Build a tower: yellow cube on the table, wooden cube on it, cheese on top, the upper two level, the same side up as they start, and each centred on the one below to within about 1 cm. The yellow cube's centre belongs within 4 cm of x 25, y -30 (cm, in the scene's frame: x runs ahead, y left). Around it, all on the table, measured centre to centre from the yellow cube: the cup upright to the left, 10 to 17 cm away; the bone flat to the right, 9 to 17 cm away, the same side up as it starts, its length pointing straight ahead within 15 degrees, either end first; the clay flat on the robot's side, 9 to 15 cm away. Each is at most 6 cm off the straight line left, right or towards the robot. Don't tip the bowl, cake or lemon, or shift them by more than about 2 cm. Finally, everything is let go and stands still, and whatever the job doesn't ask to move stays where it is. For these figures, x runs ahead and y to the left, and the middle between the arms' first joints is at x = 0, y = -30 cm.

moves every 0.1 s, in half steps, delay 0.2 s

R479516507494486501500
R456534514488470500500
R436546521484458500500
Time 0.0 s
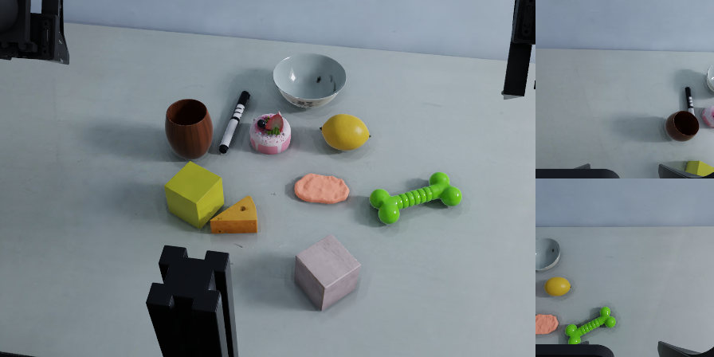C549 R576611374509568573599501488074 L427613393512566574599497487074

R423556525478448499500
R419554526478446499500
R419546524479446497500
R418546518479446495500
R417546514477446493500
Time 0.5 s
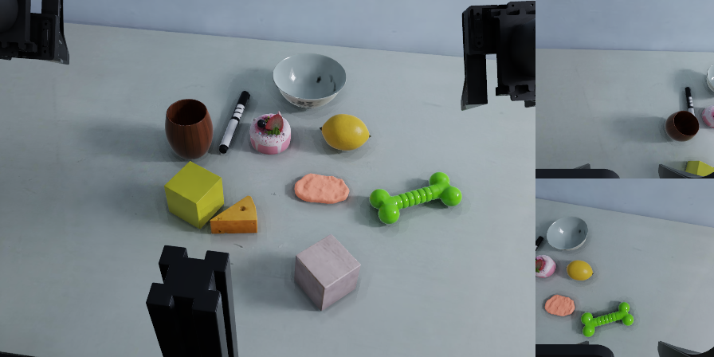C549 R566617378493573568600500509074 L427613393512566574599497487074

R419550514475446492500
R421552511475446492500
R422554509474446490500
R424554505474446488500
R426556504476446487500
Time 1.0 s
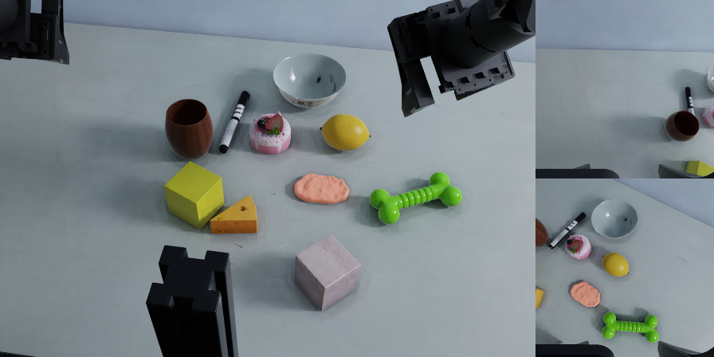C549 R547624385474581553590499544074 L427613393512566574599497487074

R428558504478446485500
R432564502477446483500
R436568501477446483500
R439574501477446481500
R445578498479446481500
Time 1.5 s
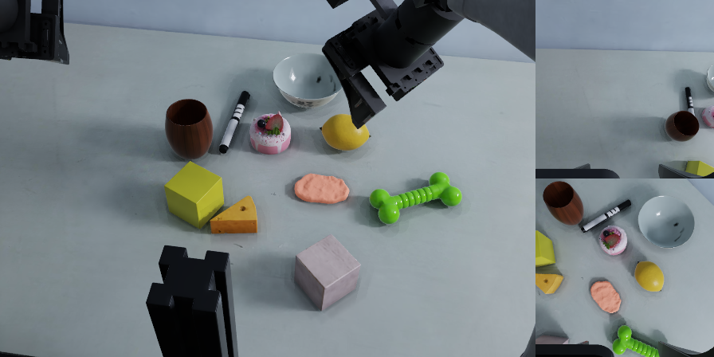C549 R531632390467587536570498571074 L427613393512566574599497487074

R453584495481446478500
R462588491481446478500
R480568489486460484500
R490566489488464486500
R498560488490468485500
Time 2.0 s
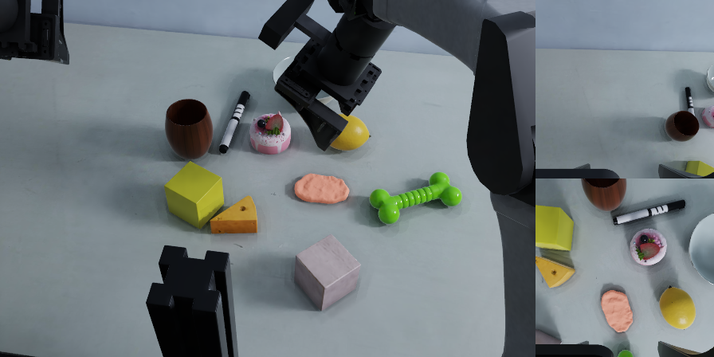C549 R519645392468593518544498590074 L427613393512566574599497487074

R497562492490468485500
R497560492490472485500
R499554490490478487500
R502546488492482489500
R505540491495486491500
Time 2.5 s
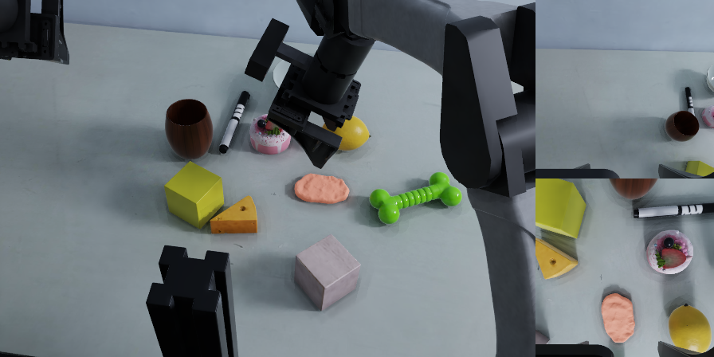C549 R518652393470595511529499596074 L427613393512566574599497487074

R507542491495488491500
R507548489492488489500
R506554487492488489500
R506554487490488489500
R506546487491492491500
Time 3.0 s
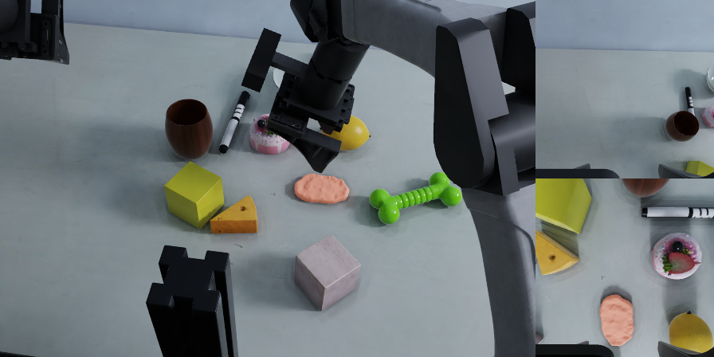C549 R517655393472596509521498598074 L427613393512566574599497487074

R506540487491494493500
R506534487493496493500
R506532487493496493500
R506532487493496493500
R506532487493496493500
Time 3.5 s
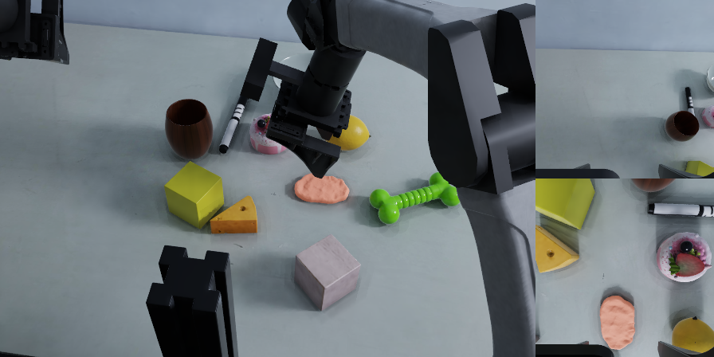C549 R517658393473596507518498598074 L427613393512566574599497487074

R504530487493498495500
R505524489493498497500
R503512493
hold
R500496502
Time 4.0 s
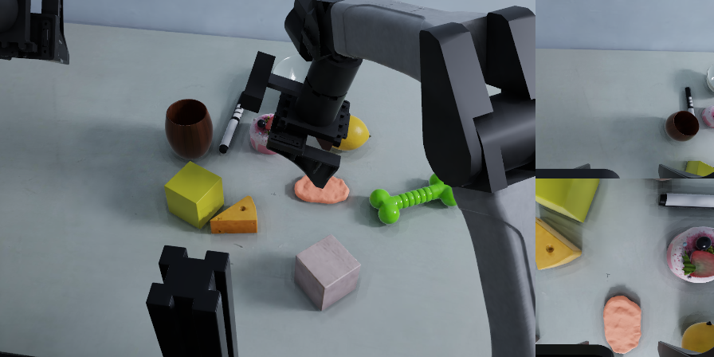C549 R518662391475597503517501599074 L427613393512566574599497487074

R500496502
R500496502
R500496502
R500496502
R500496502
R500496502
R500496500
R498496500
R494514501
R492530499500498500500
R494536499
R495544497
R497544496
R497542496
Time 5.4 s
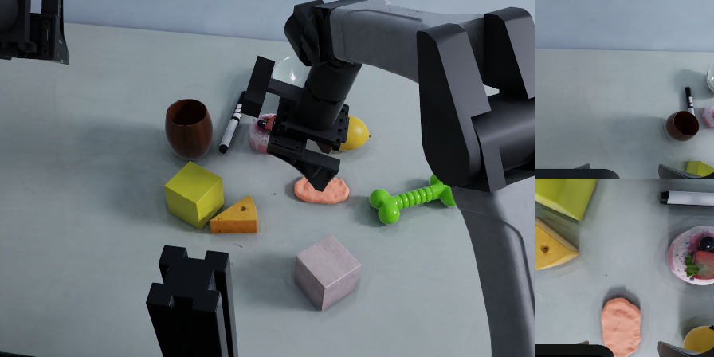C549 R518664391475597504516500599074 L427613393512566574599497487074

R497538496
R498532498
R498530498
R498532498
R497534496
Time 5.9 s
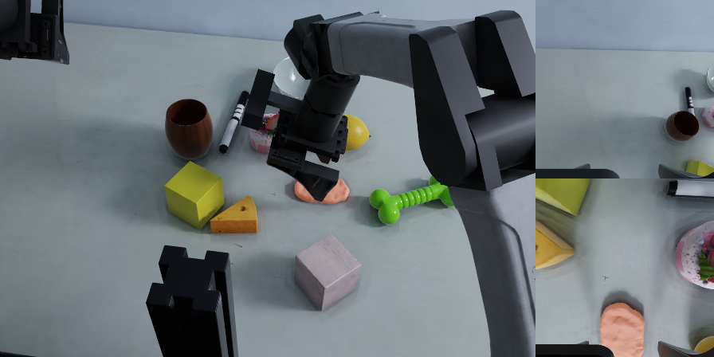C549 R518669391475597504516500599074 L427613393512566574599497487074

R499530496
R499522494
R499516496
R497514496
R499514494
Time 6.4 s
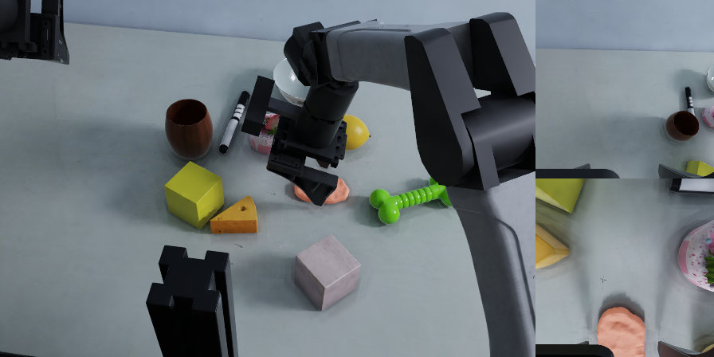C549 R518672391475597504516500599074 L427613393512566574599497487074

R499514494
R499514494
R499510494
R499506496
hold
hold
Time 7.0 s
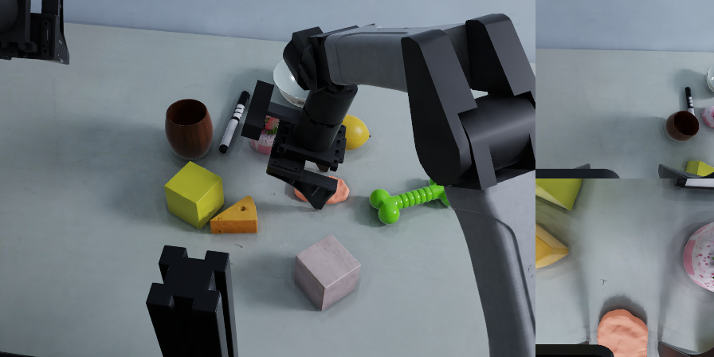C549 R518674390476597503516501599074 L427613393512566574599497487074

hold
R500498502500498500460
R500498500500498500460
R500498500500500500460
R500498500500500500460
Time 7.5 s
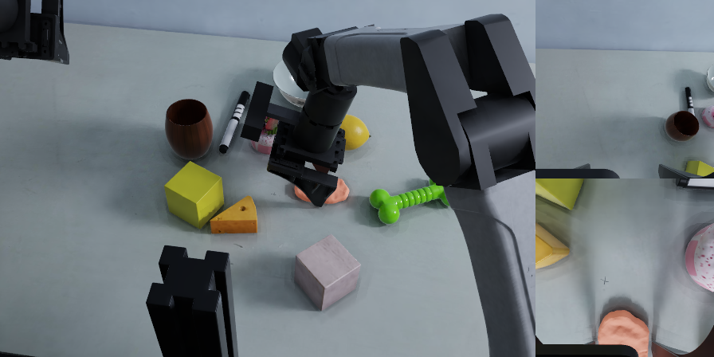C549 R518674390476597503516501599060 L427613393512566574599497487074

R500498500500500500460
R500498500500500500460
R494476501500502500490
R488454500
R466428477500512500490
R445408457502518502490
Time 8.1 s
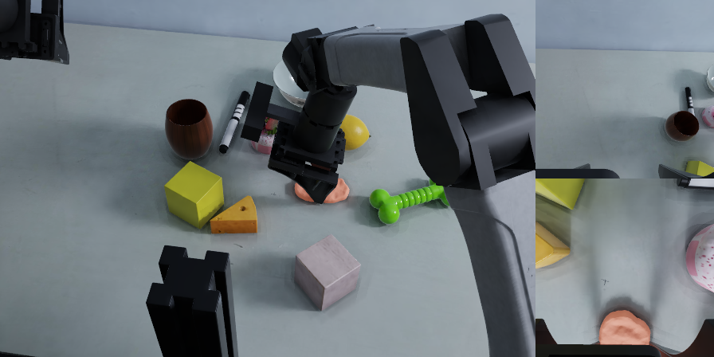C549 R517673390476597502515501599048 L427613393512566574599497487074

R440408434502522502490
R443408427504524501490
R458420429504526501490
R470440430502528500490
R473452427500528500490
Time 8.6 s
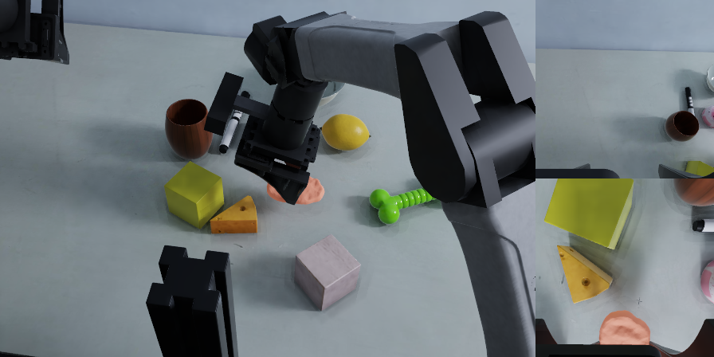C549 R506663380475597503520502598048 L427613393512566574599497487074

R473456427502528500490
R466456428504528501490
R462456429507528503490
R462458433509528505490
R464464432509528507490
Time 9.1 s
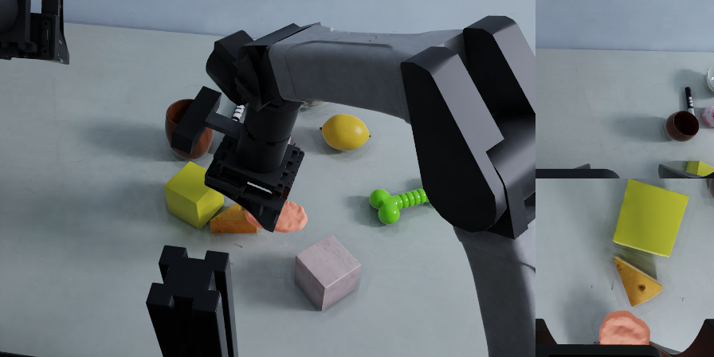C549 R499658364478598503531504595048 L427613393512566574599497487074

R464470432509528507490
R464474434507528507490
R464482434507528507490
R466488434507530507490
R468492434509530507490
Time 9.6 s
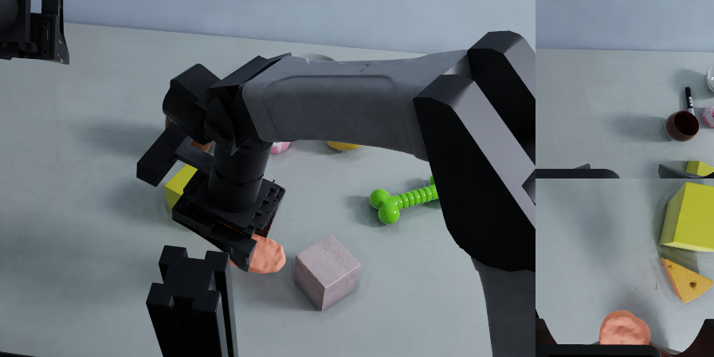C549 R492656347480598505540503592048 L427613393512566574599497487074

R473506437509530507490
R476518443509528509490
R479524450508528511490
R482510474508524511490
R483508492510522513490
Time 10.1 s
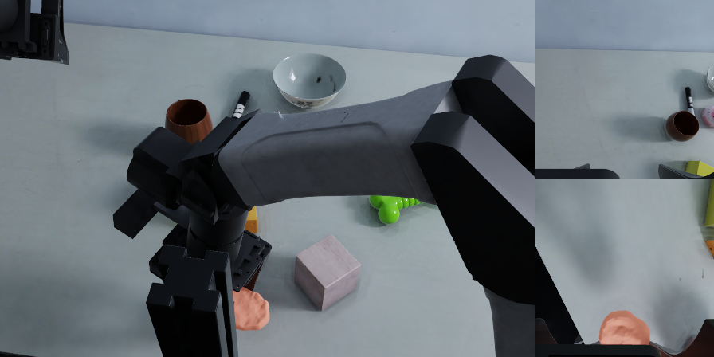C549 R489662331483598507550502587048 L427613393512566574599497487074

R482508505510518515490
R489514506510516513490
R491512505508514511490
R487506506508512511490
R485500506507508509490
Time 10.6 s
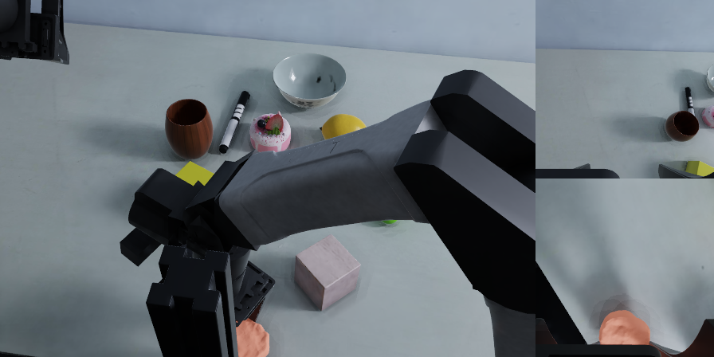C549 R489669327483598510557502582048 L427613393512566574599497487074

R487500506507506507490
R491504507505506505490
R495510507505506505490
R497514505505504503490
R499516504
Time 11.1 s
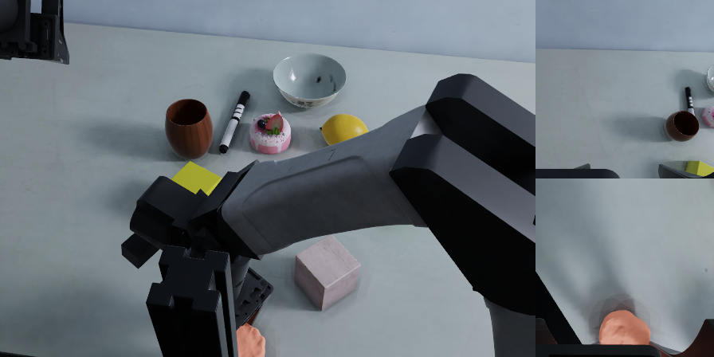C549 R487671327480597512559502581048 L427613393512566574599497487074

R497510507
R497506505
R497502505
R499500504
hold
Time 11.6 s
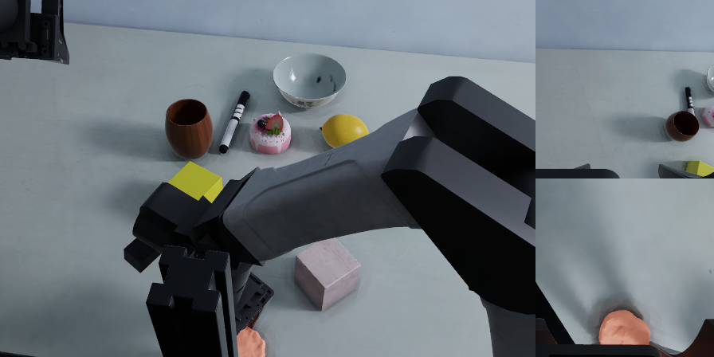C549 R487673327480597513559502581048 L427613393512566574599497487074

hold
hold
hold
hold
hold
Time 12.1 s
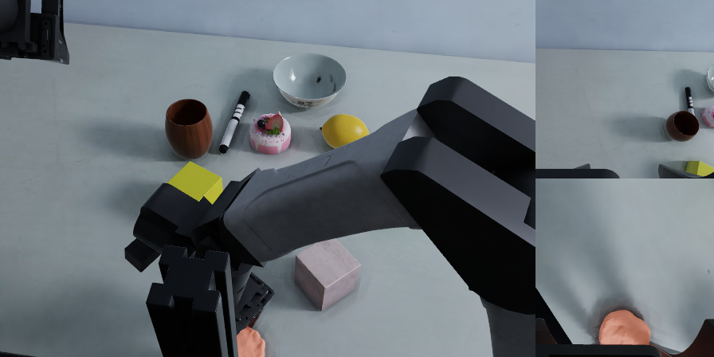C549 R487673327480597514560501580048 L427613393512566574599497487074

hold
R498498500500500500523
R498498500500500500523
R498498500500500500522
hold
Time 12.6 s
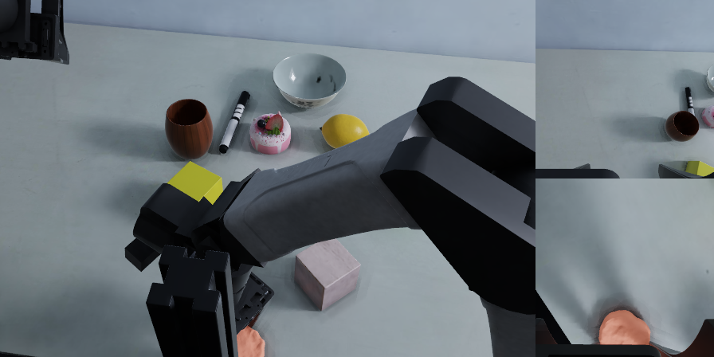C549 R487673327480597514561501580057 L427613393512566574599497487074

R500474500501500506500
R498450502503500510500
R515426504503502510500 L520514495494504501500
R531408508503504508500 L537526491488510502500
R545412506503504504500 L549536487482512503500
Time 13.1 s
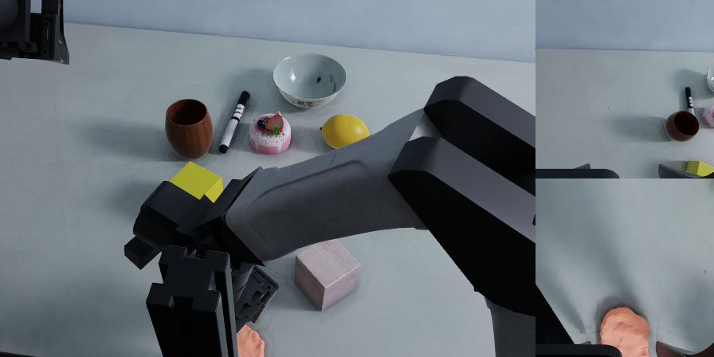C549 R487670328478596515561501580070 L427613393512566574599497487074

R568430511500506500500 L562546481477514505500
R584446510499506496500 L567550476471514508500
R596456511497504494500 L571548474471514508500
R600464508497502494500 L573544473471514508500
R598470508 L570544470471512510500
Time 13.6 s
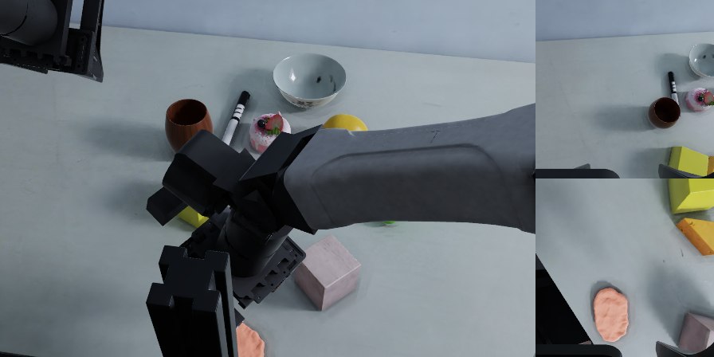C549 R495655331474594520565502576070 L439619391519573566597497475074

R598474506498498498500 L570544470471512512500
R596478507498498498500 L568546470471512512500
R596480505 L566550470470512514500
R592482505498496500500 L563552471470512514500
R594488505496496501500 L559560471472512516500
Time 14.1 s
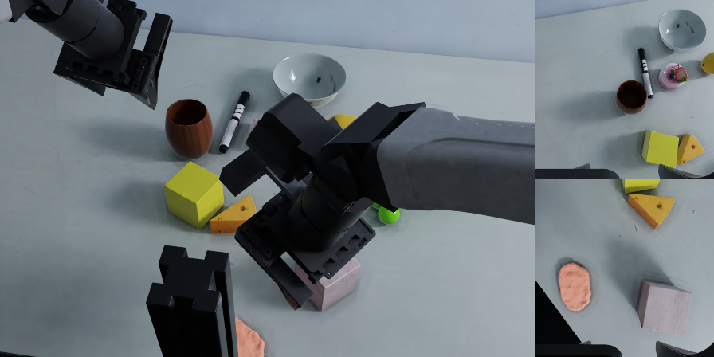C549 R513650335476594524569499572070 L455626387523583551593497463074

R593490503496496501500 L554566470472514516500
R591494503496494501500 L551570473472514516500
R583496500496492501500 L537572479474514516500
R570498498496490501500 L526568482478512513500
R556500496498490502500 L516560484481510511500
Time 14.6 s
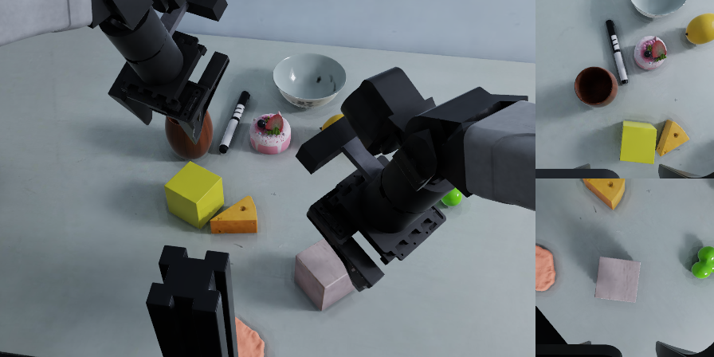C549 R530647339477594526573499569070 L467635384521591536589498454074

R544502494498490502500 L514550486485510508500
R531500492498490502500 L512540486487510506500
R525500492496492503500 L510534488489510506500
R521502493496492503500 L509532493490508503500
R521502491499494504500 L507530493492508503500
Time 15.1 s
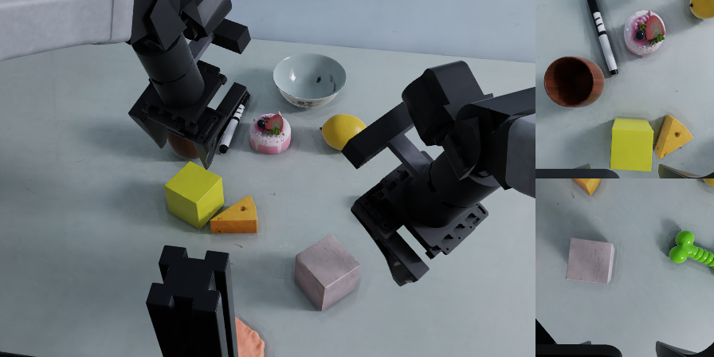C549 R542647341478594526573499568070 L471645382516595526586499450074

R519504491499494504500 L507530493492508503500
R517502492499496504500 L507530495494506503500
R516500496 L507534493492506503500
R513500494 L505532491492506503500
R507500493 L505528489492506503500
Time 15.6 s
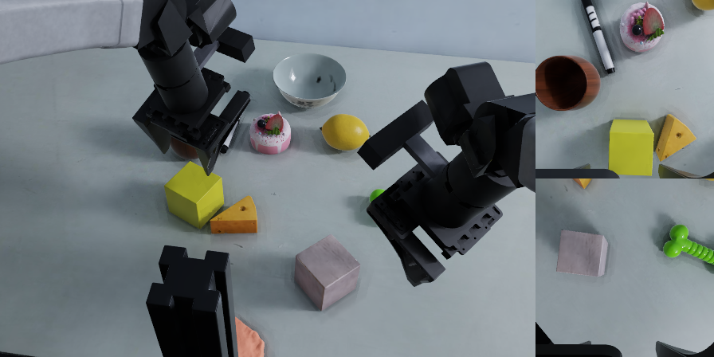C549 R546648341477594526573499569070 L471648382515596523585499447074

R503500492498494502500 L503524490494506503500
R501500490 L503524490494504503500
R501500490 L502524488492504503500
R501500490 L500524486492504503500
R501500490 L500522486492504503500
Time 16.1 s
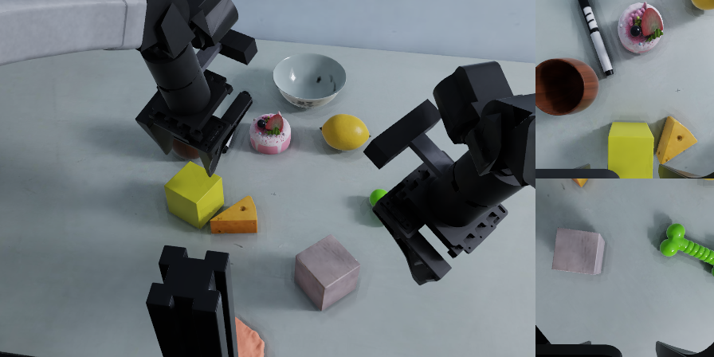C549 R548648342477594526572499569070 L472649383516596523584499446074

R501498490 L499514490
R499498494 L499504496
hold
hold
hold
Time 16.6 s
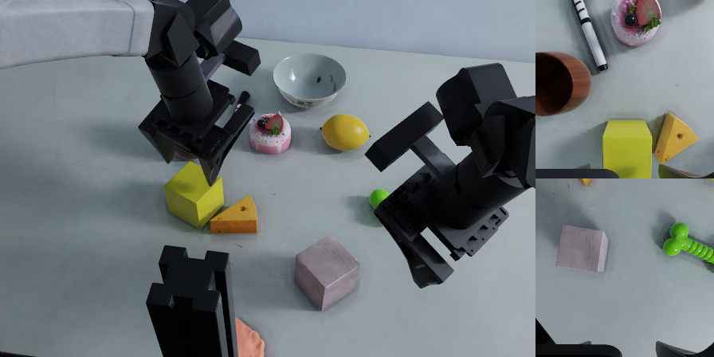C549 R548648341475594525571500570070 L472652381515597520583498445074

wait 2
L504518497
L507538495
L507554495
L506562499
L505552507
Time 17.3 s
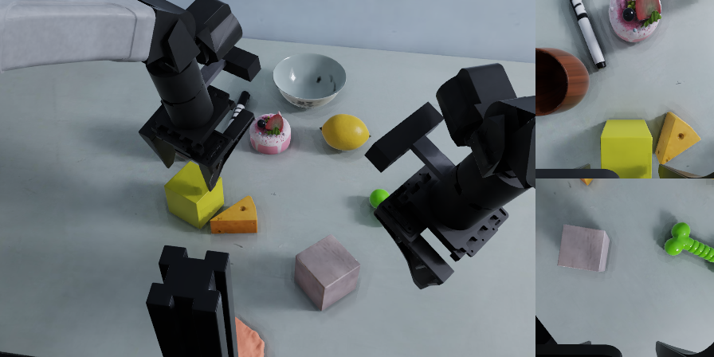C549 R548648340475594524571500571070 L472655380514597519583498444074

L508538513506498497500
L510518517507498495500
L510506517507498495500
L508502513
L505500509
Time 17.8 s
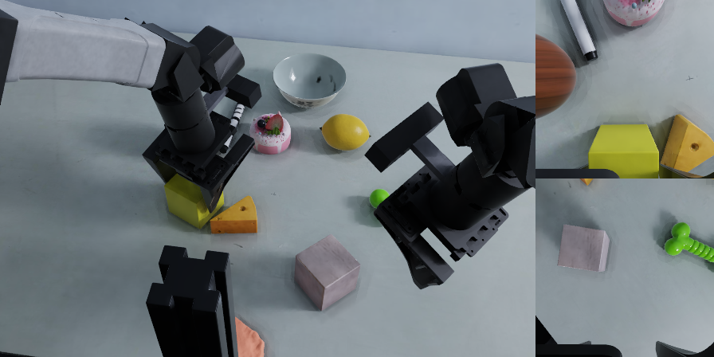C549 R548648340475594524571500571070 L472664379514597518583499444074

L503502508
L501502506
hold
hold
L498502500498500502460
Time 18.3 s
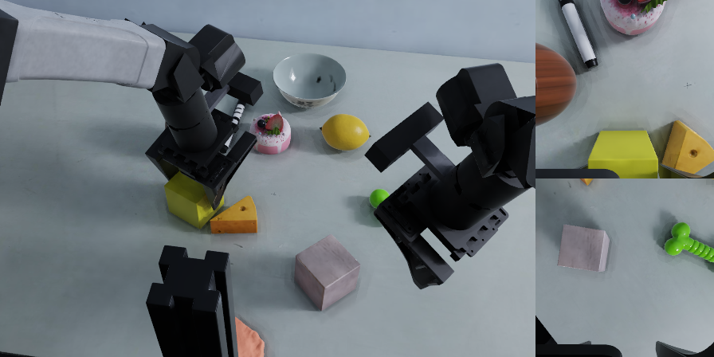C549 R548648340475594524571500571070 L473664380515597520583498444074

L498502498498500502460
L498500498498500502460
L498498500498500500460
L498498498498500500460
L498498498498500500460
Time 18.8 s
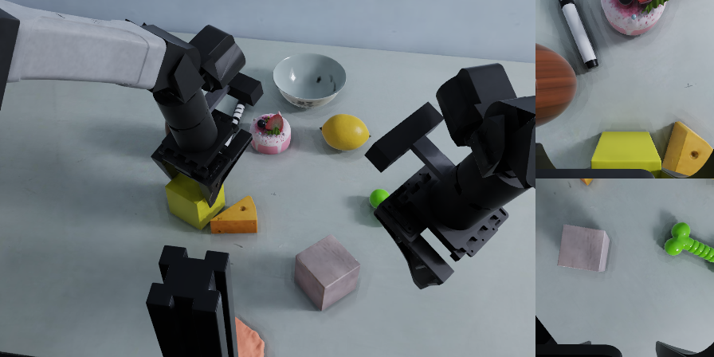C549 R548648340475594524571500571070 L473664380515597520583499444054

L493478493
L486458488
L470430462
L457402439502504498490
L474386417505506495490
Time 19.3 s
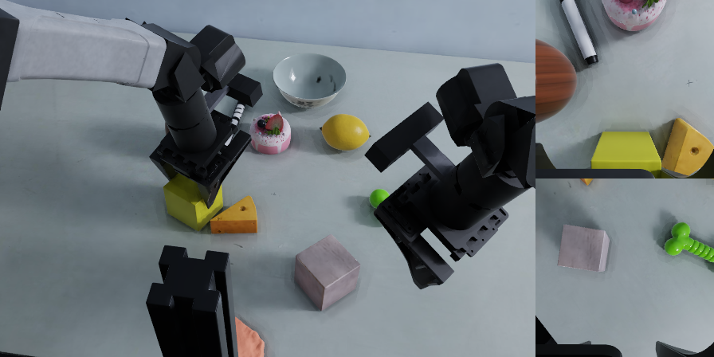C549 R548648340475594524571500571070 L471664379513597518583499444054

L492392398505506495490
L522428398
L535458402
L535474418497498505490
L544486439
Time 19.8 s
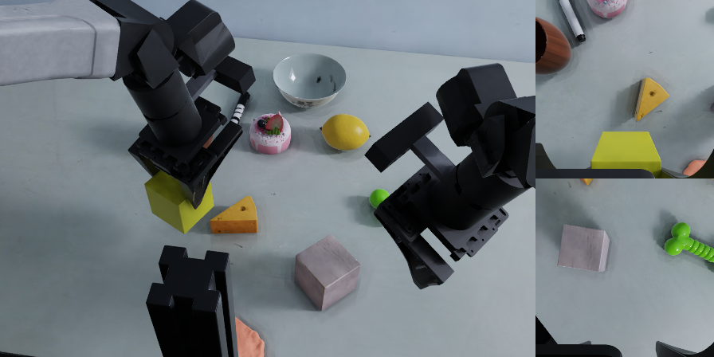C549 R548648340475594524571500571070 L471646363518597519580497440053

L558492455504496499490
L570500470506496497490
L572522494505496495490
L569538516507496495490
L567542531509496493490
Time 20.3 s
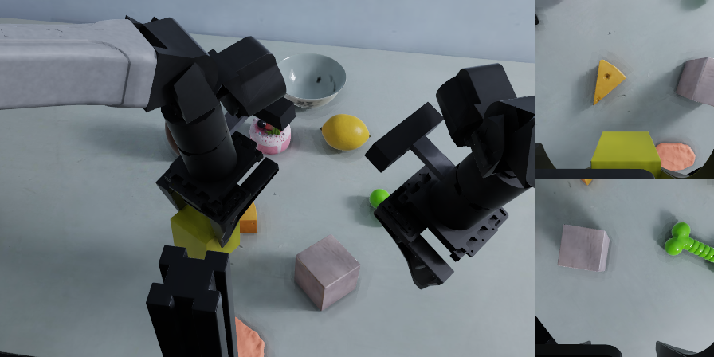C549 R548648340475594524571500571070 L481647350514598515578498438053

L555526531511496490490
L549520529510498488490
L542514526510500488490
L540518527510500488490
L536520523509500491490
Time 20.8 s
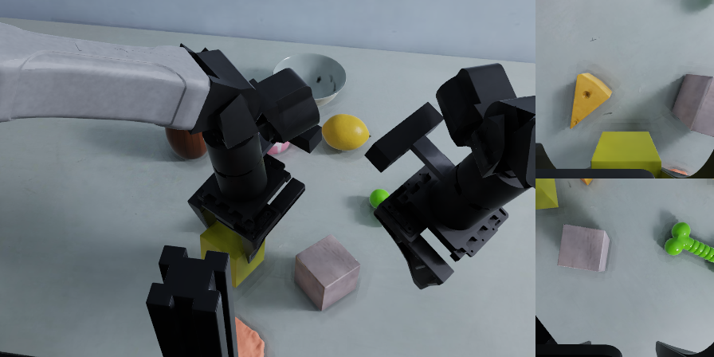C549 R548648340475594524571500571070 L488656352512598514579499439053

L531514522509502491490
L525512519509502493490
L518510516507502493490
L514510512507500493490
L509514509505500495490
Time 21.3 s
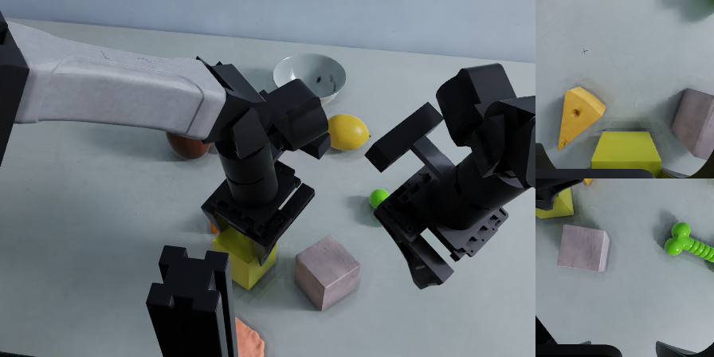C549 R548648340475594524571500571070 L492661354514598516579499439053

L507518507506500497490
L505514505
L505508505
L505502505506502497490
L505500505506502497490
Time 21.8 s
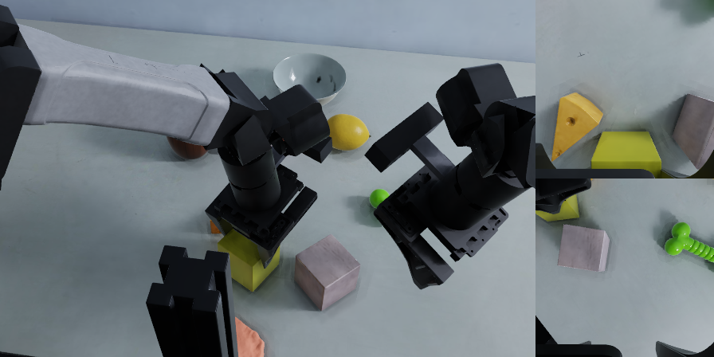C549 R548648340475594524571500571070 L493664355515598516579498439053

L503500506
L503500504
L503498504
L503498504
L503496504
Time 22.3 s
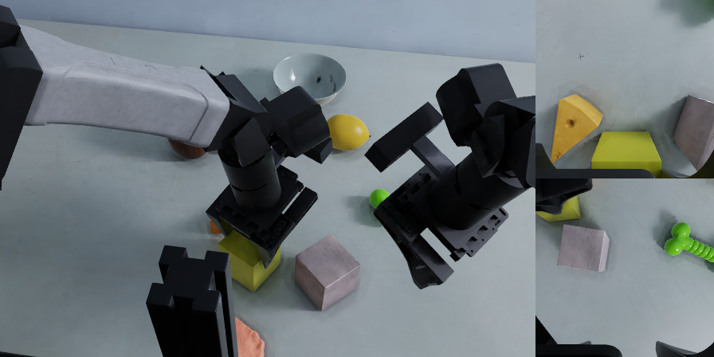C549 R548648340475594524571500571070 L493664355515597517579498439053

L503496504
L503496504
L503496504
L503496504
L502496502
L502496502500498498521
L500496502500498498521
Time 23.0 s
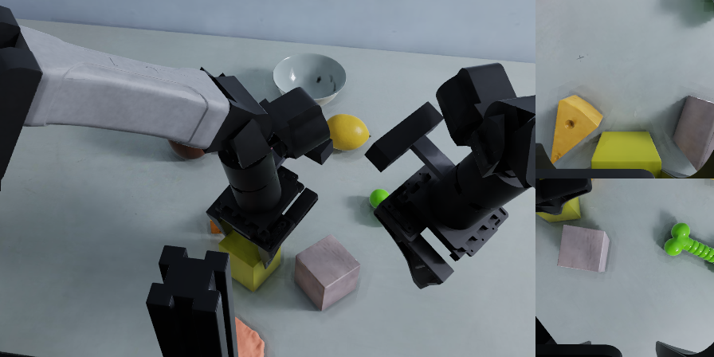C549 R547648340475594525571500571070 L493665355515597518579499439053

L500496500500498498520
L498496498
L497474496499500496500
L498454498503500492500
L497424505501504492500
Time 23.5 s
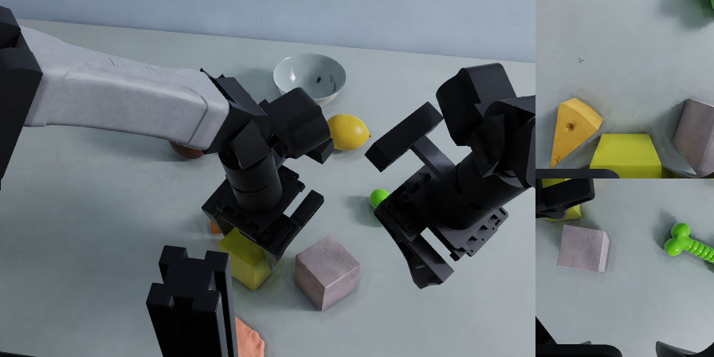C549 R547648340475594525571500571070 L494665356516597519579499439074

L495404509499506494500
L495420533489514508500
L491442554482518515500
L485472551480518519500
L473514534475518526500
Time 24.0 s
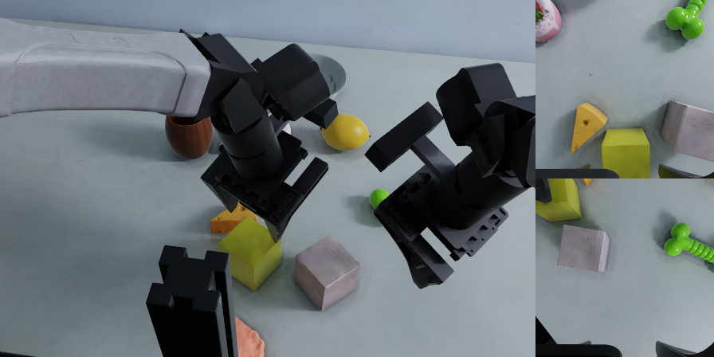C549 R547648340475594525571500571070 L496649360522595522577497436074

L468532515472520530500
L476528514473518526500
L486520514478518519500
L484512512482512515500
L485516506483510510494
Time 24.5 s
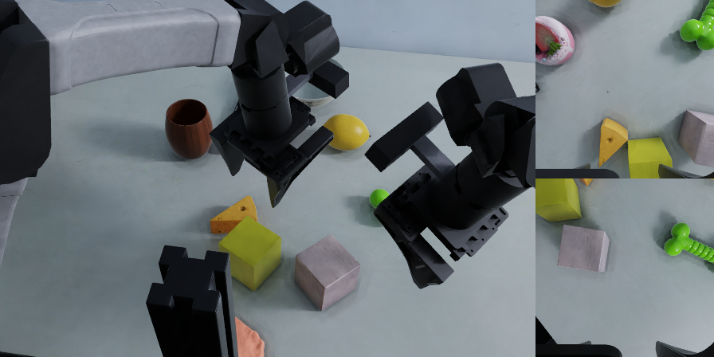C549 R547648340475594525571500571070 L495648370513598513571500430074

L488522500485508510494
L492530497485506508500
L496532501487506508500
L498532502489504506500
L499524504490502503500
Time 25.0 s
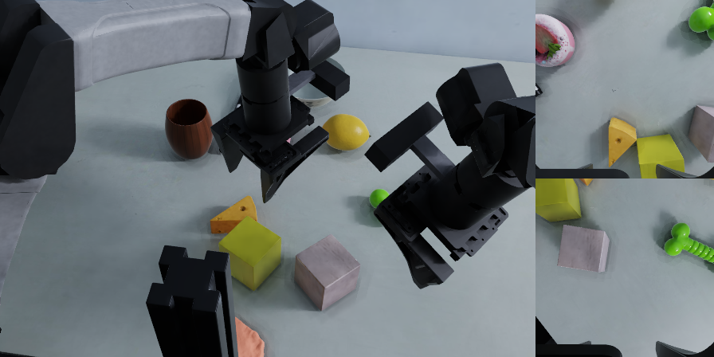C549 R547648340475594525571500571070 L493650373508599509568501426068

L498518502490502503500
L500514502492500501500
L500514500492500501500
L500514500492500501500
L500514500492500501500
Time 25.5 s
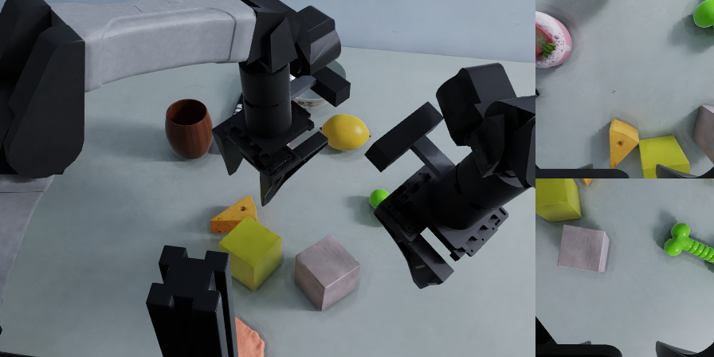C549 R547648340475594525571500571070 L493651373507599508566501425068

L500512500492500501500
L500508498
hold
hold
hold
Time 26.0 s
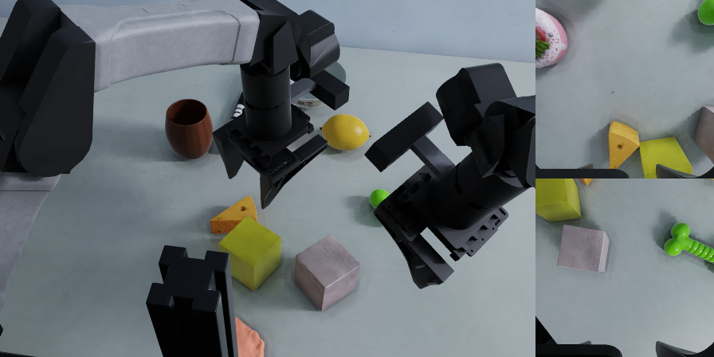C549 R547648340475594525571500571070 L492653373506600504567499425068

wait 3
L503520504
L503540506
L503558504
L498570500
L498566500498498502500
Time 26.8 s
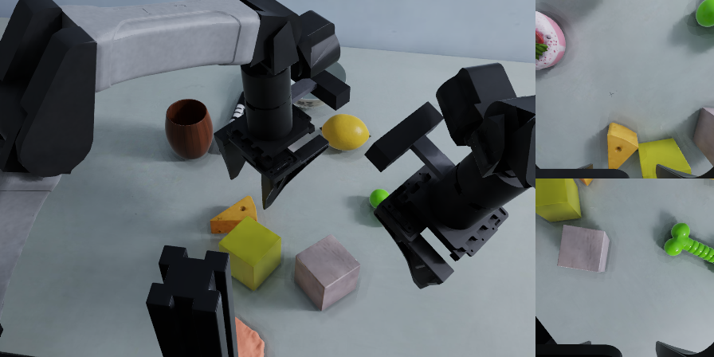C549 R547648340475594525571500571070 L493655374507600504566498425068

L500554502
L503542504
L500536502
L498532500
L498530500
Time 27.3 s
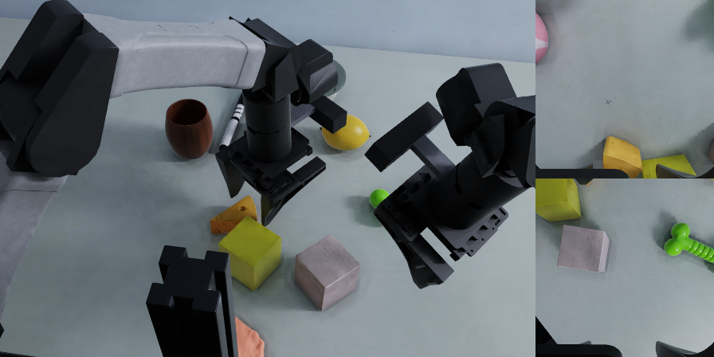C549 R547648340475594525571500571070 L493664373506600503566498425068

L496530499
L496532499
L495532497
L495528497
L495522497
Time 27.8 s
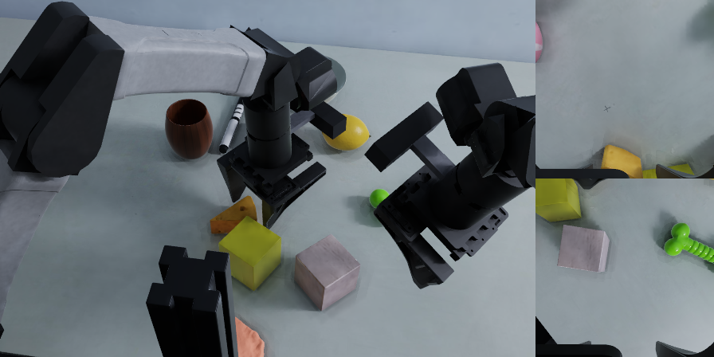C549 R547648340475594525571500571070 L493667374507600504566498425068

L493516497
L493514497
L493514495
L493510497
L498506498
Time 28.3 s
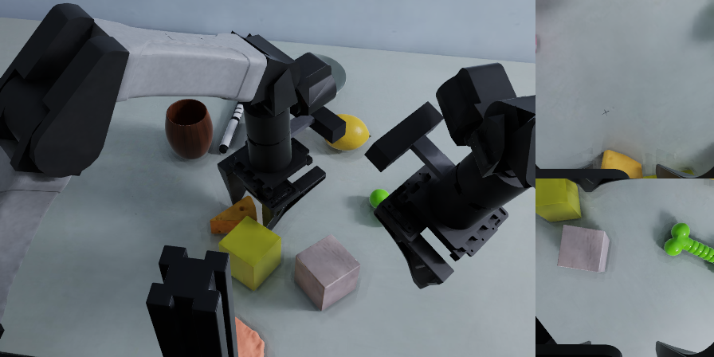C549 R547648340475594525571500571070 L493669373507600504566498425068

L498504500
hold
hold
hold
hold
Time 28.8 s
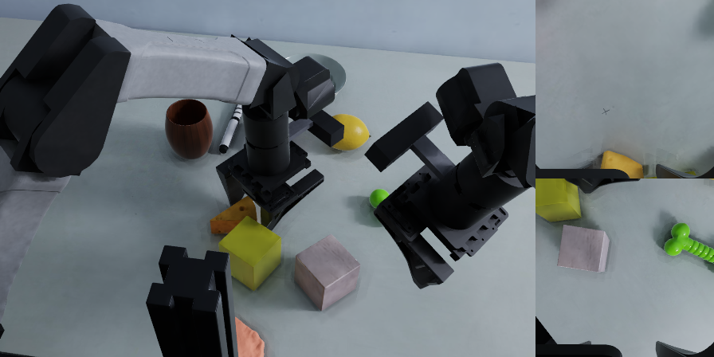C549 R547648340475594525571500571070 L492670373506600503567498425068

hold
L500500500500500500460
L500500500500500500460
L500500500500500500460
L500500500500500500461
L500500500500500500462
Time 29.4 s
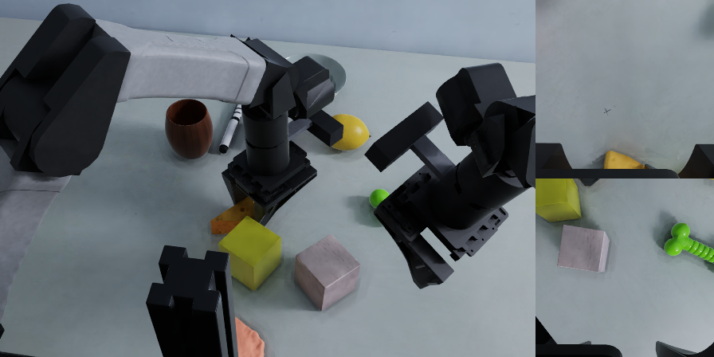C549 R547648340475594525571500571070 L492670373506600503567498426039

L500500500500500500462
hold
L502480500
L500460500
L500432500
L503408504
R482500505498504500500 L488396512
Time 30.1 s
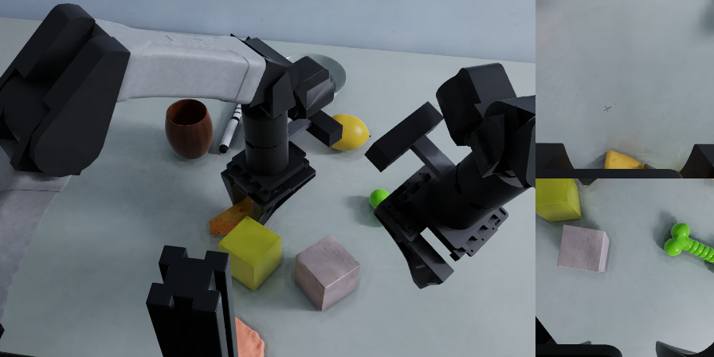C549 R547648340475594525571500571070 L492669373505600502567498426037

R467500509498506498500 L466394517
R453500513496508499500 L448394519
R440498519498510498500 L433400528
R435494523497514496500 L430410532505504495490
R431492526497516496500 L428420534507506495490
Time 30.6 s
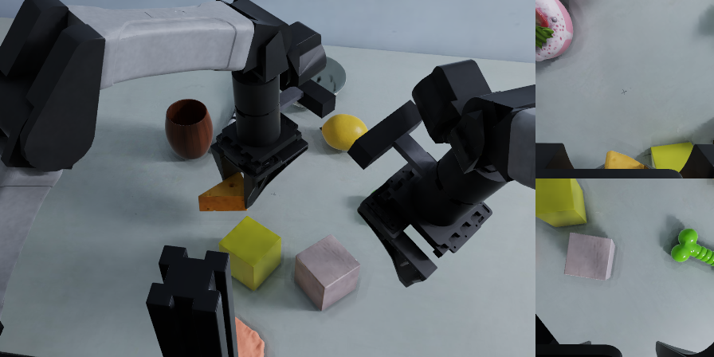C549 R544648341476594523571501571070 L489659375504600501569498427037

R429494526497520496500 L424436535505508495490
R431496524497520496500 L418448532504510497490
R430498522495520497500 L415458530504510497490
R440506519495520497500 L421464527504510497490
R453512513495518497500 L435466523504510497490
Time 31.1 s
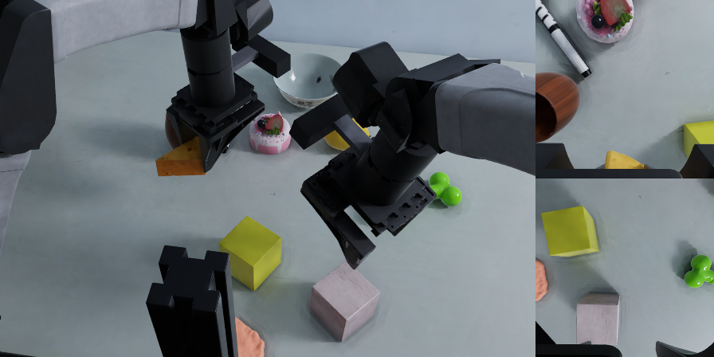C549 R528647346480596521574501567070 L472649384504600502570499429037

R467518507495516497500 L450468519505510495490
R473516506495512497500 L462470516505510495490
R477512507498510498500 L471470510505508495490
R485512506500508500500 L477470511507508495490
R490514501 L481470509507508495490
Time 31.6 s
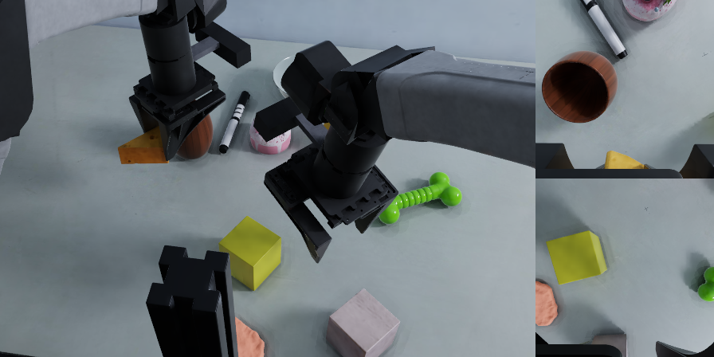C549 R519649349483597519579501561070 L460649389503600501569498428037

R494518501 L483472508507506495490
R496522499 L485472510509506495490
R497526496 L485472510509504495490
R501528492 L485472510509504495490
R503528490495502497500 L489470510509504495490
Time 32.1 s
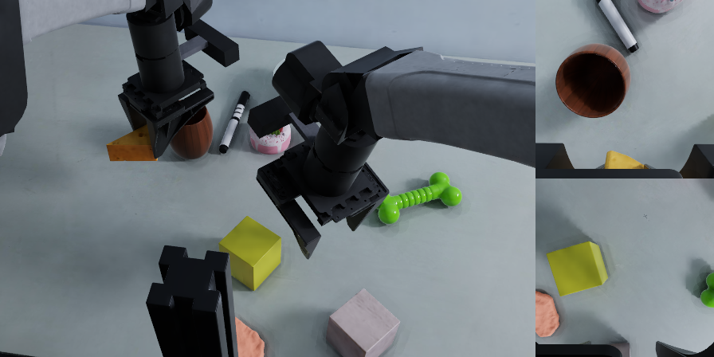C549 R517650351483596521580501559070 L456650391503600500569498427037

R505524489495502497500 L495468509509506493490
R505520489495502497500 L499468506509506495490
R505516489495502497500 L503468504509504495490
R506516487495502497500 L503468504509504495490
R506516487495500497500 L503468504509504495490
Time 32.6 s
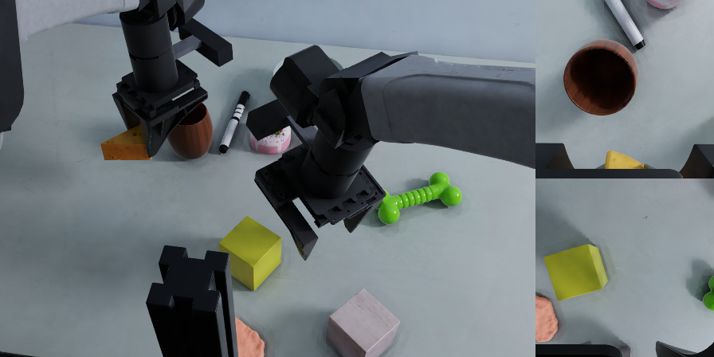C549 R516652351483596521581501559070 L454650392503600500568497427037

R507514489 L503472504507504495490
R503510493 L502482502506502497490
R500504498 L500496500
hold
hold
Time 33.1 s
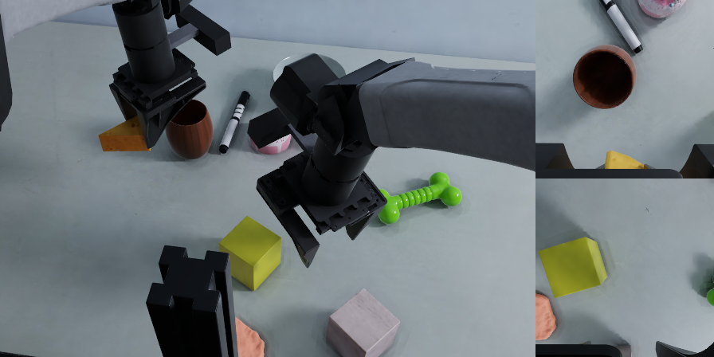C549 R517654350484597520581501559070 L454646392506600504567499426037

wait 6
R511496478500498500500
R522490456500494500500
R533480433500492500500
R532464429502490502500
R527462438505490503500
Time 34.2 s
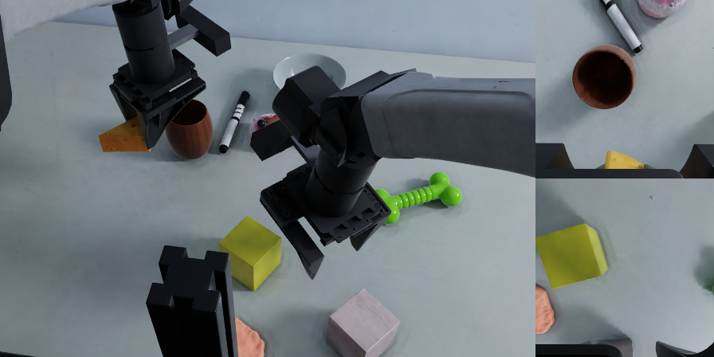C549 R519656345485597518580501560070 L454646392506600504567499426037

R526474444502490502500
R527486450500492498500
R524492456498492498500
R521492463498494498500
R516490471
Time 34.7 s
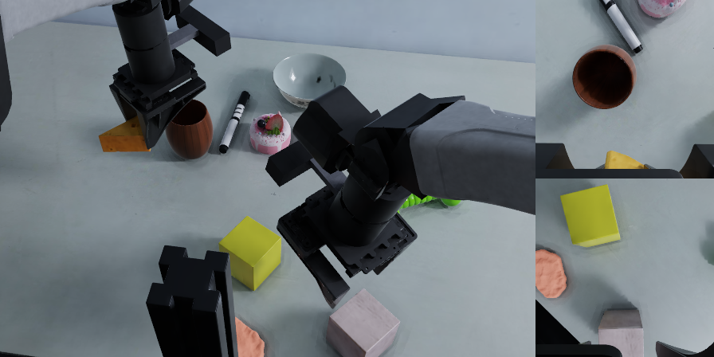C549 R523652334483597519577501564070 L454646392506600504567499426037

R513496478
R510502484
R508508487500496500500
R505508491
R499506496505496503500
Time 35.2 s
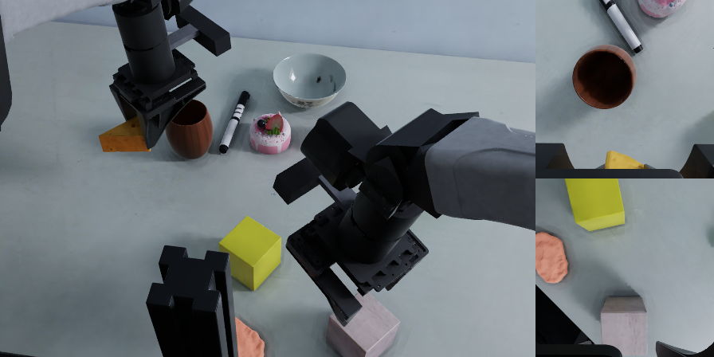C549 R526653330484597517576501565070 L454646392506600504567499426037

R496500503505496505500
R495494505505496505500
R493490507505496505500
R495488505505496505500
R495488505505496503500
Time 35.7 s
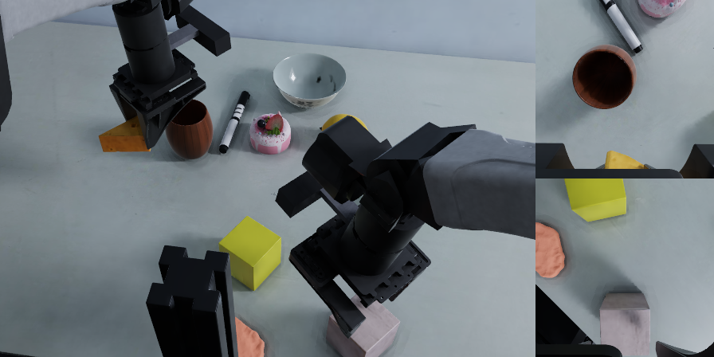C549 R527655328485598516576501565070 L454646392506600504567499426037

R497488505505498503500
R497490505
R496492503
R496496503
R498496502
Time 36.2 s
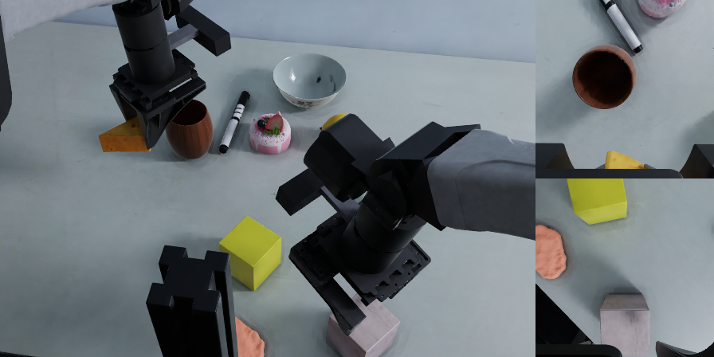C549 R527655328484597517575501566070 L454646392506600504567499426037

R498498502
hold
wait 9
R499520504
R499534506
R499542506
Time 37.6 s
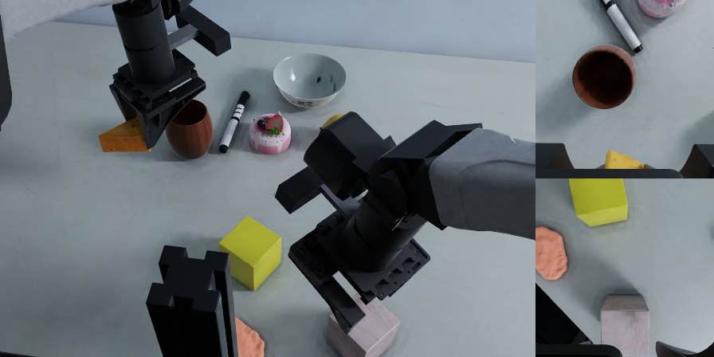C549 R526654329483597518575501566070 L454646392506600504567499426037

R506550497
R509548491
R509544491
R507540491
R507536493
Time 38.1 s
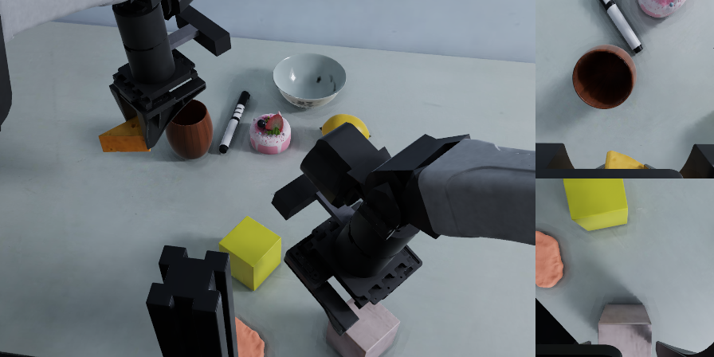C549 R525659330482596519575501566070 L454646392506600504567499426037

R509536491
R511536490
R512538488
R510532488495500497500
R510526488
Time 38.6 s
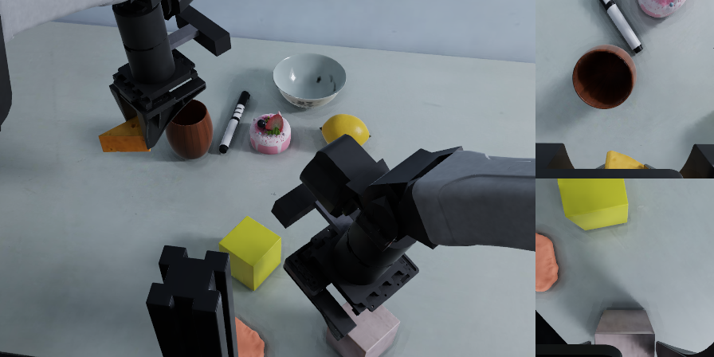C549 R525663331481596520575501567070 L454646392506600504567499426037

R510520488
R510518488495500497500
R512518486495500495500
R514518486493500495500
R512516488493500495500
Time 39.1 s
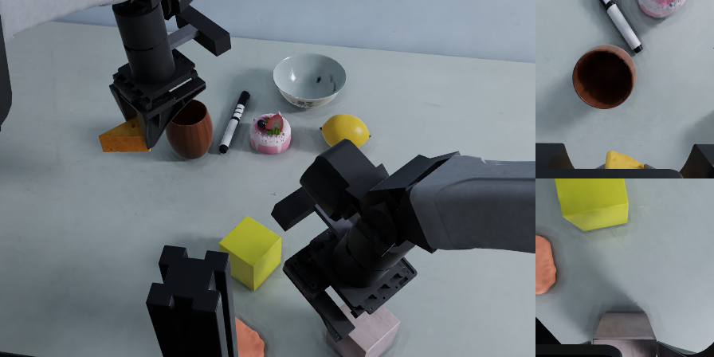C549 R525664331481596521575501567070 L454646392506600504567499426037

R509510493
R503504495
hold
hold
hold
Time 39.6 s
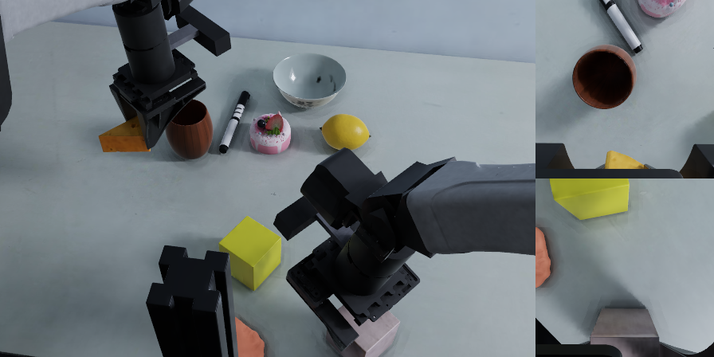C549 R526666329483597518574501567070 L454646392506600504567499426037

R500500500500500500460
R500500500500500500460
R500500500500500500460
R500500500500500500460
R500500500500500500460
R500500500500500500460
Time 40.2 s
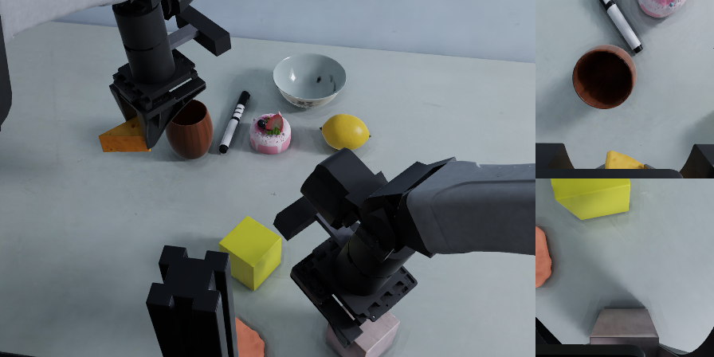C549 R526666329482597518574501567057 L454646392506600504567499426037

R498474500
R498450502500498500490
R475414520500492500490
R449384542505488503490
R420382564505486505490
R413402567500486500490
R424440551495486495490
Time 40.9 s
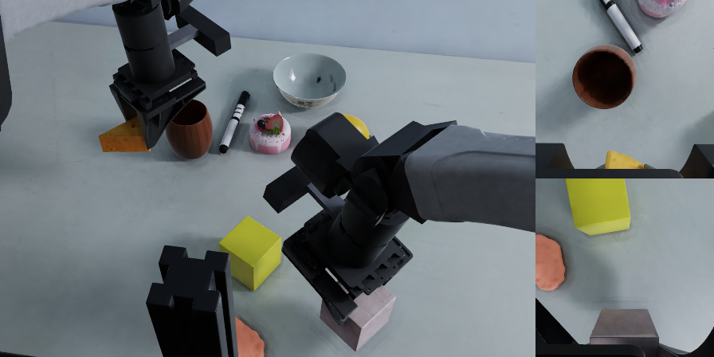C549 R522654334481596519573501569057 L454646392506600504567499426037

R437460539493486493490
R444466532493488495490
R460472520495492497490
R453476527498492500490
R446480532498490498490
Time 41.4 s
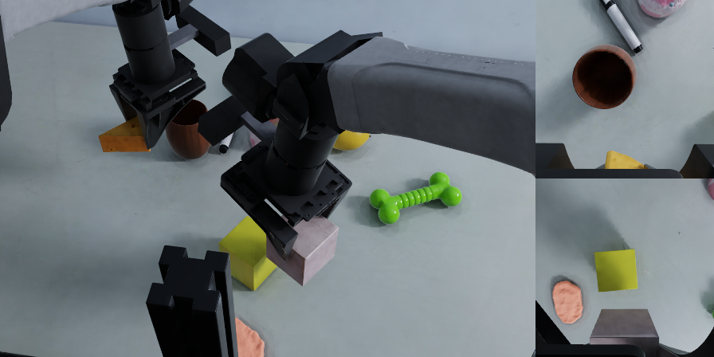C549 R506644347481597517568500574057 L454646392506600504567499426037

R435482542498490500490
R444484534500490502490
R460500520498492502490
R473510510498492500490
R473520510498494500490
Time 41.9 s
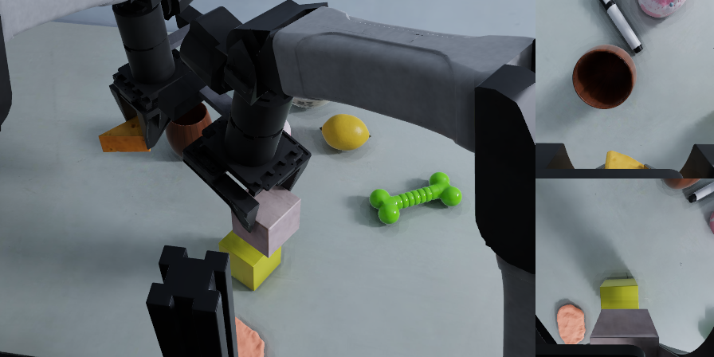C549 R496643355481597516564500577057 L454646392506600504567499426037

R471520510500494502490
R470510514503494504490
R470504514505496507490
R474502514505496507490
R475504512505498507490
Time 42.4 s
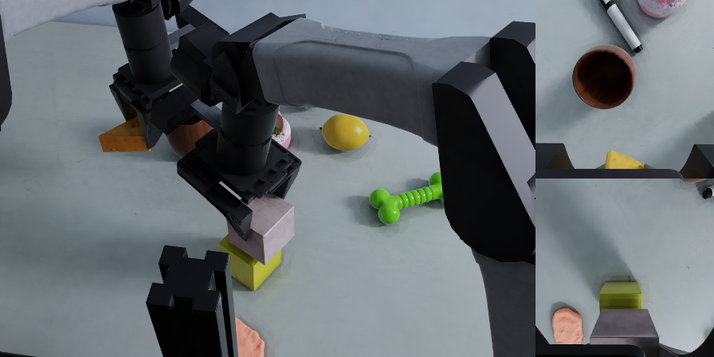C549 R495648356484598512562500578057 L454646392506600504567499426037

R479508507505498507490
R482514505503498506490
R486514502
R488508500
R486504500
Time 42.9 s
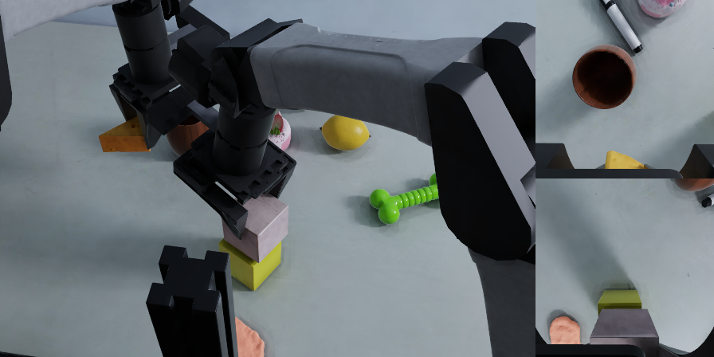C549 R493650357482597514562500578057 L454646392506600504567499426037

R488502500
R490502499
R490502497
R490502497
R492502499
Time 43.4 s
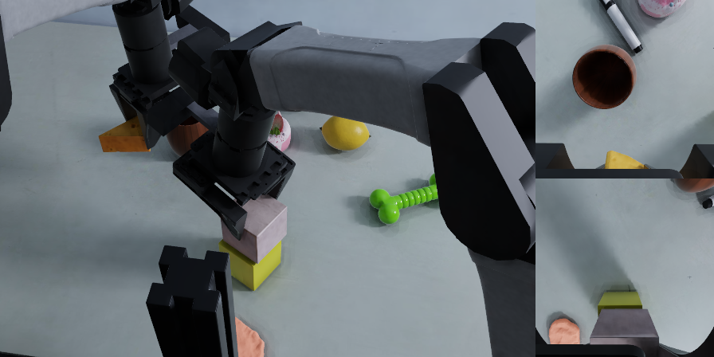C549 R493650357481597515562500579057 L454646392506600504567499426037

hold
hold
hold
hold
hold
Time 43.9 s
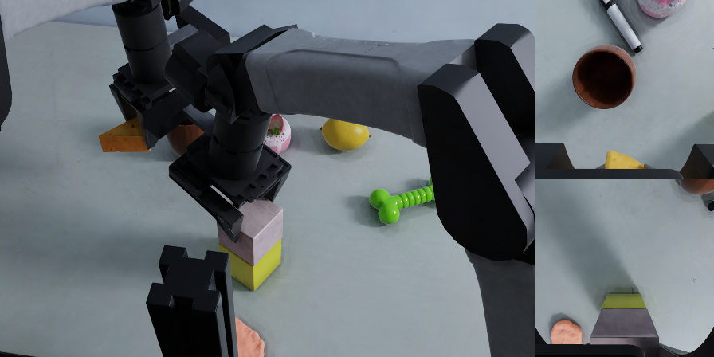C549 R492651357480597514561501579057 L454646392506600504567499426037

hold
hold
hold
R500498500500500500518
R500496500500500500518
R500496500500500500518
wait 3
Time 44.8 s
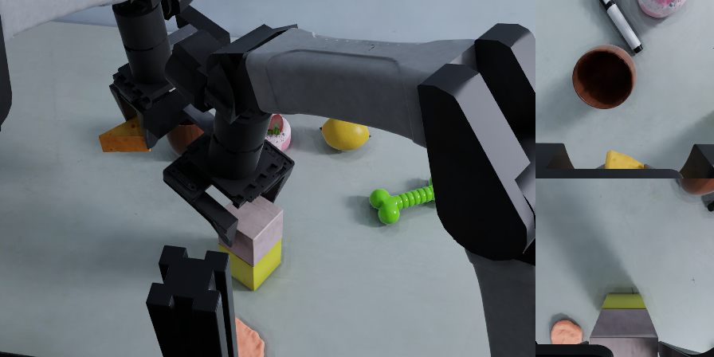C549 R491651357480597514561501579075 L454646392506600504567499426037

R502482500502500502500
R502466500505500505500
R502452500507500507500
R502438498509500509500
R506424501510510511500
R513418506509520509500
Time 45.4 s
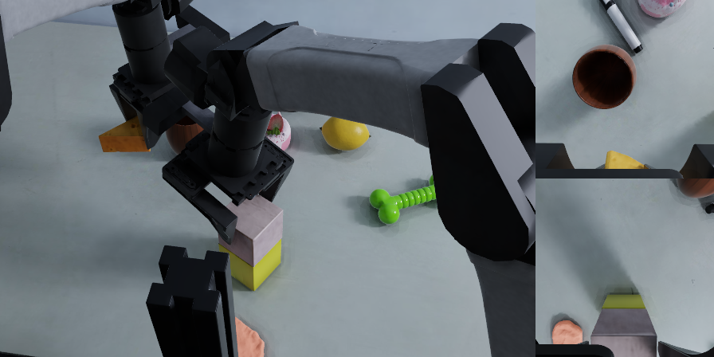C549 R491649357479597515561501579074 L454646392506600504567499426037

R532432514507534505500
R551452517502546502500
R570470522500556498500
R576478524499560496500
R574484522501560496478
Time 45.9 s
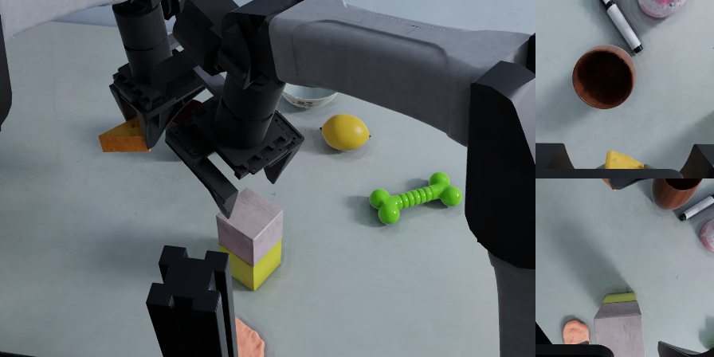C549 R492639359476595520568502573074 L454646392506600504567499426037

R574486520502558498478
R573492518500558498491
R575496516497560496509
R575500516497560496500
R573502514497560496500
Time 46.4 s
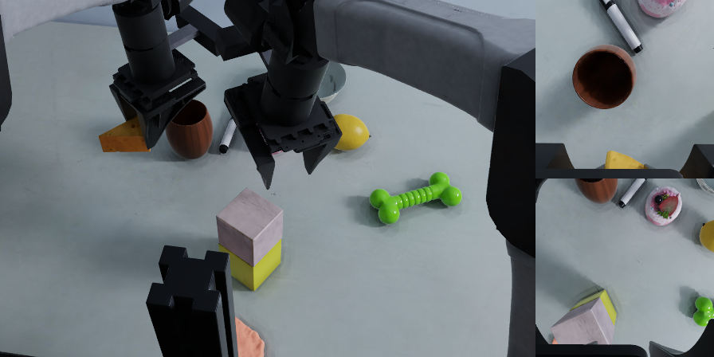C549 R505638366486595527591502542053 L454646392506600504567499426037

R573504514497560496500
R573504514499560496500
R571506514499560496500
R570508512499560496500
R570510512498560498500
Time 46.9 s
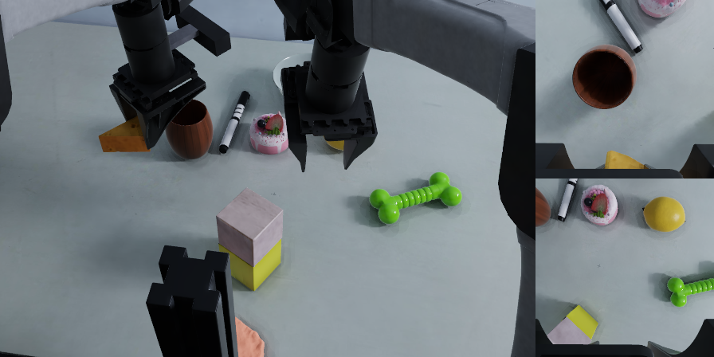C549 R517639372496596528600502508052 L454646392506600504567499426037

R570514512498560498500
R568516512497558496500 L522490483
R566520511495558497500 L543482464500502500490
R547520503495542497500 L540482466
R545524502495538497500 L552472454500504498490
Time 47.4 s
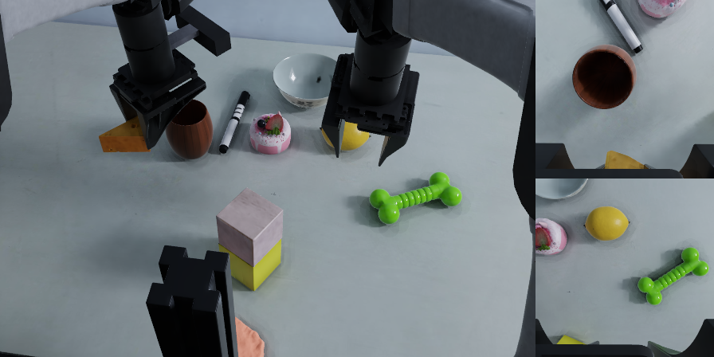C549 R529640377505596528596503473052 L455646391506600504567499426037

R542528500493536495500 L552464450
R545532502493538495500 L555456448
R549534505491542495500 L563448445504500497490
R549534505493542495500 L567440444505500495490
R547532503493542497500 L563440449507500495490
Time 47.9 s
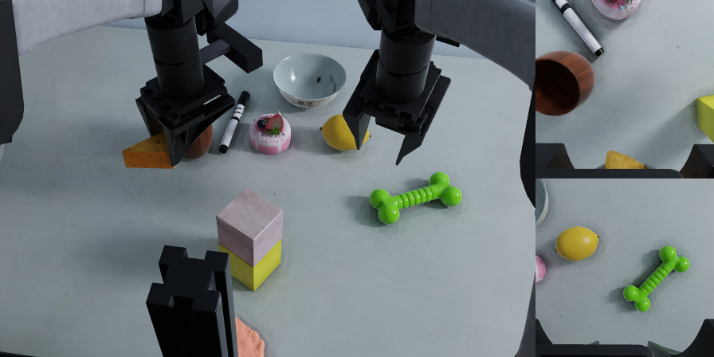C549 R536642380510596526588504452052 L465645382504600500564497423037

R547530505495542497500 L561442449507498495490
R547532505495542497500 L559442447505498495490
R545534506493540497500 L557444449506496497490
R543538506493542497500 L559450447506498497490
R543540506495544497500 L559458445
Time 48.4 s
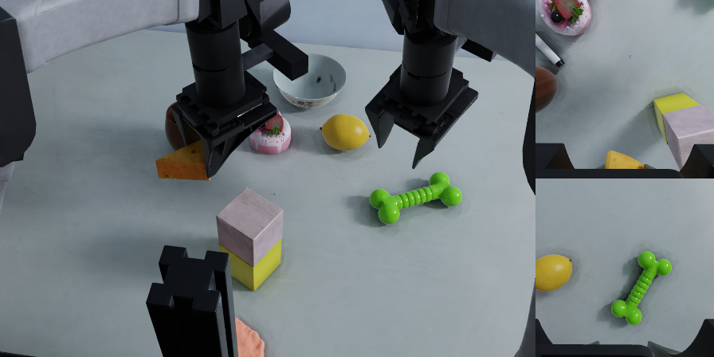C549 R544646383515597521574504433052 L479638371506600501561497421037

R539534507497540496500 L551470448502498500490
R537538507497542496500 L553482448
R533542505497540496500 L550490451500496500490
R531544506497540496500 L550494454502496500490
R525538503497530496500 L536494467
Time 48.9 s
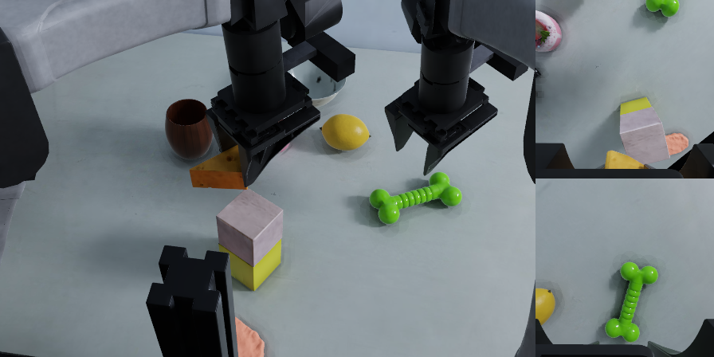C549 R550650385518597515556502417052 L491631361510599504559497420037

R520538499499526496500 L523508480502496502490
R518540497499524496500 L515520492501496504490
R516542496497522496500 L512530496501496506490
R518540497497520496500 L512534496
R516534498499518496500 L511530494499500504490
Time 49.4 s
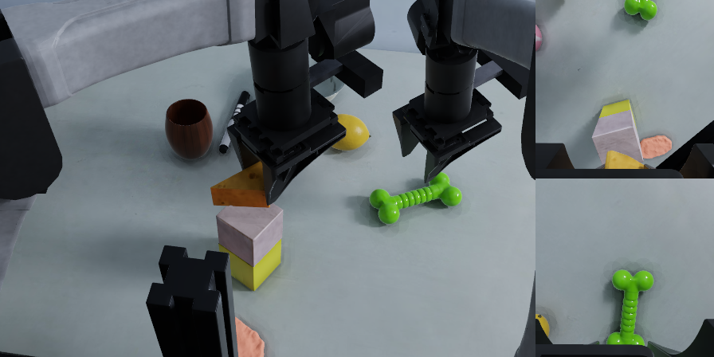C549 R552655386520597512544502410052 L497631355510599503559497420037

R516528496499514496500 L510526497
R513520494499510496500 L508524501
R514518496497506496500 L506526499
R513516494497506496500 L506526499
R513516492497506496500 L506520499
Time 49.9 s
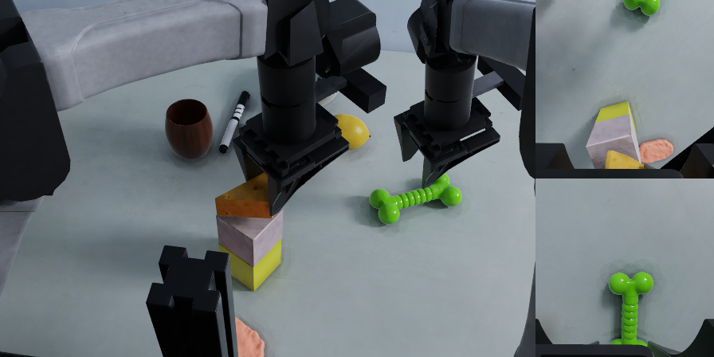C549 R553658386520597511537503407052 L498636354507600502560498420037

R511514492497504496500 L508512501
R507510495 L508506501
R504504499 L508502501
L506502499
L504502499
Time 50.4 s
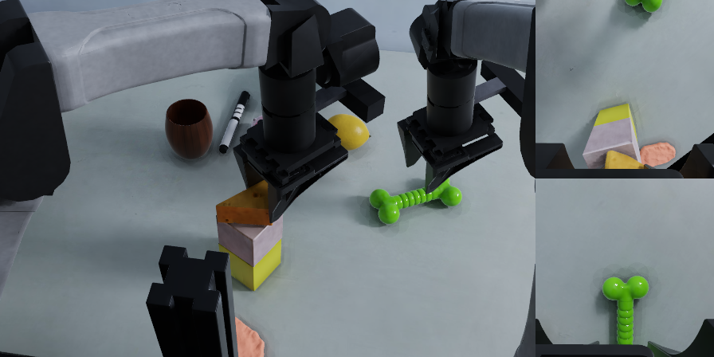C549 R554660385522597509535501406052 L498639355507600502560498420037

L504502497
hold
hold
hold
hold
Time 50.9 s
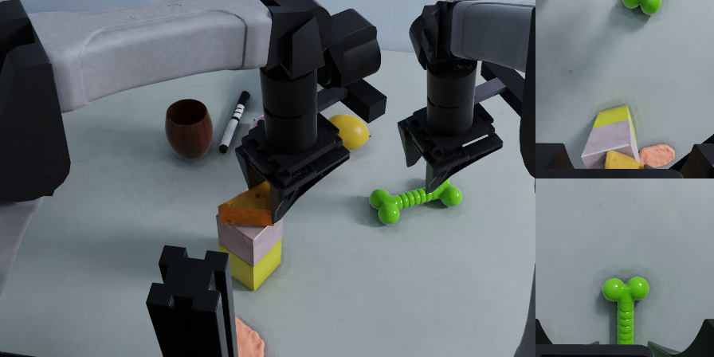C549 R555660385522597509535501406052 L498640354508600503560498420037

hold
L498498500500500502527
L498498502500500502527
L498498502500500502526
L500498500500500502507
hold
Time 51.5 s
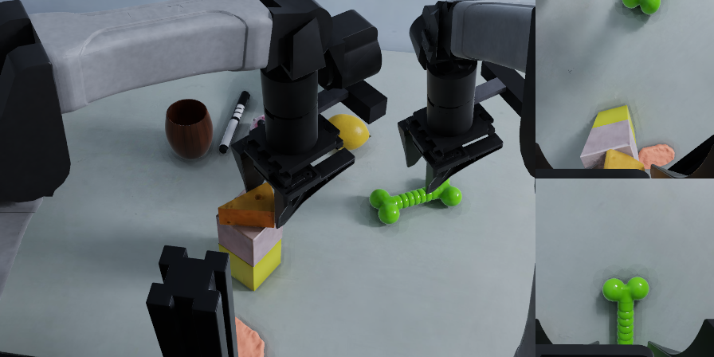C549 R555660385523597509535501406052 L498640354507600503560498420061

L500498502
L502482502501500496500
L502466502503500493500
L502452502507500489500
L502440500506500487500
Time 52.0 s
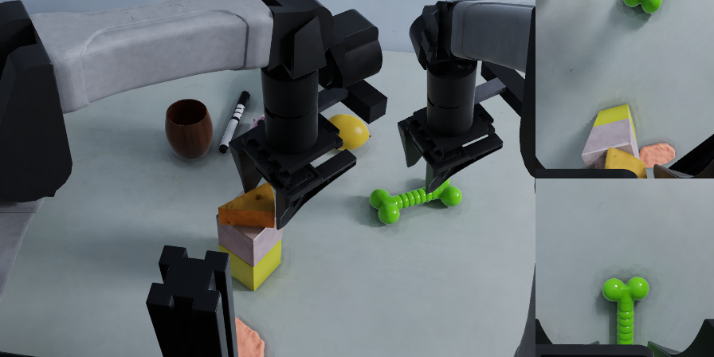C549 R555660385523597509535501406052 L498639354507600503560498420063

L490432518506496485500
L481418535505494481500
L468428557503490477500
L454444575501488478500
L450462576499490480500
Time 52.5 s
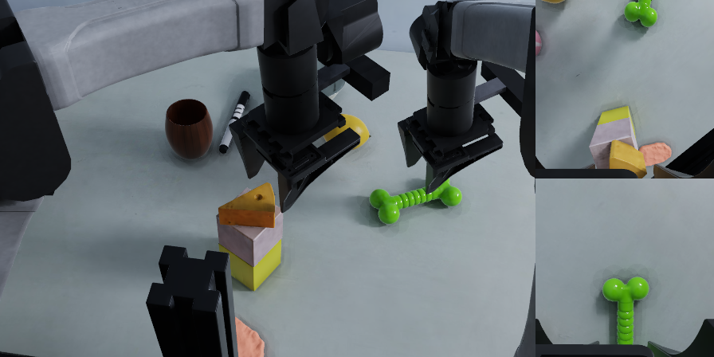C549 R555660385523597509535501406052 L499632357512599506561497421063

L458476573499494480500
L467484569501496476500
L470488573500498474500
L479488553501500478500
L480490555503498477470
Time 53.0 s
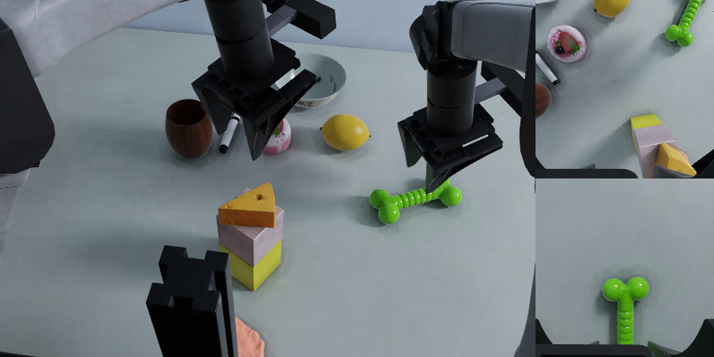C549 R555660385523597509535501406052 L489629373519598506569491428063

L480498557503498477470
L475506568503496477483
L478504556501498482500
L476512562501496482500
L481524563501496482500
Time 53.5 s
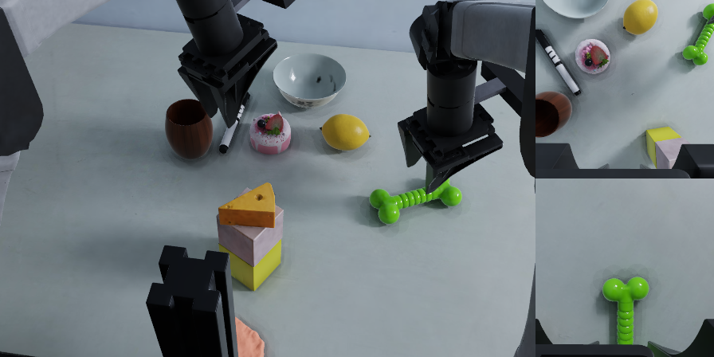C549 R555660385523597509535501406052 L483630386528596508572485432034

L478536572499496480500
L484532557500498484500
L483540553500496484500
L488540542500498484500
L491542540500498484500
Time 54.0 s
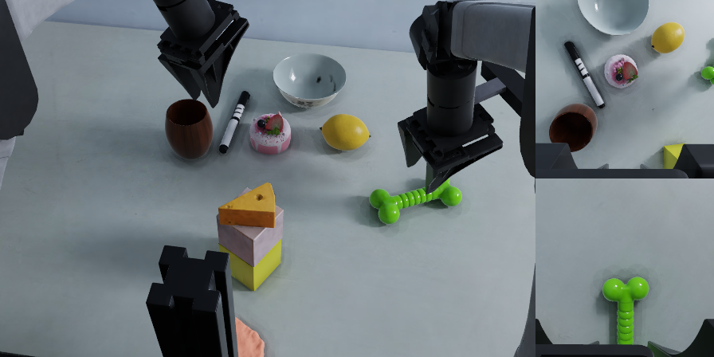C549 R555660385523597509535501406052 L477634398534593511575480437034

L493538537500498484500
L493532535502498486500
L495530525502498488500
L500528516501500490500
L504526512501502492500
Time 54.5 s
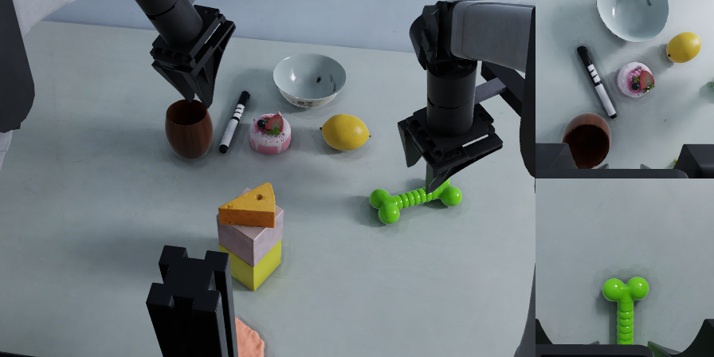C549 R555660385523597509535501406052 L474639404539591512576475440034

L502522512501500492500
L499526510501500492500
L497528508499500492500
L495524509499498492500
L497514508501500492500
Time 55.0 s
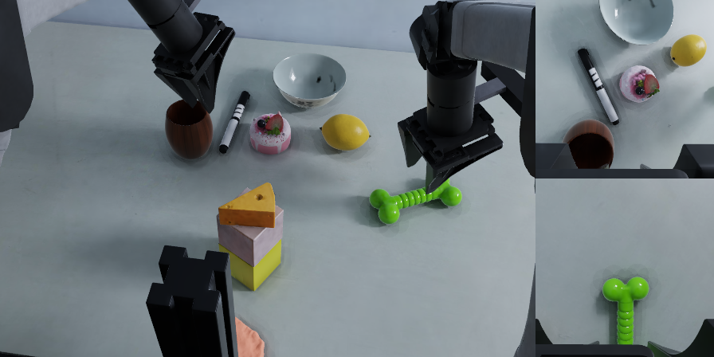C549 R555660385523597509535501406052 L474644405541590513576474441034

L499510506501500494500
L499506504
L498504502
L498504502
L498504500
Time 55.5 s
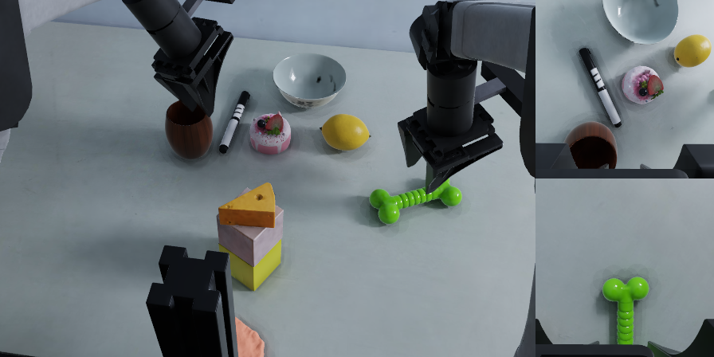C549 R555660385523597509535501406052 L474646406542590513576473441034

hold
hold
L500494500
L500494500
L500494500
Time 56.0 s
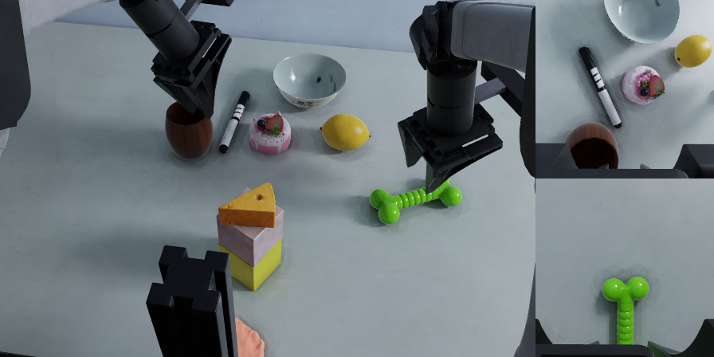C549 R555660385522597509535501406052 L474647406544589513576471441034

L498494500
L500496500
R502522502 L501514504
R505542503 L503532508
R505558503 L503546504
R501566508 L500552502
R500558512 L500548502
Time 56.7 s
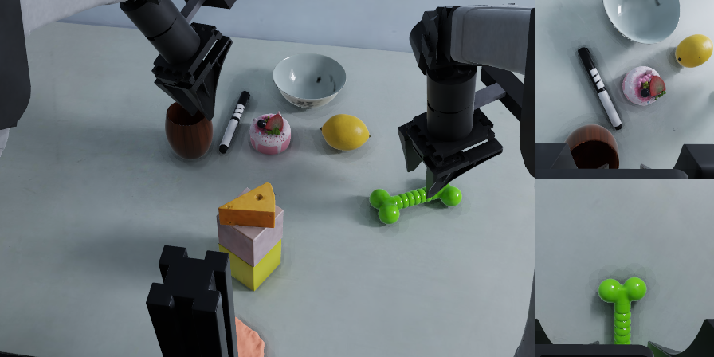C549 R555663384523597508535500406052 L474649406544589513575471441034

R498548516 L501540506
R497528519506498499500 L503524510
R497516519506498499500 L503516510
R498512514 L503512506
R498510512 L501512504
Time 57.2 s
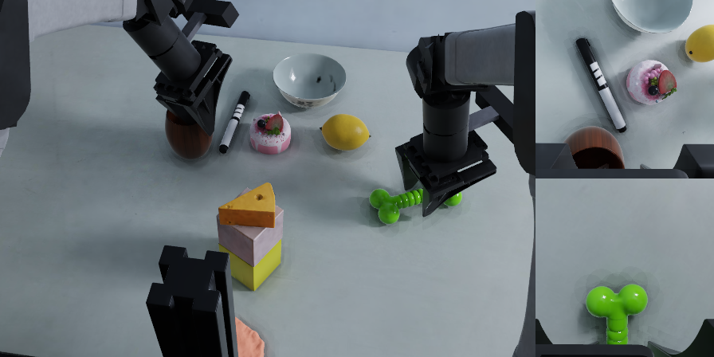C549 R555671383523597507534499406052 L474655406544589513575471441034

R499510510 L500514502
R499510506 L500514500
R499506504 L500514500
L498514498
L498512498
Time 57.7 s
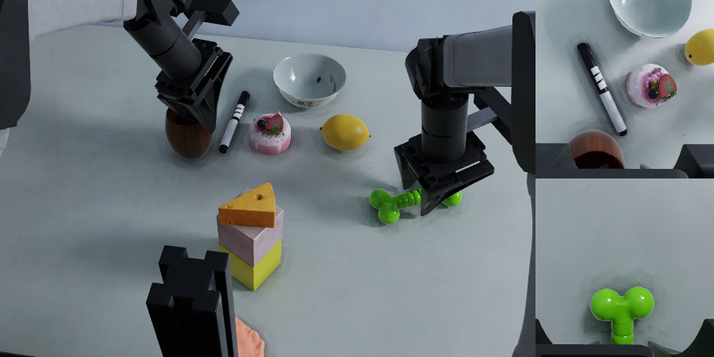C549 R555672385522597508535500406052 L474655407545588514575472440034

L498510498
R502500500500500500460 L498504498498500500466
R502500500500500500460 L500500498500500500466
R502500500500500500462 L500498500500500500480
R500500500500500500480 L500498500500500500495
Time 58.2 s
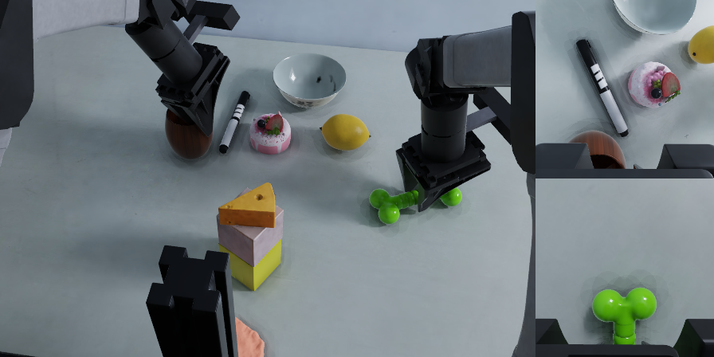C549 R555673385522597509535501406029 L474657406544589513575471441012

R500500500500500500481 L500498498500500500495
R500500498500500500481 L500498498500500500495
R498480498500494500490 L500484498
R497460496500490500490 L500470498
R485446482500474500490 L497452476
R473432467500462500490 L494436456
R458428462504454499490 L493430434
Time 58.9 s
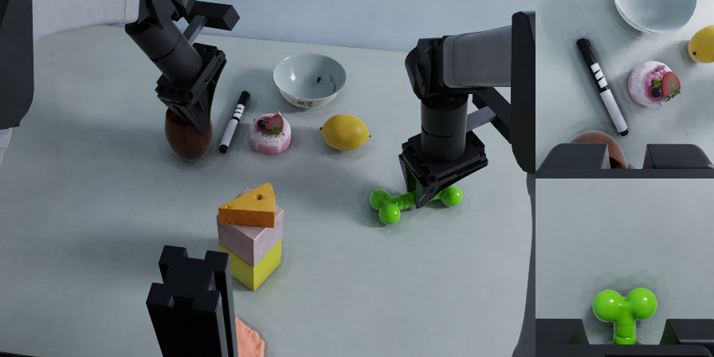C549 R555672385522597509537500407020 L474657406544589512575471441005

R449434453504450501490 L490426417
R460452461502462502490 L497436436506498497495
R466466460500464502490 L503450437508498497495
R462470459503462504490 L503462433508498497495
R469470466503468504490 L500470441506498499495
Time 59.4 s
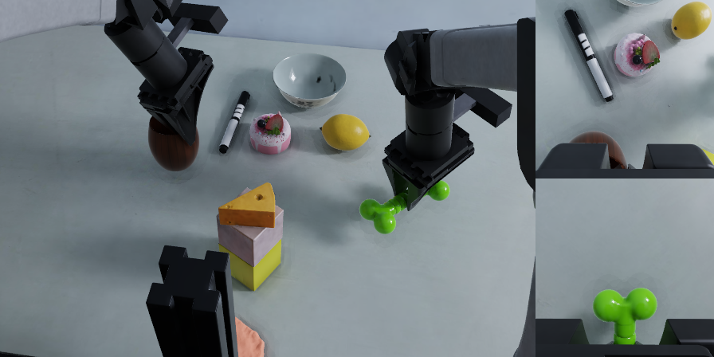C549 R548665378521597514560498420020 L470650394544589510575470442005

R459466467507464505490 L502466441508498497495
R451466471509460507490 L502464443512498496495
R460470471507468507490 L499470448510498497495
R455474470505464507490 L500472441510498497495
R453476470507462507490 L502476441512496496495
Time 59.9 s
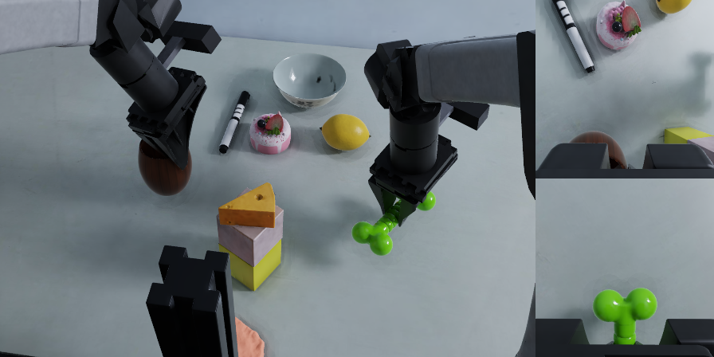C549 R542664369518597516576496435020 L469649379543590509575469442005

R462478473507468507490 L501480449510496499495
R455480468507464507490 L500482445510498497495
R453482468507462507490 L500486443510496497495
R460482475507468507490 L499490450508496497495
R456488472507466507490 L501496449508496497495
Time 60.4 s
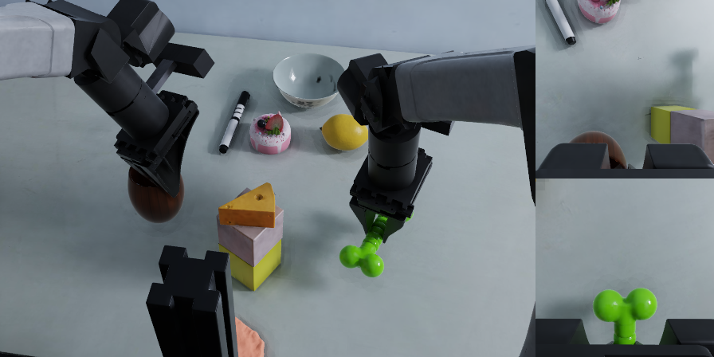C549 R535664362514597519589496454020 L467648367543590509575470441005

R456492474507466509490 L503500461510496497495
R462492477507470509490 L501504465510496497495
R465500483507470509490 L505506481510496497495
R471504492507474509490 L510506501511496494495
R475506497507478509490 L511508508511496494495
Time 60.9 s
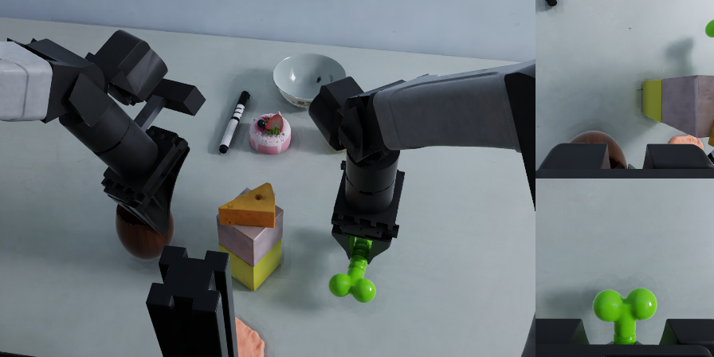C549 R529666355510597520596496472020 L465652355543590508575470441005

R476506499507480509490 L512504510511498494495
R478500503507486509490 L512496510511498494495
R482502503505490507490 L514494510509498495495
R484502504505494507490 L512496510510498497495
R486506504503496508490 L511498508508498497495
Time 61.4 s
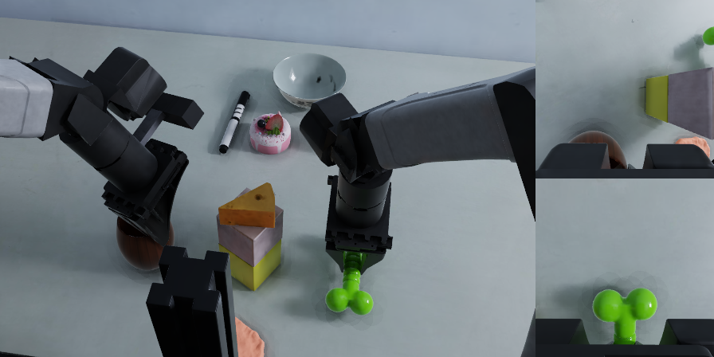C549 R527670353506597523599498485020 L465656354543590510576470442005

R488510502501498506490 L509500507508500497495
R490514499 L509500507506500497495
R490510499 L509498505506500499495
R492504497 L509496505506500499495
R490498499 L507496505
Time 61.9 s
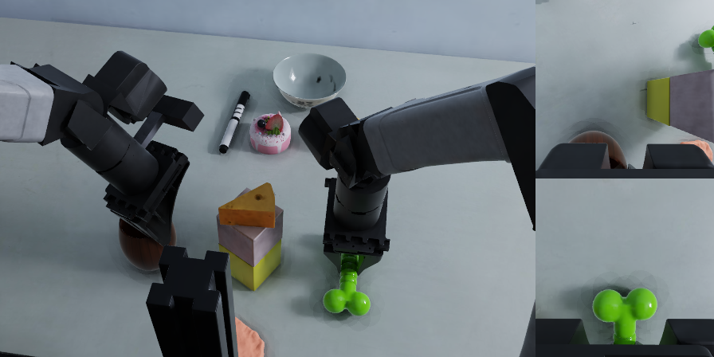C549 R526672354504597524599499486020 L465657354544589511576470442005

R490498499 L507496505
R490496499 L507496503
R492498497 L507496503
R492498497 L505496503
R494498499 L503496504
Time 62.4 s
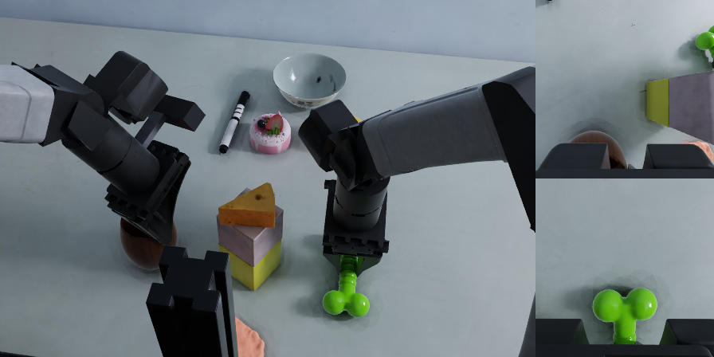C549 R526672354504597524599499486020 L466657354544589512575471441005

R496496499 L501496504
L502496502
L502496502
L502496500
L502496500
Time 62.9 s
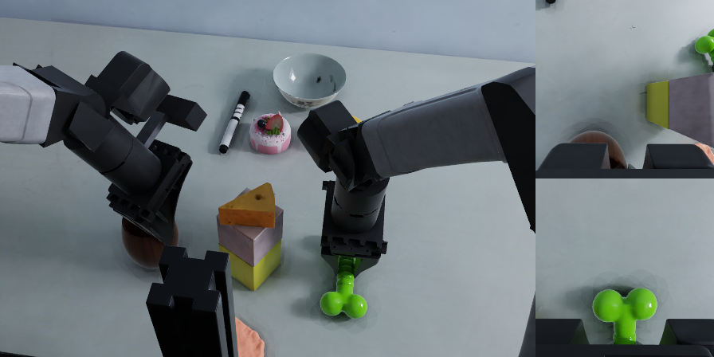C549 R525672353502597524599501487020 L466657355544589513576472441005

hold
hold
hold
hold
hold
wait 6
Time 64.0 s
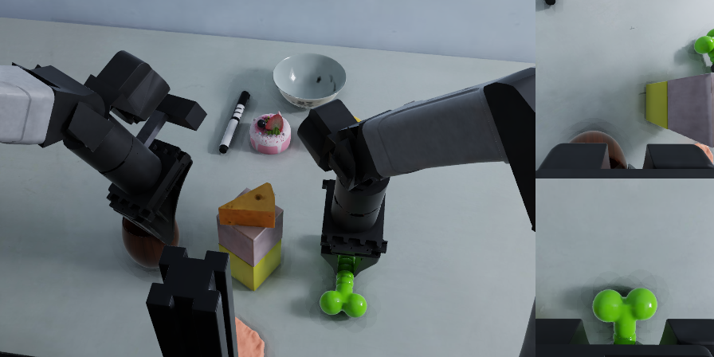C549 R525672353502597524599501487020 L466657355544589513576472441005

R502500500500500500531 L500500500500500500527
R502500500500500500531 L500498502500500500527
R502500500500500500529 L500498500500500500523
R502500500500500500508
R502484500502500502500
R500468500507500503500
R502436500511500505500 L500472502503500495500
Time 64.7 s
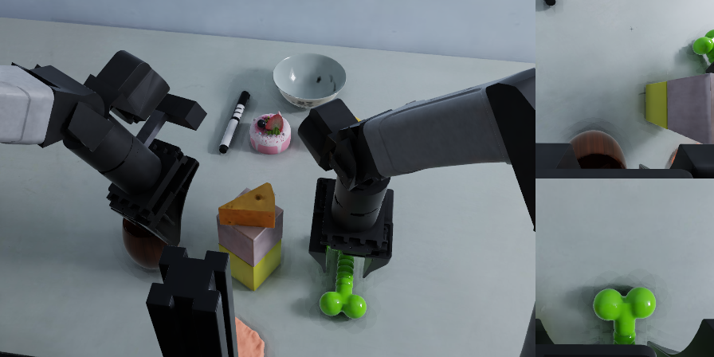C549 R525672353502597525599501487050 L466656355544589513576472441031

R506414499514500502500 L500444502509500493500
R529410494514500496500 L484404504512498488500
R550412493511502490500 L471378506514494488500
R554440494507502489500 L458410500509496493500
R548466497503502490500 L453454495
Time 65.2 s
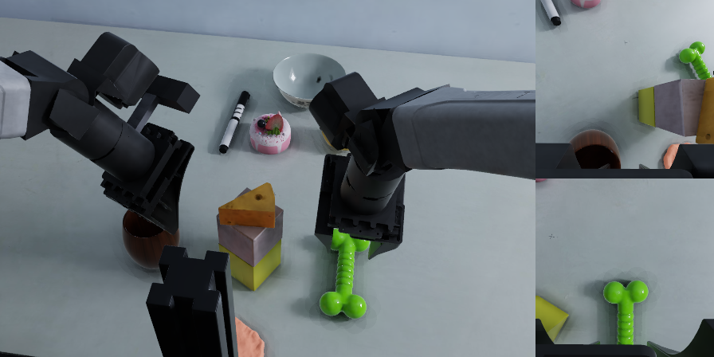C549 R526658353498594534599506488050 L466647356549585520574472439031

R540488498501500490500 L453498484491500505500
R532498497499500490500 L461512483489502506500
R528500498501500492500 L470506488492502503500
R528500496501500492500 L474502490
R528502496499500492500 L477502491
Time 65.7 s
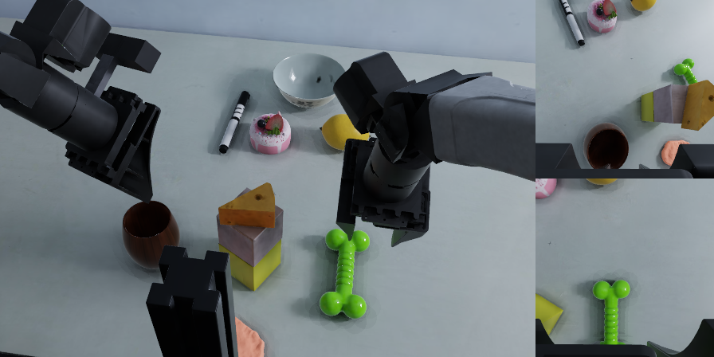C549 R531651353500593537599504488050 L460636357550582526576472441031

R526500498499500494500 L477504491496502501500
R524502499499500494500 L481504493
R520502497499500494500 L487504492
R514504498 L491508491494504499500
R512504498 L493510491494504501500
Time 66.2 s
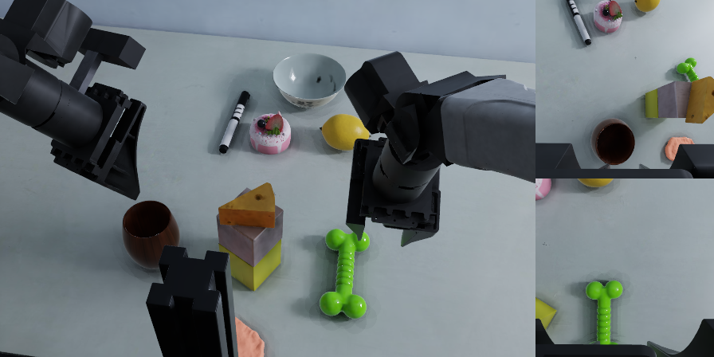C549 R534651352501592538599503488050 L456635357550582527576473441031

R512504498 L493510491494502501500
R512504498 L495510491494502501500
R510504499 L495510491494502501500
R508504499 L495510493494502501500
R506504499 L495510495
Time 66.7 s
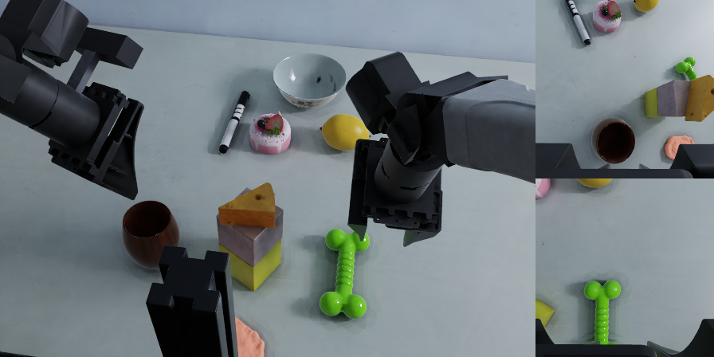C549 R535651352502592538599502488050 L456635357551582526575472441031

R504502499 L497508494
L499508496
L500506498
hold
hold
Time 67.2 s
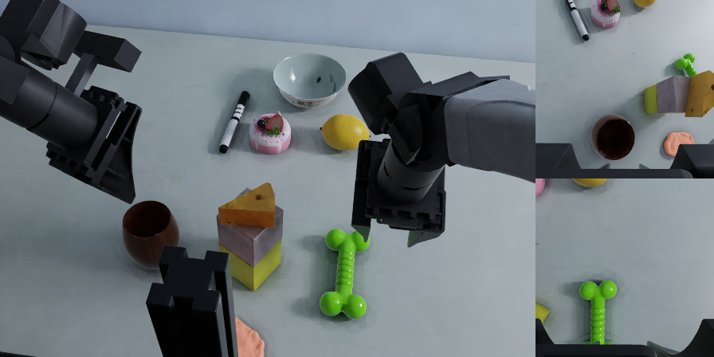C549 R536651352504593538599501488050 L455636356551583524575471440031

hold
hold
hold
hold
hold
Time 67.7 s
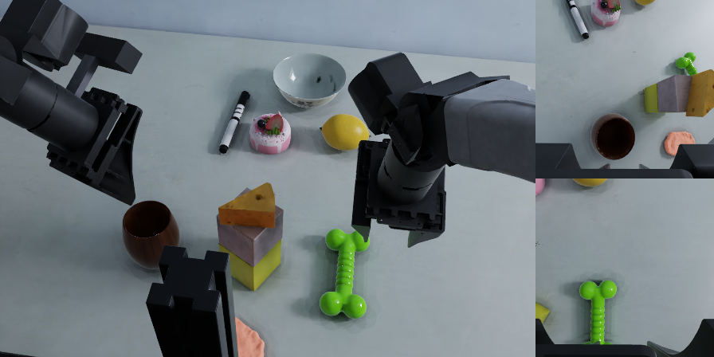C549 R536651352504593538599501488050 L455636356551583524575471441031

hold
hold
hold
hold
hold
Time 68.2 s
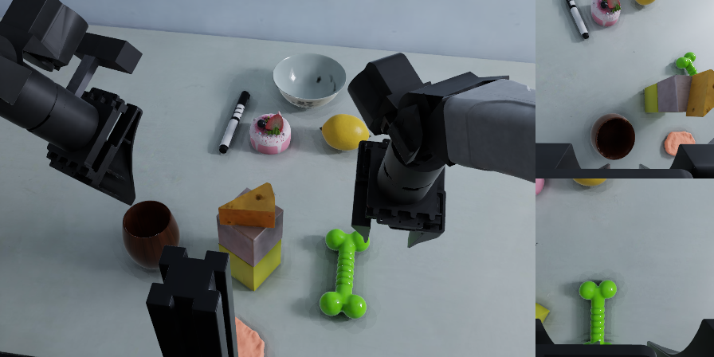C549 R536651352504593538599501488050 L455636356551583524575471441031

hold
hold
hold
hold
hold
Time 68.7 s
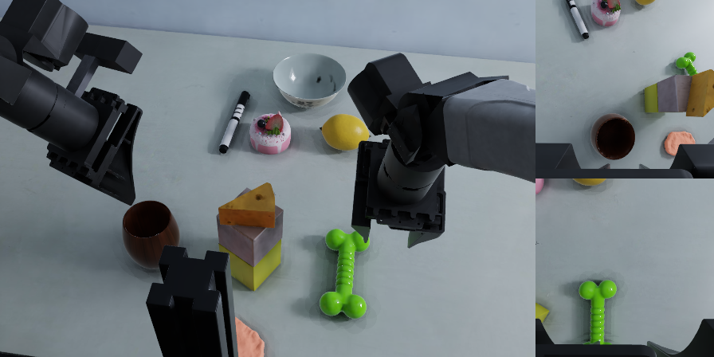C549 R536651352504593537599501488050 L455636356551583524575471441031

done
